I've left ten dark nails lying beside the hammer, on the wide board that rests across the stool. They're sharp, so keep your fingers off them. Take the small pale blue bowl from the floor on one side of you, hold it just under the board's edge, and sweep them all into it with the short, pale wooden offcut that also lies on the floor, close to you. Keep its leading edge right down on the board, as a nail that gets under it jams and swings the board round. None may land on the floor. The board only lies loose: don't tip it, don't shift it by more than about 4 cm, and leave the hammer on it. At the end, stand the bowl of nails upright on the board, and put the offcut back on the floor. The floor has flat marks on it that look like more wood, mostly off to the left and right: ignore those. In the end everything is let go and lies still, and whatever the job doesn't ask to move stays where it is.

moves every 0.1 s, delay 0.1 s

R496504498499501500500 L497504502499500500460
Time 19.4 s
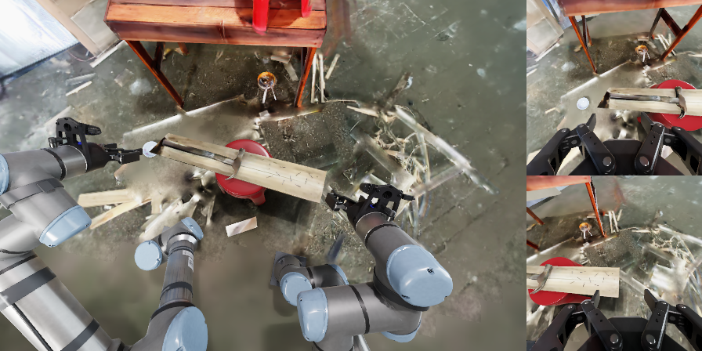C580 R563644264508587548598503479088 L387645302510587548598500479088

R491509497499502500500 L494508503499500499460
R479522492497506501500 L484519508497501499460
R467534487496509501500 L476529513496502498490
R452549481494514501500 L464543520494502497460
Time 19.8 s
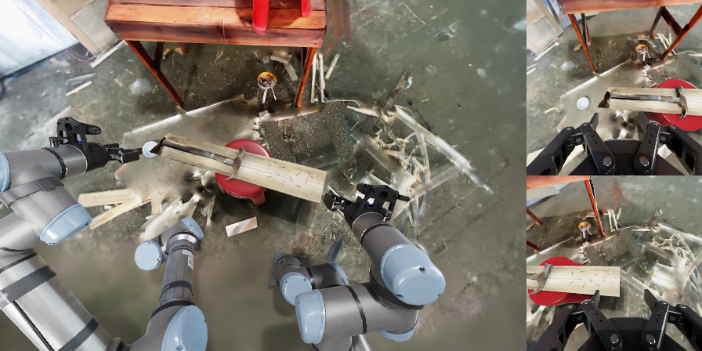C580 R561646263508588547597503477088 L386647303511588547598499479073

R441560477493517502500 L454554525492503496469
R433568474492519502500 L447563529490503495484
R428573472492520502500 L442569531489503495487
R426576470492521503500 L440573532489503495490
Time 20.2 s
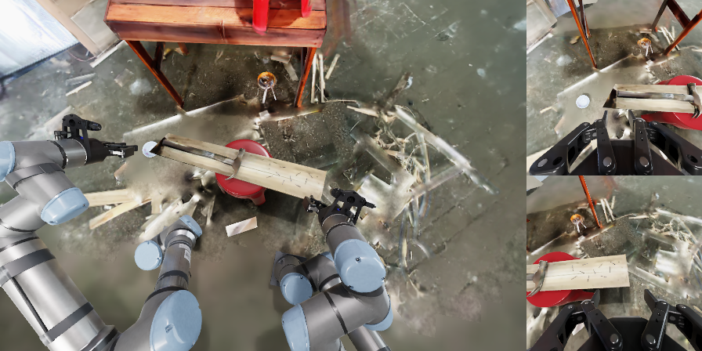C580 R547659258512591540593503464088 L376659308515590541597495477041

R425577470492521503500 L438575532489503495500
R424578469492522503500 L438576532489503495500
R424578469492522504500 L437576533489503494500
R423579468492522504500 L437576533489503494500
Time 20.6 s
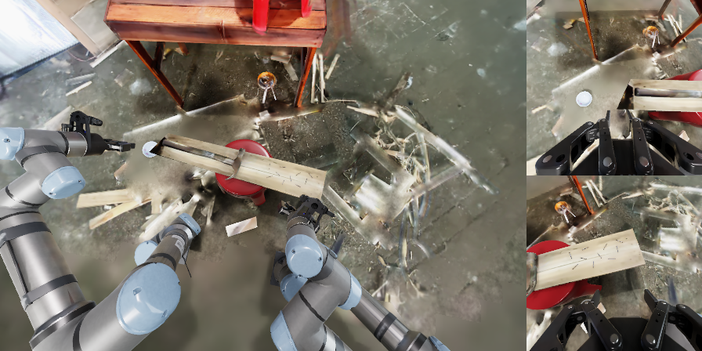C580 R528678251516594531585503448088 L361676316520593532596488475034

R423579468492522505500 L437575533489503494500
R422579468492522505500 L437575533489502494500
R422579468492522506500 L437576533488502494500
R422579468492522506500 L437576533488502494500
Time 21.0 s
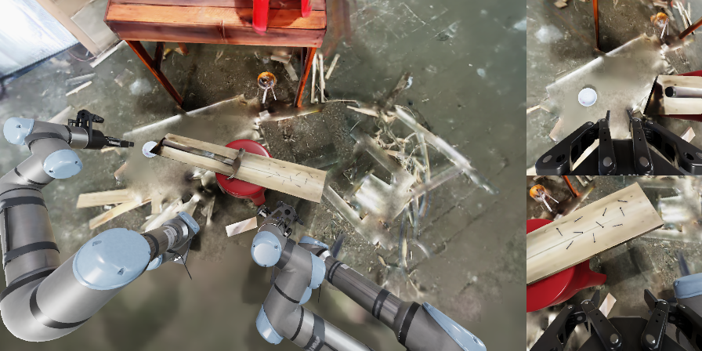C580 R510697244516596522574502433088 L346694324525594522595481475034

R423579468492522506500 L437576534488502494500
R423579468493522507500 L437576534488502494500
R423580468493521507500 L437576534488502494500
R423580469494521508500 L438577533488502494500
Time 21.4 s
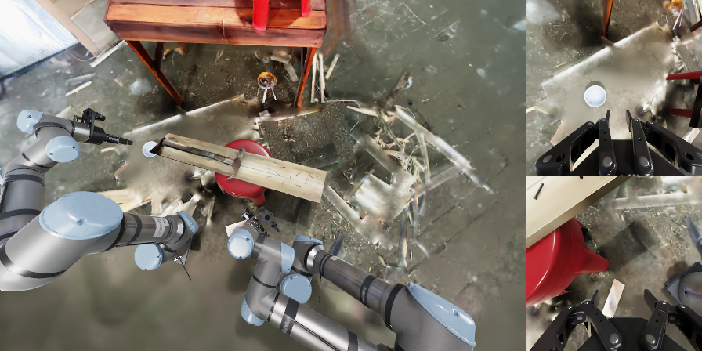C580 R490715237514598513561502421088 L331712333530595512593473475034

R424581469494521508500 L439578532488501494500
R425582470494521509500 L441579531488501494500
R427582470494521509500 L444579530488501494500
R436579473495518509500 L454575526488501494500
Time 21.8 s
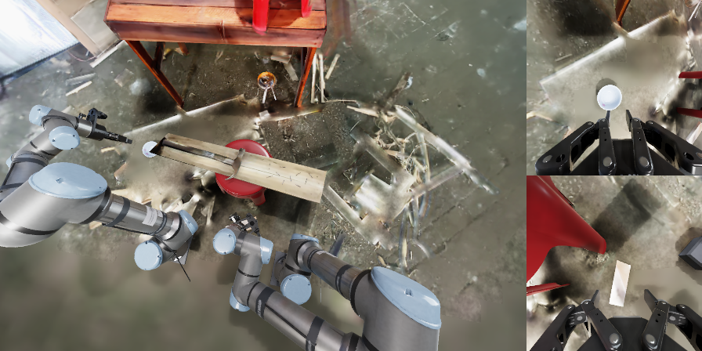C580 R471735230509599506546501411088 L317731341535594502591466477034

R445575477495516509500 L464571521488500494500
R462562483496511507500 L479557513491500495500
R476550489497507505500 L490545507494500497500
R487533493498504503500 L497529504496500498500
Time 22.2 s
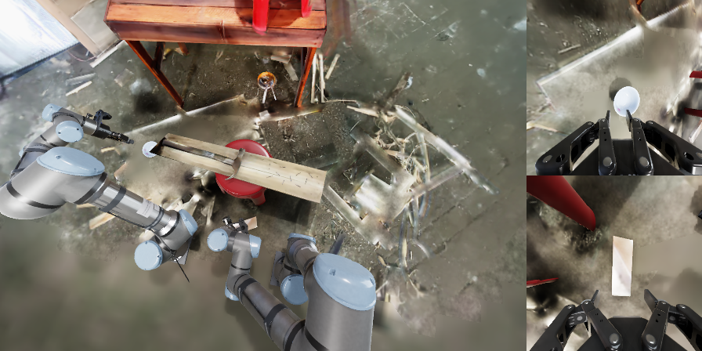C580 R457752225502600501533500406088 L308747346540592494589460480034

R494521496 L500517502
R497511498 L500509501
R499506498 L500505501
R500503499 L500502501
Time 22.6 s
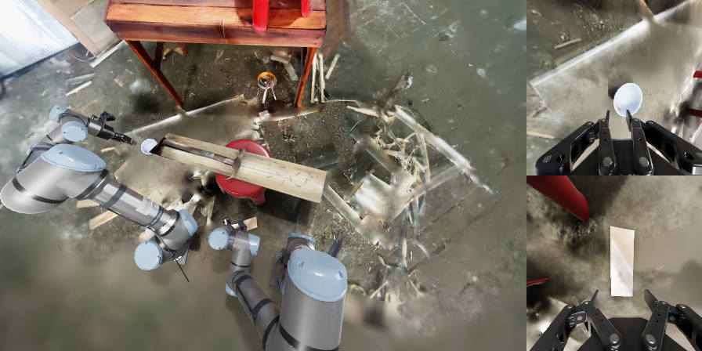C580 R455759223500600500531500405088 L307753347541591491589458481034

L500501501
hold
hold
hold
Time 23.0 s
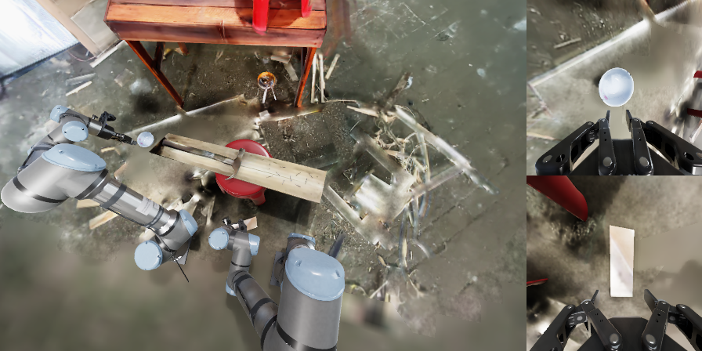C580 R455759223500600500531500405088 L307753347541591491589458481034

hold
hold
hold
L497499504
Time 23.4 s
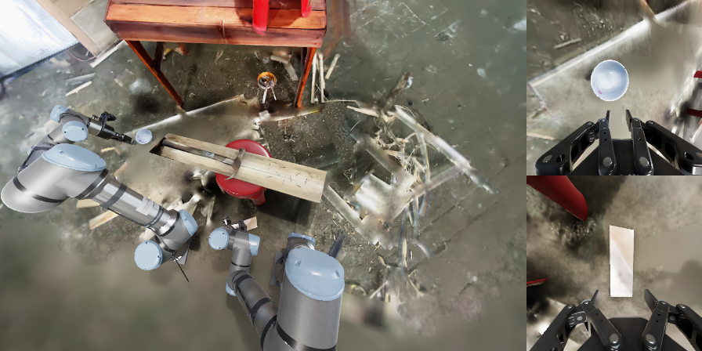C580 R455759223500600500531500405088 L307753347541591491589458481034

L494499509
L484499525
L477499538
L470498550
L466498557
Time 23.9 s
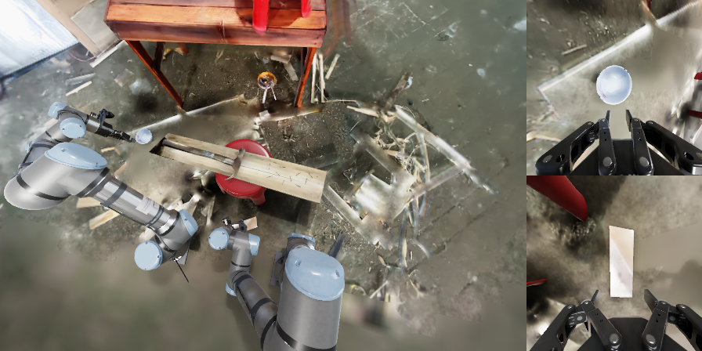C580 R455759223500600500531500405088 L304753352541591491589458481034

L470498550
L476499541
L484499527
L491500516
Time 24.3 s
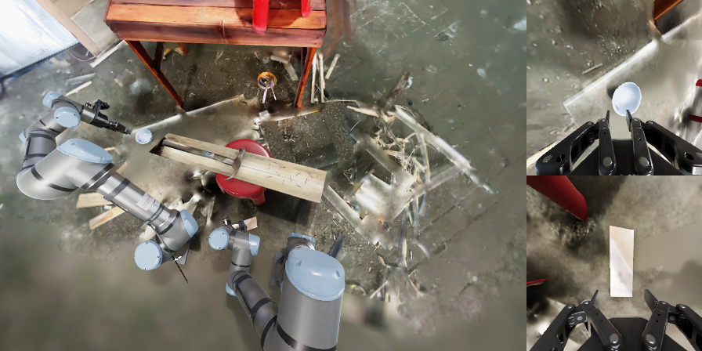C580 R455759223500600500531500405088 L297752364541591491589458481034

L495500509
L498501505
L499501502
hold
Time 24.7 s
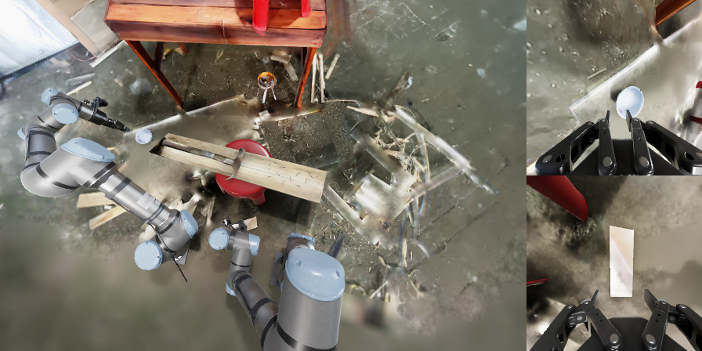C580 R455759223500600500531500405088 L295752367541591491589458481034

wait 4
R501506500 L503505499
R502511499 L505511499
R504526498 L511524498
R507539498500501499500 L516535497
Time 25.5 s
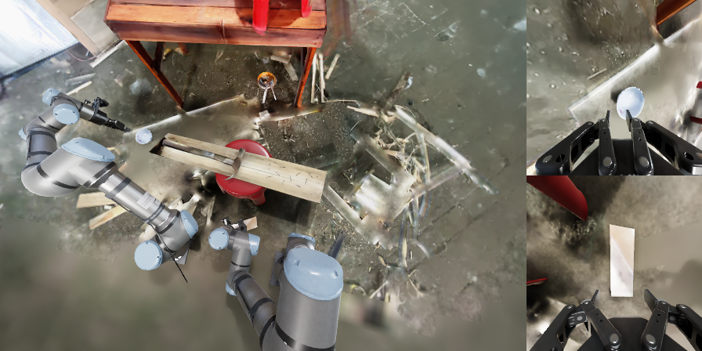C580 R455760223499600500531500405088 L295753367541591491589458481034

R506543498 L517539496
R505542498 L517538496
R504534498 L514531497
R503526499 L511523497
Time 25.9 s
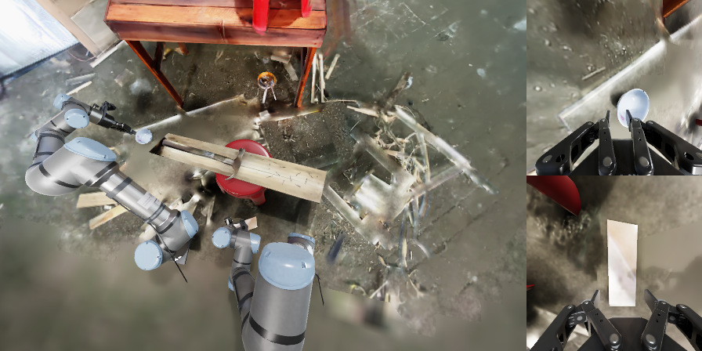C580 R456769223500600500530500405088 L299762366541591491589458481034

R503517499 L507515498
R503511499 L504509499
R503506499500500500460 L502505499500500500466
R502503499500500500460 L501503500500500500466
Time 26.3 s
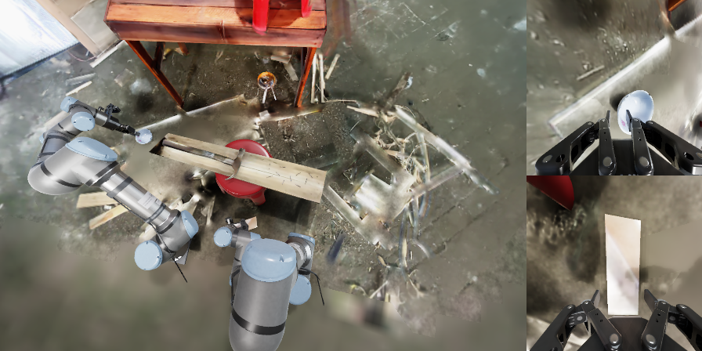C580 R456774223500600500530500405088 L301766366541591491589458481034

R502502499500500500460 L501501500500500500466
R502502499
R502501500500500499460 L501501500500500500474
R501501500500500499460 L501500500500500500488
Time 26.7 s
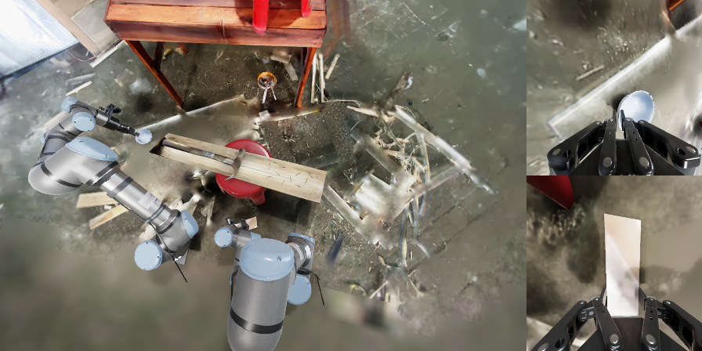C580 R456774223500600500530500405062 L301766366541591491589458481008

R500500500500500500460 L500500500
R500500500500500500460
R500500500500500500460
hold
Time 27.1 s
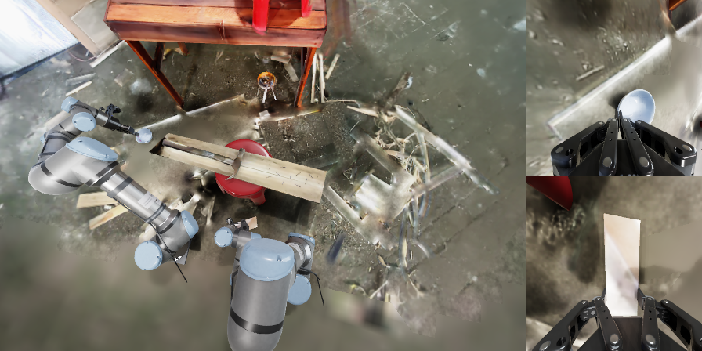C580 R456774223500600500530500405060 L301766366541591491589458481004

R500498500 L500494500
R500497500 L500487500
R500492500 L508471500
R500487500 L516456500500501500497
R499480500 L539446501501503501497
R499474501 L560443500501504500497
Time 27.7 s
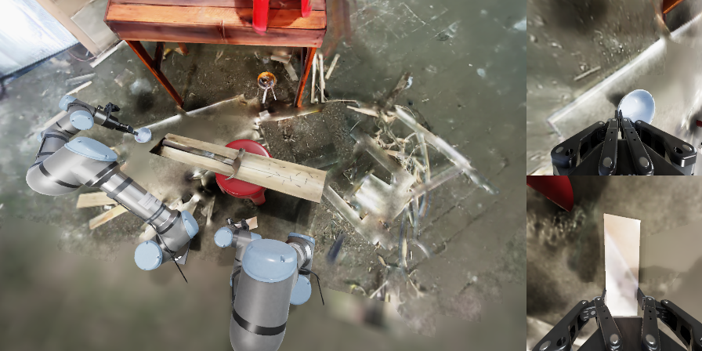C580 R457773223500600500530500405060 L303761366541591491589458481004

R500467501 L579446500501506500497
R500461502500499501490 L592450500501506500497
R503454504500497501490 L600456499501507501497
R505449506500496502490 L605460499501507501497
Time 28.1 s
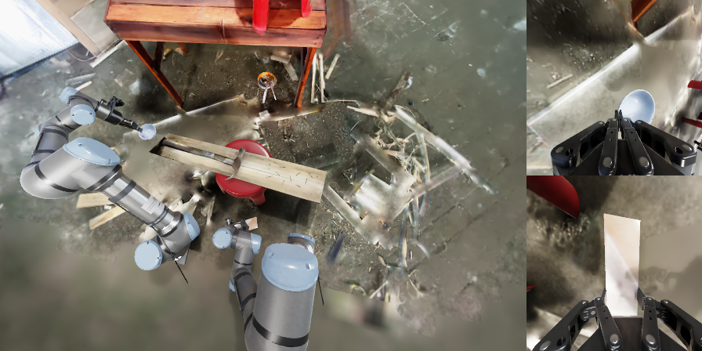C580 R457766223500600500530500405060 L320749366541591489588458477004

R507446507500495502490 L607464499501508501497
R509444508500494502490 L609466499500508500497
R511443509500493502490 L609468499500508500497
R512443510499492502490 L610469499500508500497
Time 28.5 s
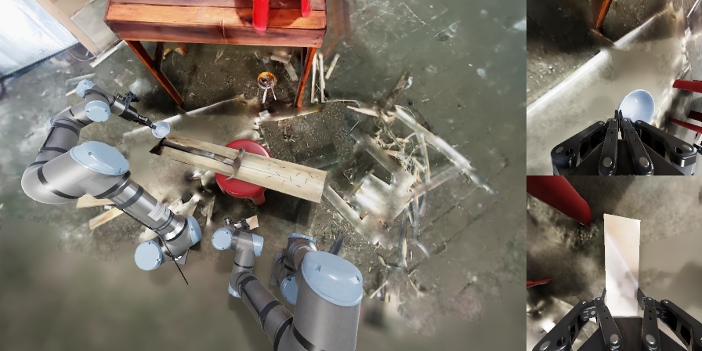C580 R459754224499600500534500406060 L346740366539591487586459472004

R513443511499492502490 L610470499501507500497
R514443512499492502490 L610471499501507500497
R514443512499491502490 L610471499501507500497
R515443513500491502490 L611471498501508501497
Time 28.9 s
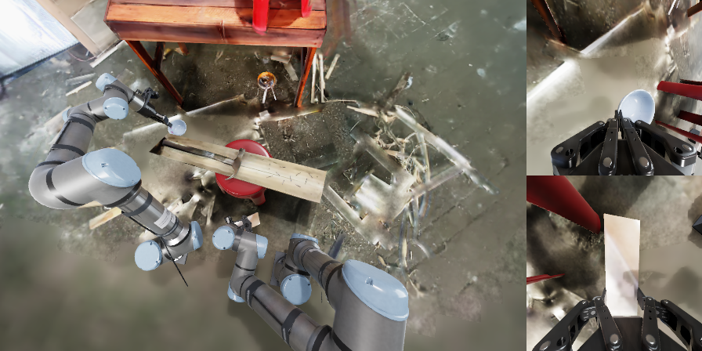C580 R462741227498600499540500408060 L372733366539591485584458466004

R515443513500491502490 L611471498501508501497
R515443513500491502490 L611472498501508501497
R515443513500490502490 L611472498501508500497
R516443513499490502490 L611472498501508500497
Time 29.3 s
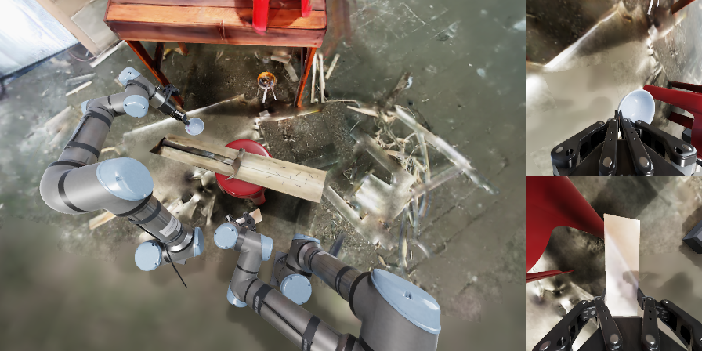C580 R465728230496600499547501412060 L399727365537591483582459461004

R516444514499490502490 L611472498501508500497
R516444514499490502490 L611472497501508500497
R516444515499490502490 L611472496501508500497
R516444515499490502490 L611473495501508500497
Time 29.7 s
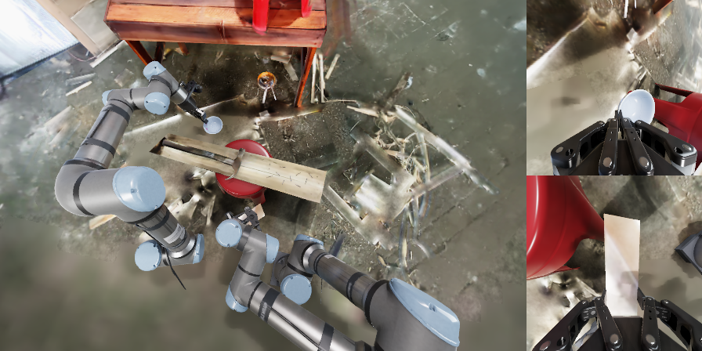C580 R469715233495600498554501416060 L426721365536591481579459455004

R515444516499489502490 L611475493500509500497
R515444518499488502490 L611475492500509500497
R515446521499487502490 L611476488500510500497
R514447525499486502490 L611477485501510500497
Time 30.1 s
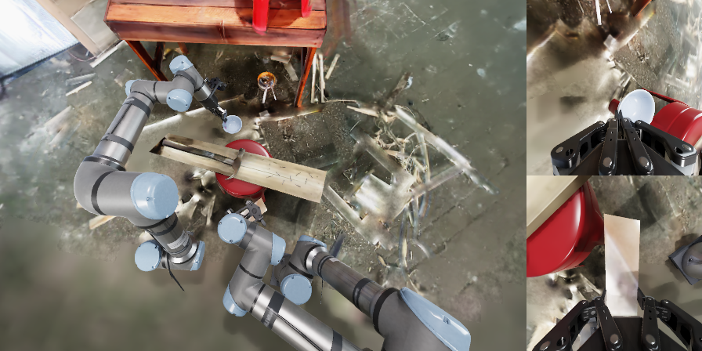C580 R472702237494600496562501421060 L453715363534591478576460449004

R514452531499484502490 L610479478501511500497
R514456536499482502490 L609481473501512500497
R513465539499481502490 L606485463501513500497
R512472541499480502490 L603488455500514500497
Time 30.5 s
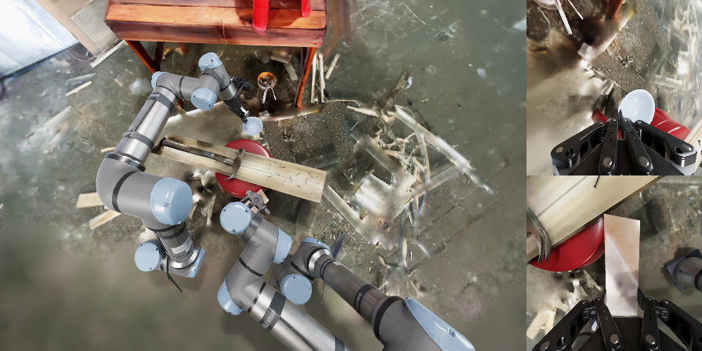C580 R476691244493600495571501430060 L479710359532592476571460442004

R511484539499482502490 L598492445500515500497
R509494536499484502490 L594495438500516500497
R507503526499489502490 L584497437501516500497
R505510518499493501490 L574499439501515500497
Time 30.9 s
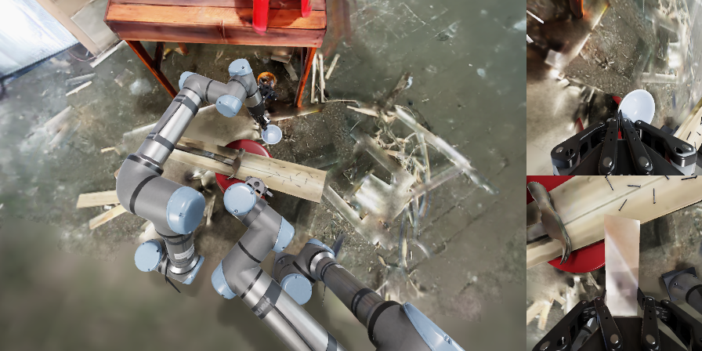C580 R478686253493599493581501442060 L503708346529592472563460434004

R503510511499496501490 L557499451501512500497
R501509506 L543499462500509500497
R501507502 L527499476500506500497
R501504501 L516499486500503500497
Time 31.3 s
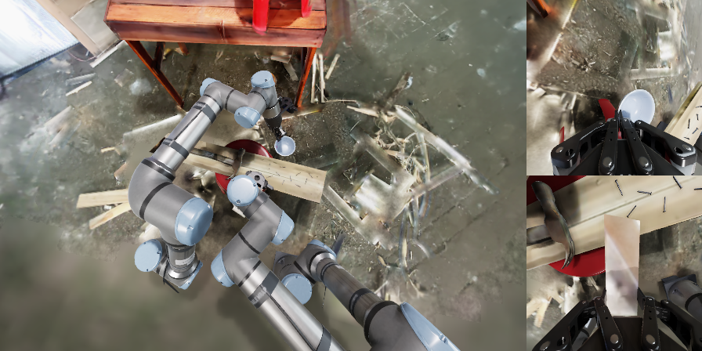C580 R479689257493599492584502446060 L518708334526592470556460427004

R501502500 L508499493
L504499497
L502499499
hold
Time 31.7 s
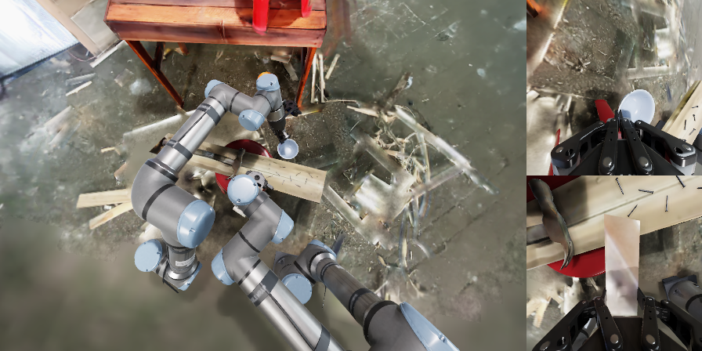C580 R479689257493599491584502446060 L521708331525592469555460426004

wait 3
R502506499 L499499496
R503512498502500499490 L497499492
R503514498 L494499482
R502515499 L490499474
R500512499500500500490 L488499467
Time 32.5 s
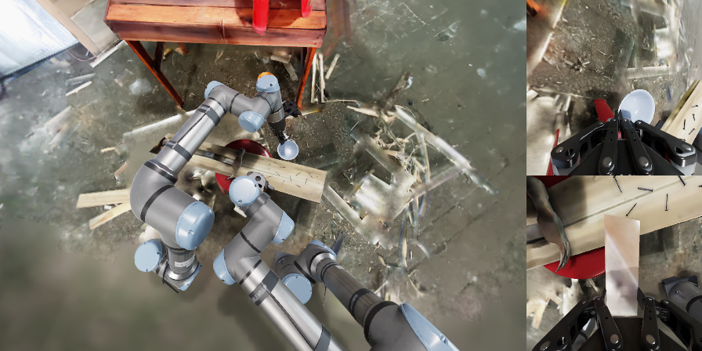C580 R480692256493599492584502446060 L521708329525592469554460426004

R500510500499500501490 L486499463499501500497
R501507502498500502490 L488499466
R502505503497500502490 L489499471
R507503509497500502490 L493499479
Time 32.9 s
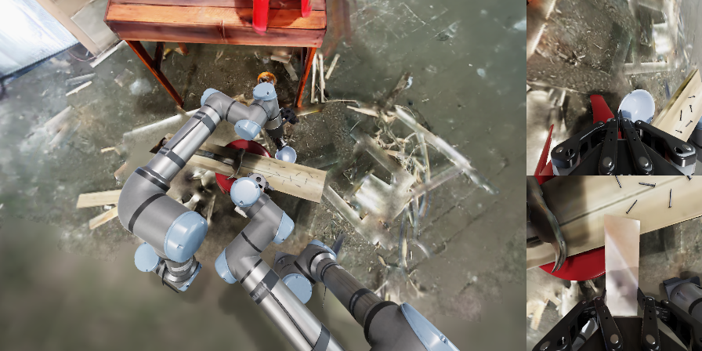C580 R480694256492599491584502446060 L518708321525592469554460426004

R511502513497500502490 L495499487
R517501520 L497499492
R522500525 L498500496
R525500529498500501490 L499500498
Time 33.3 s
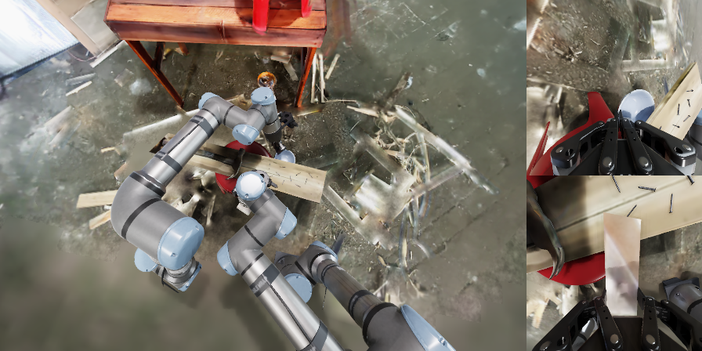C580 R483695259491599489584502446060 L517708317525591468554460426004

R528499531
R529499532498500501490
R529499533
R529499533498500502490
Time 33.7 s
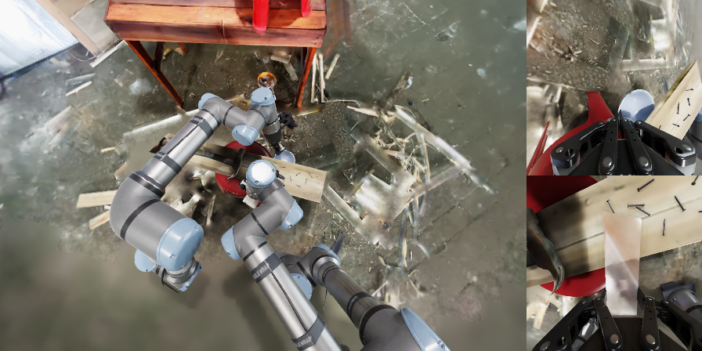C580 R489695266490599488584502446060 L516708317525591468554460426004

R529500533
R532500528498496502490
R535500523498491501490
R539500515498483501490
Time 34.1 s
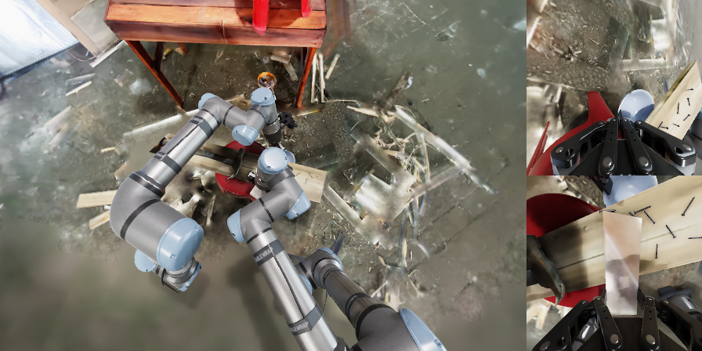C580 R497695273489598486584502446060 L516708317525591468554460426004

R542499508498477501490
R542499504499474501490
R540499501499473500490
R529494494499478500490
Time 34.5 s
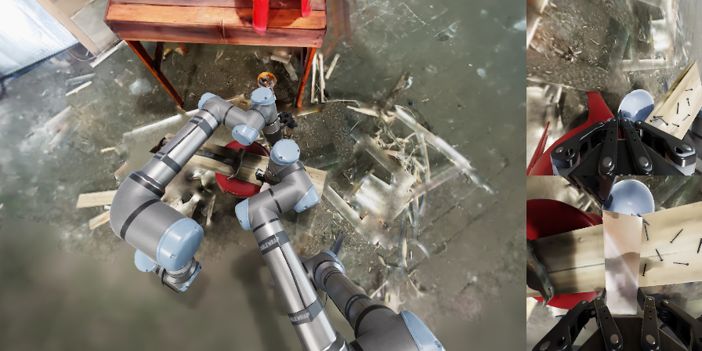C580 R506695276491598483592502461060 L517708317525591468554460426004

R518489487500484500490
R508486470500489500490
R502483455500491500490 L501500499
R498488438500492500490 L502500499
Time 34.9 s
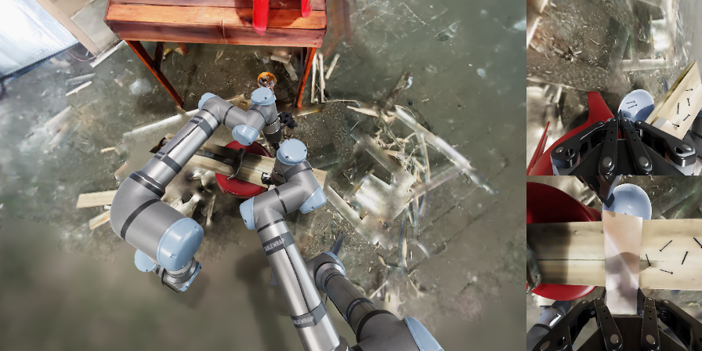C580 R512693272493598481597502476060 L517708317525591468554460426004

R497492426500492500490 L503500499
R496496423500492500490 L503500499
R496498423500492500490 L503500499
R496504436500493500490 L502499500
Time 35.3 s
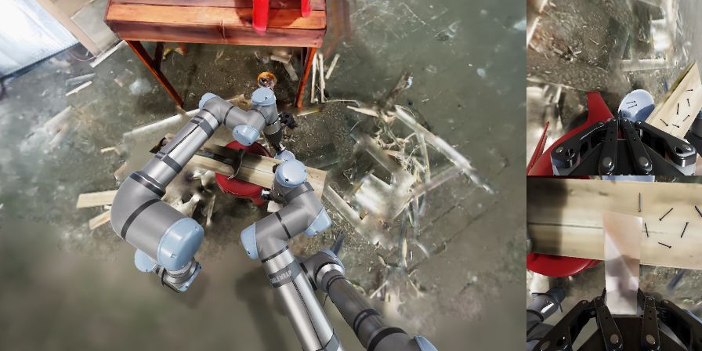C580 R511690256495598480598502482060 L517708317525591468554460426004

R497508448500495500490
R498513466500496500490
R499516479
R500514491
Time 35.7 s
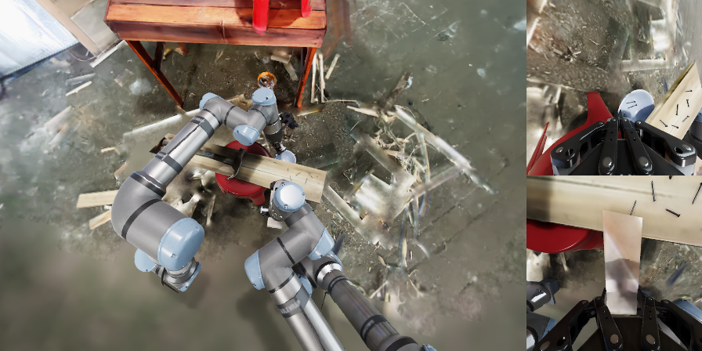C580 R510692243496598480599502487060 L518708317525591468554460426004

R500510499498499500490
R502506509
R504503516
R507501526498500500490
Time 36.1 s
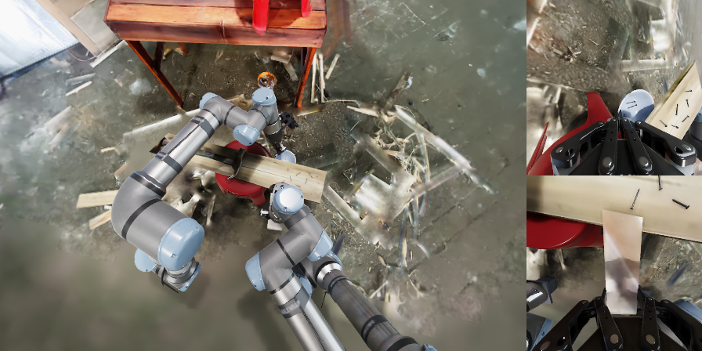C580 R511695242496598479599502488060 L518708317525591468554460426004

R509500534498500501490
R511500539
R512500542498500501490
R512499544
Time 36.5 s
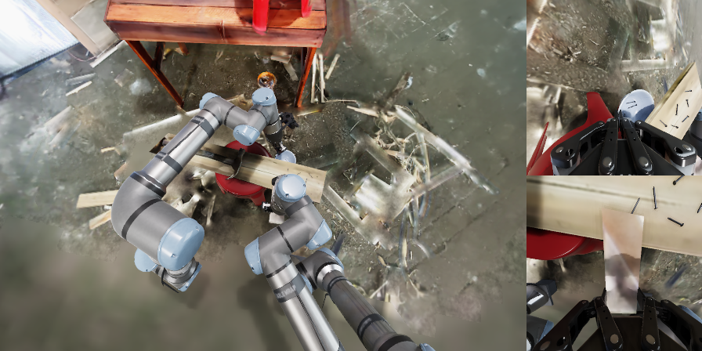C580 R513695249496597477599502488060 L518708317525591468554460426004

R513499545498500500490
R513499545
R513500545498500500490
R513500543
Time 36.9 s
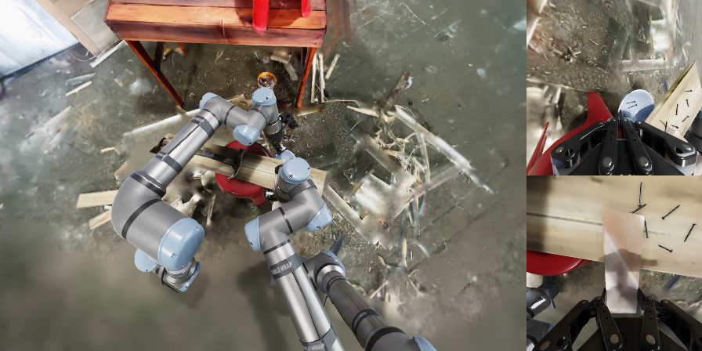C580 R516695259495597475599502488060 L518708317525591468554460426004

R512500541498500500490
R510500535
R509500529
R508494514
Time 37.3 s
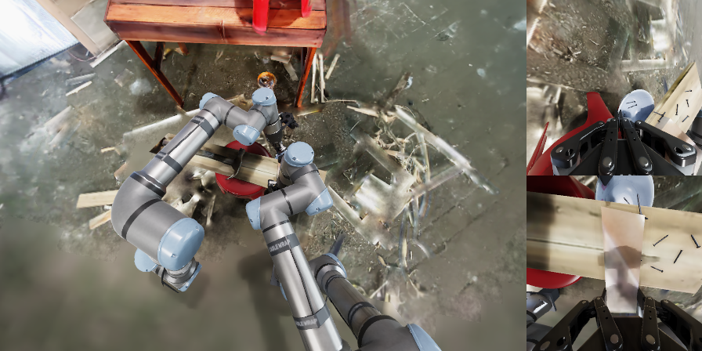C580 R519695268495596474599502488060 L517708317525591468554460426004

R509489500499499500490
R513486478499497500490 L504500499
R518484459500495500490 L508500498
R523487441500493500490 L516500496
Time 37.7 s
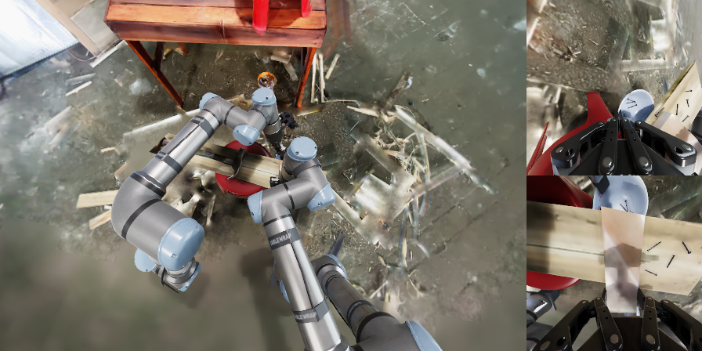C580 R521693269495596473599502489060 L517708317525591468554460426004

R528492427500491500490 L525500494
R528496424500491500490 L531501492
R528498424500490500490 L535501491
R523504436500492500490 L532501492
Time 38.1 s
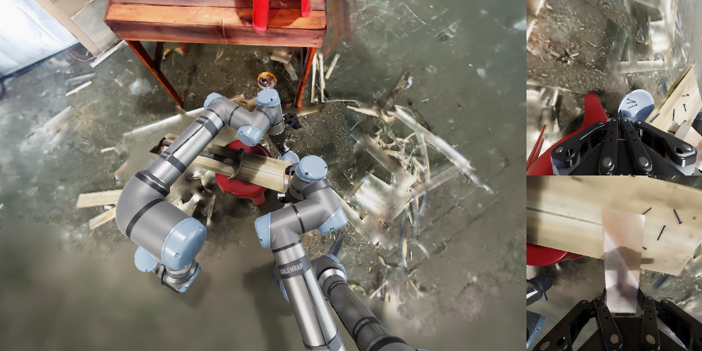C580 R527690253497596473600502495060 L522708316525592468554460426004

R519508448500494500490 L528501493
R513509466500496500490 L519500495
R508507480 L512500496
R504504489 L507500498
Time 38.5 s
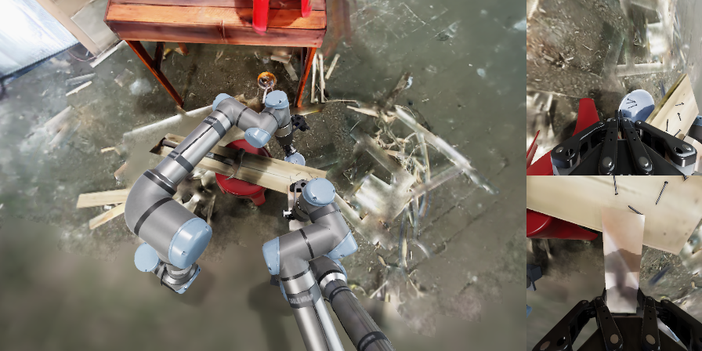C580 R532691240498596473600502500060 L529708314525592468554460426004

R502502495 L504500498
R501501498 L503501499
L502501499
L502501499
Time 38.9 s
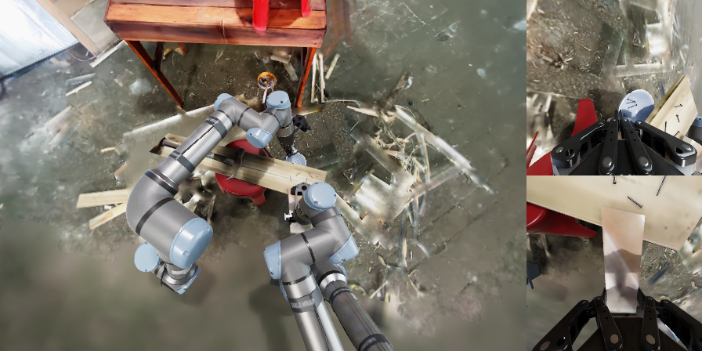C580 R533692238498596472600502501060 L530708314525592468554460426004

hold
hold
hold
hold
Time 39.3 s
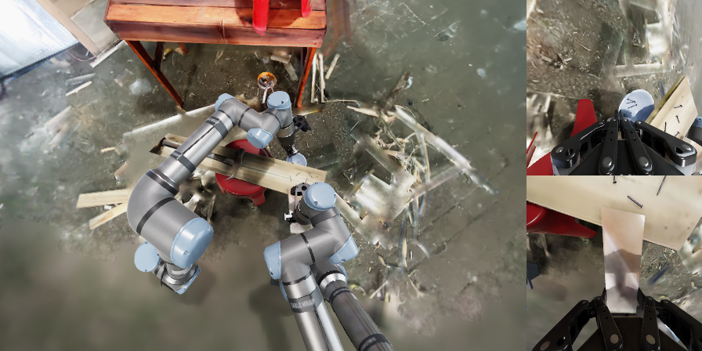C580 R533692238498596472600502501060 L530708314525591468554460426004

hold
R493496502500504500490 L501500500
R486491504500508500490 L503500500
R479495506500511500490 L506500499
R474501508500514500490 L508500498
R479508506500511500490 L509500498
R485513505500508500490 L508500498499499500497
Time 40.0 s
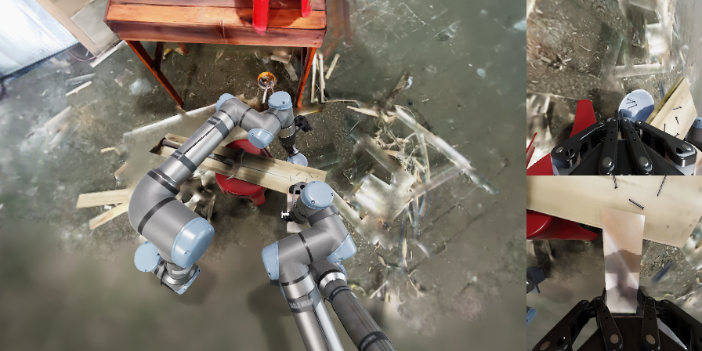C580 R529691239496596473600502494060 L531708313525591468554460426004

R492513505499504500490 L506500498
R497510506498502500490 L504500499
R501506512 L502500499
R505503518497501500490
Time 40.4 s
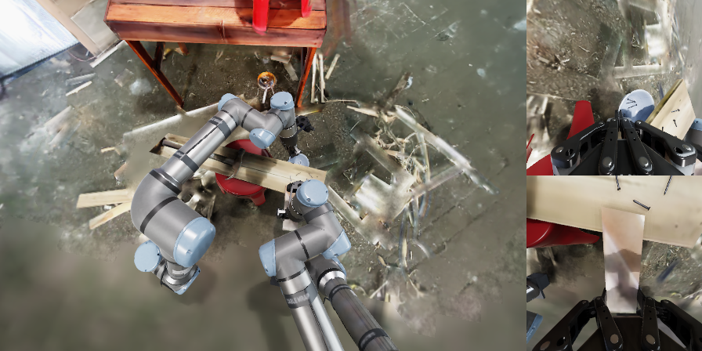C580 R526694240495596473599502489060 L533708313525591468554459427004

R508501528
R510500536
R512500542498500500490
R514500545
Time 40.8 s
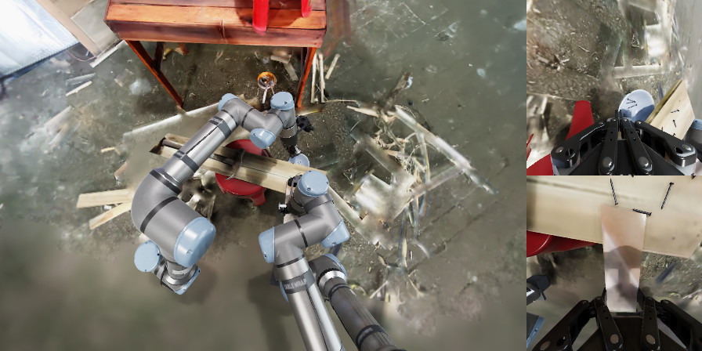C580 R528695246495595470599501488060 L533708313525591467555459427004

R514500547498500501490
R515499548
R514499546498500501490
R514499545
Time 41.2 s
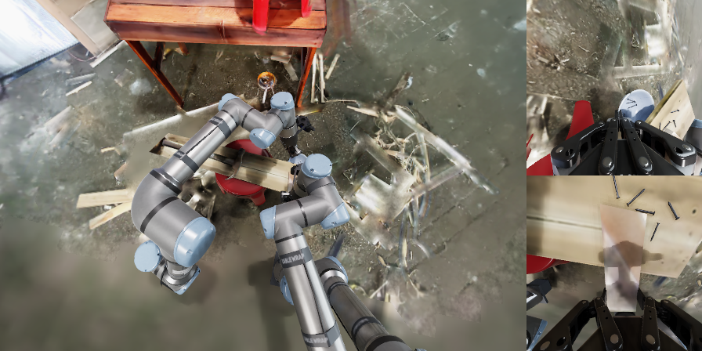C580 R531695257495595469599502489060 L533708313525591467555459427004

R512500538
R510500531498500500490
R507495515
R506489500
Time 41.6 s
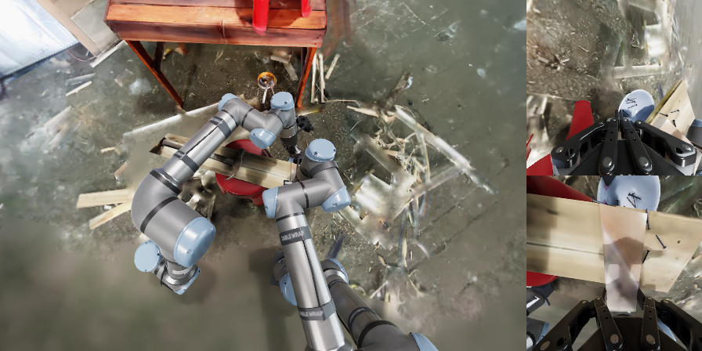C580 R534695266494594468599502489060 L533708313525591467555459427004

R505486477 L506500499
R506484459 L512500497
R507487440 L524500494
R507492427 L533500492
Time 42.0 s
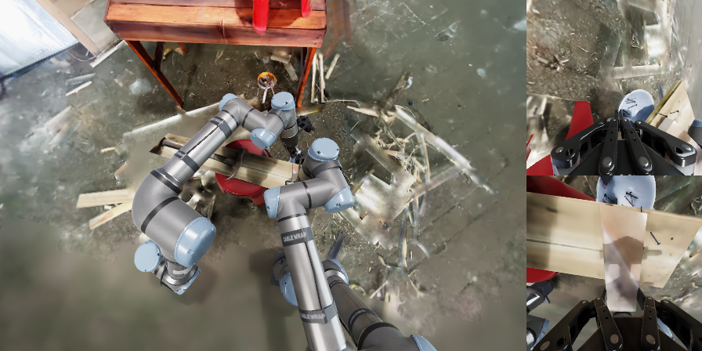C580 R535692263495594467599502489060 L534708313525591468554459427004

R507496423 L535500491
R507498423 L533500492
R506504435 L524500494
R504508447 L515500496
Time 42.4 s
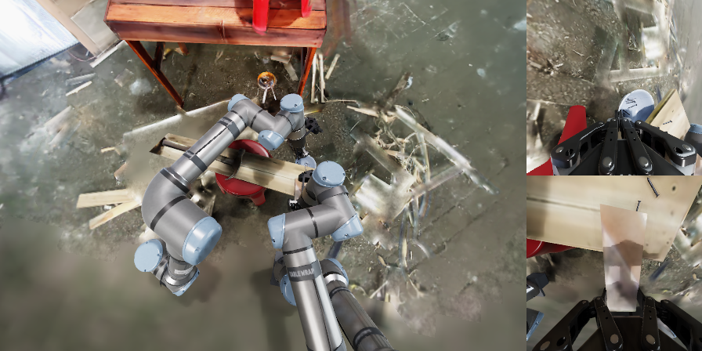C580 R537690245495594467599502489060 L542708311525591468554459427004

R503513465 L509500497
R502516478 L504500499
R501514490 L502500499
R501510499498500500490
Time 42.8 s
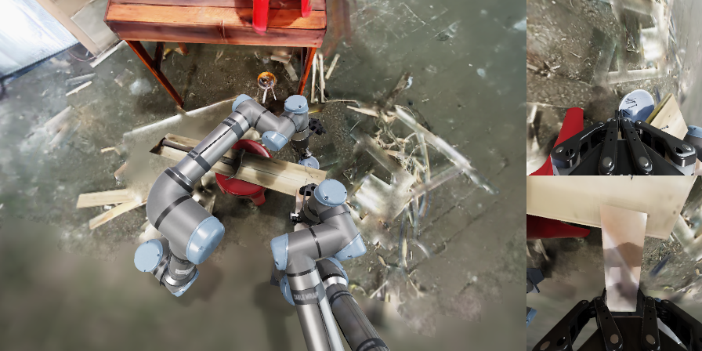C580 R538692235495594467599502489060 L545708310525591468554459427004

R503506508
R505503515497500500490
R508501525
R510500533498501501490
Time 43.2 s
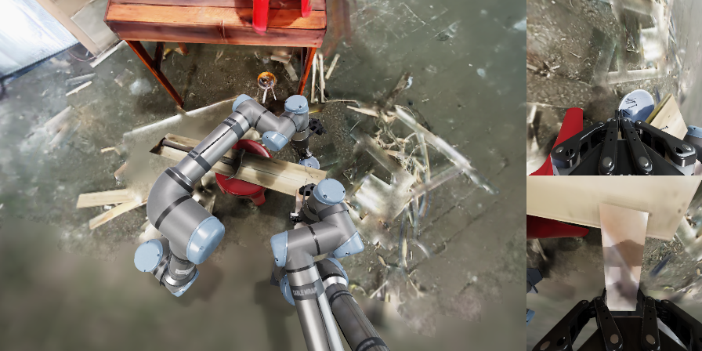C580 R538695236495594465599501489060 L545708310525591468554459427004

R511500538
R512500541498501501490
R513500542
R513500543498500500490
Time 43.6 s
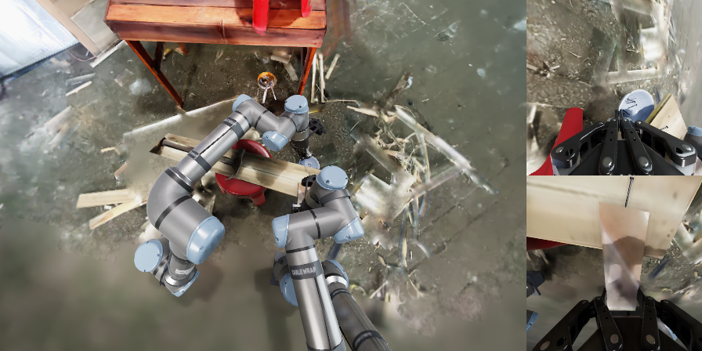C580 R540695244494593464599502488060 L545708310525591468555459427004

R514500543
R514500543498500500490
R513499542
R512499540498500500490
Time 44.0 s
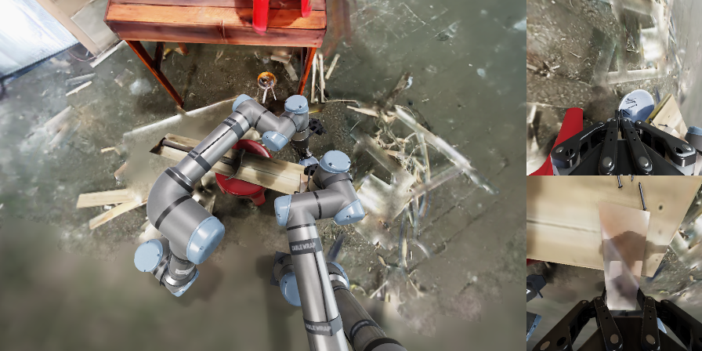C580 R544695255494592462599502488060 L545708310525591468555459427004

R511499534
R509500528
R506500519
R504500512
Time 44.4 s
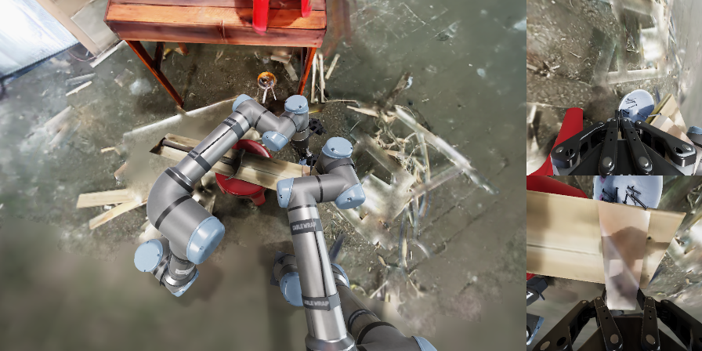C580 R546694263494592461599501488060 L545708310525591468555459427004

R503500507
R502500503
hold
hold
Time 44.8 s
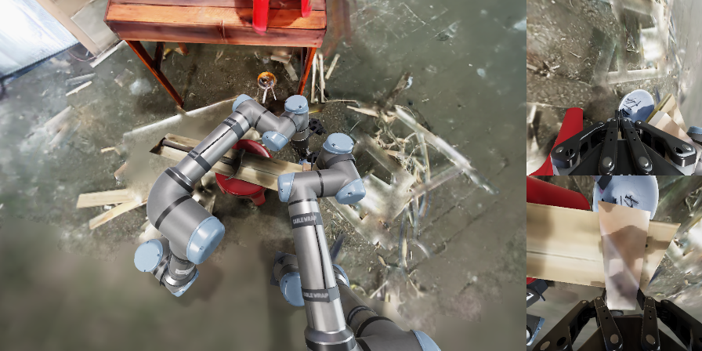C580 R547695265494592461599501488060 L545708310525591467555459427004

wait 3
R499495495 L501499503
R498491491 L502499506
R494480479500501500490 L505499516
R489471468500502500490 L507500524
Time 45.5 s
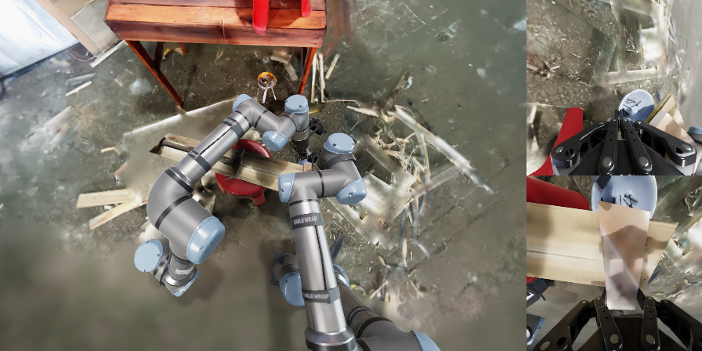C580 R547694265494592461599501488060 L545708310525591468554459427004

R473470453500507500490 L509500537
R457471440501512500490 L511498547
R441481434501518500490 L503490552
R429490431501523500490 L494482553
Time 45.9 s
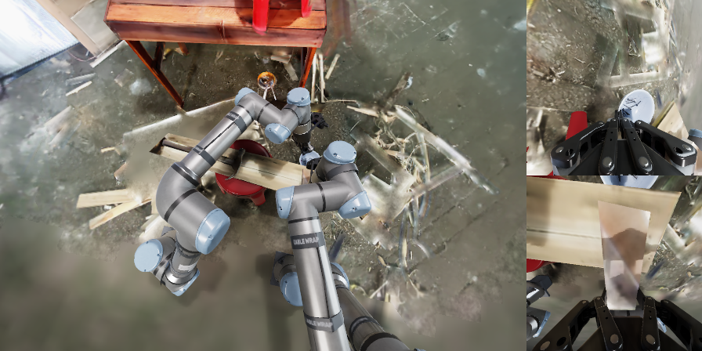C580 R541687255492592461599501483060 L547707318525591468554459427004

R421502433501526499490 L479472538
R416511435501528499490 L466465523500499500497
R414525442502529499490 L457460506
R413536448502530499490 L451457493
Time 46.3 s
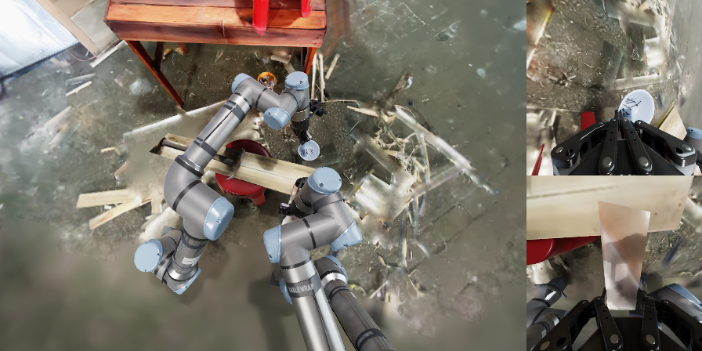C580 R523686239485593465593501463060 L544702328525591467555459427004

R415550458501530499490 L448456484
R417560466501530499490 L446458478
R421569474501529499490 L445461474500499499497
R423575480501529499490 L444463471
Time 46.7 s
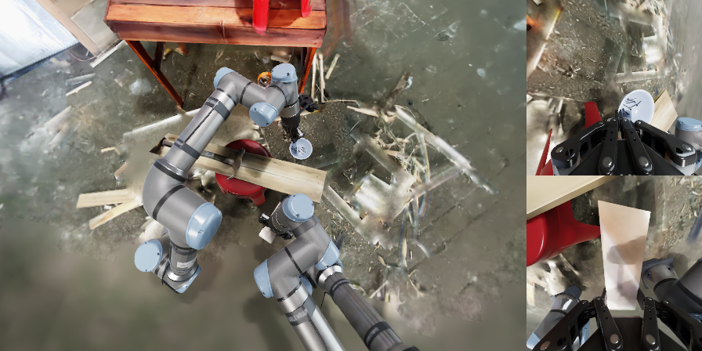C580 R502697229479593471581501441060 L531691325525591468555459427004

R426579485501529499490 L444467468
R427581488500528499490 L443470465
R430584490500528499490 L443474463
R432585491500527499490 L442477462
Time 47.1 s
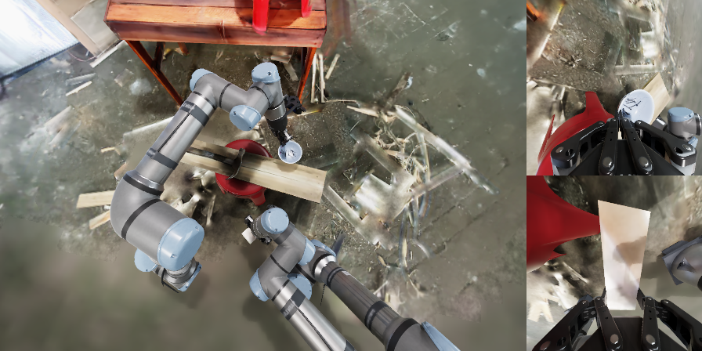C580 R484715225473594478564501424060 L518683318526591468555459428004

R435587491500526499490 L442483461
R438589492500525499490 L441489460
R444593492500523499490 L448505465
R450596493500521499490 L455520469
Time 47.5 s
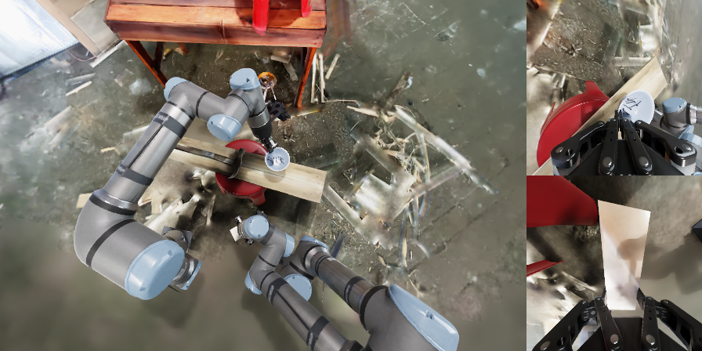C580 R467736224470594485546500411060 L504679309526591468555458428004

R463593494500516499490 L469529479
R474590495500512499490 L480534486
R485575496500507499490 L489531492
R493562497500504499490 L494527496
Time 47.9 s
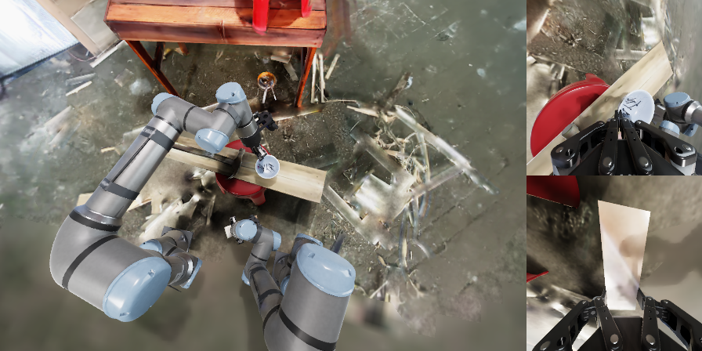C580 R457759223469594489533500405060 L495684303526591468555458428004

R497545498 L497520498
R499531498 L498514499
R500519499 L499508500
R499511499 L499505500
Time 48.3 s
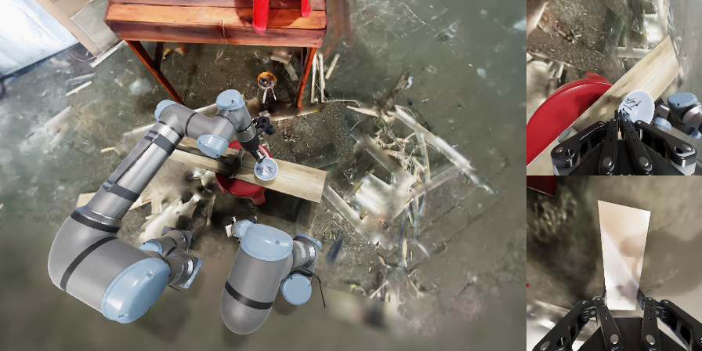C580 R456771223470595490530500405060 L494690302526591468555459428004

R499506500 L500502501
R499503500
hold
hold
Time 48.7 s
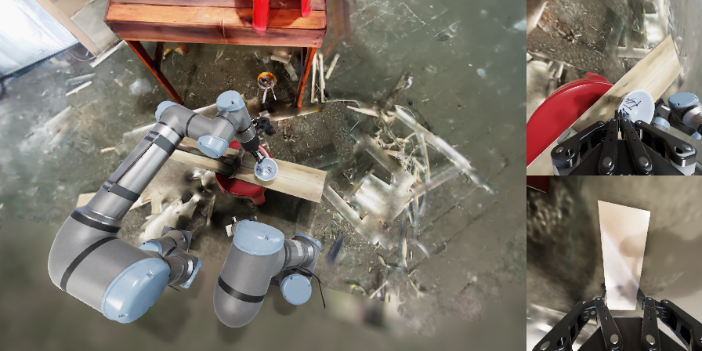C580 R456773223470595490530500405060 L494691302526591468555459428004

hold
hold
hold
R500500499500500500521 L500500500500500500521
R500500499500500500521 L500500500500500500521
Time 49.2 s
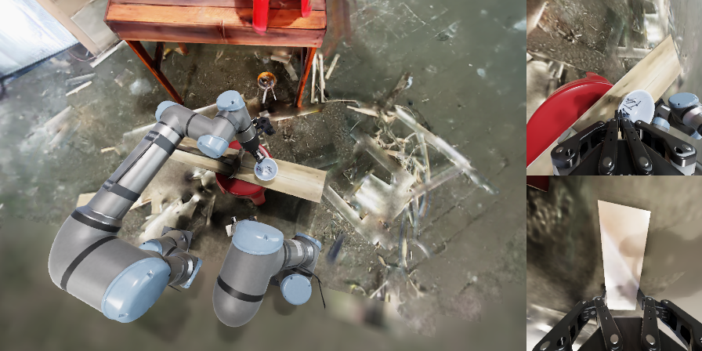C580 R455773223470595490530500405060 L494691302526591468555459428004

R500492500500500500521 L498494502500500500521
R501485500500500500521 L496487504500500500521
R501467500500500500521 L491471509500500500515
R501452500500500500506 L487457514
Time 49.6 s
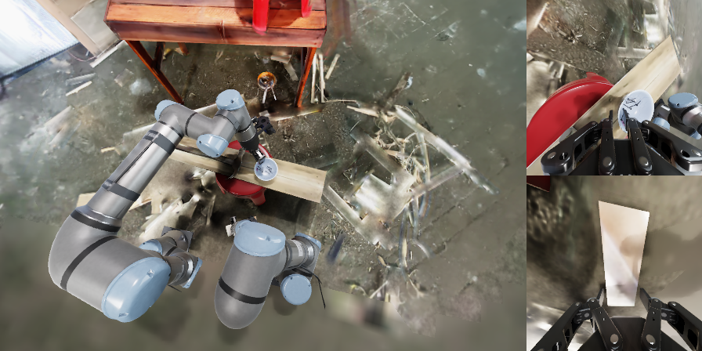C580 R455771223469595490530500405077 L494690303526591468555459428024

R501451500 L487454515
R502454500 L487456514
R502467500 L491468509
R501479500 L494480505
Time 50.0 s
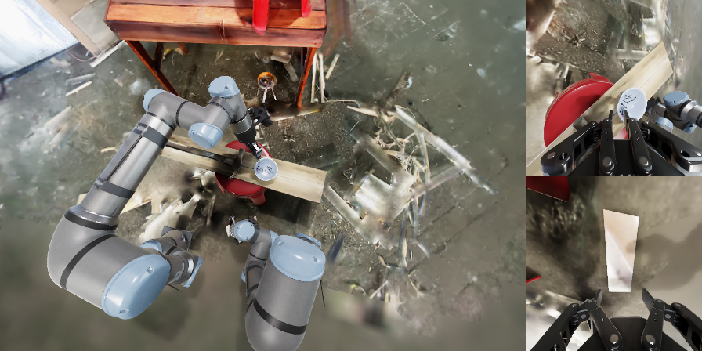C580 R455761222470595490530500405081 L491680306526591468555458428025

R501488500 L497489502
R500494500 L498494501
R500497500 L499497500
R500498500 L499498500
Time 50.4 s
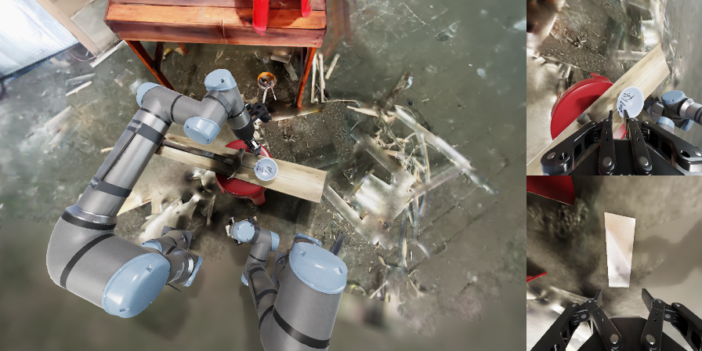C580 R456757222470595490530500405080 L490676307526591468555459428025

hold
hold
hold
hold
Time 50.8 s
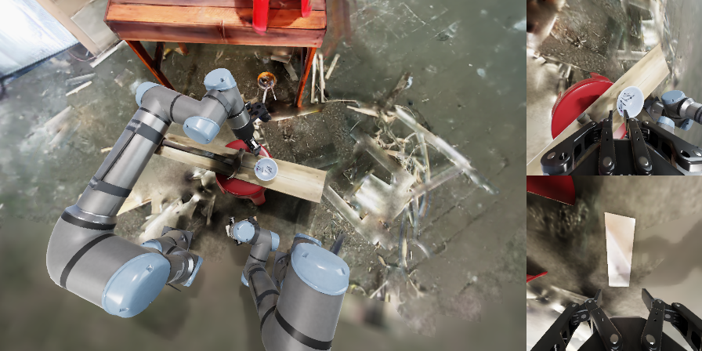C580 R455757222470595490530500405080 L490676307526591468555458428025

hold
hold
hold
hold
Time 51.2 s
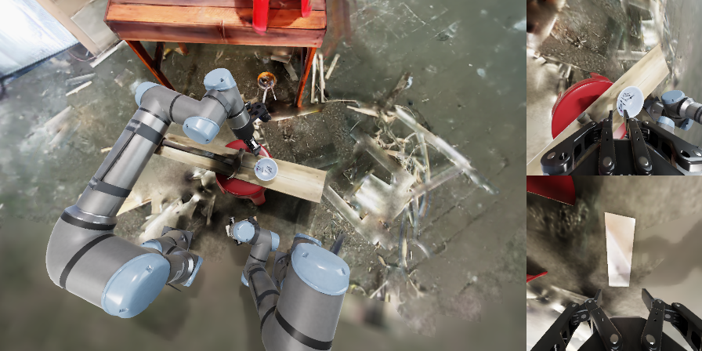C580 R455757222469595490530500405080 L490676307526591468555459428025

hold
hold
hold
hold
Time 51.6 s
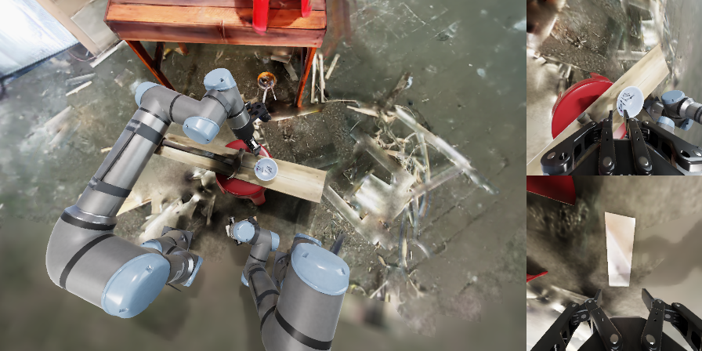C580 R455757222469595490530500405080 L490676307526591468555459428025

hold
hold
hold
hold
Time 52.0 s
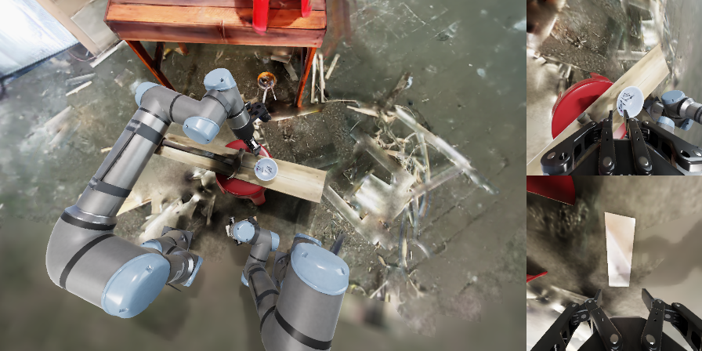C580 R455757222469595490530500405080 L490676307526591468555459428025

done
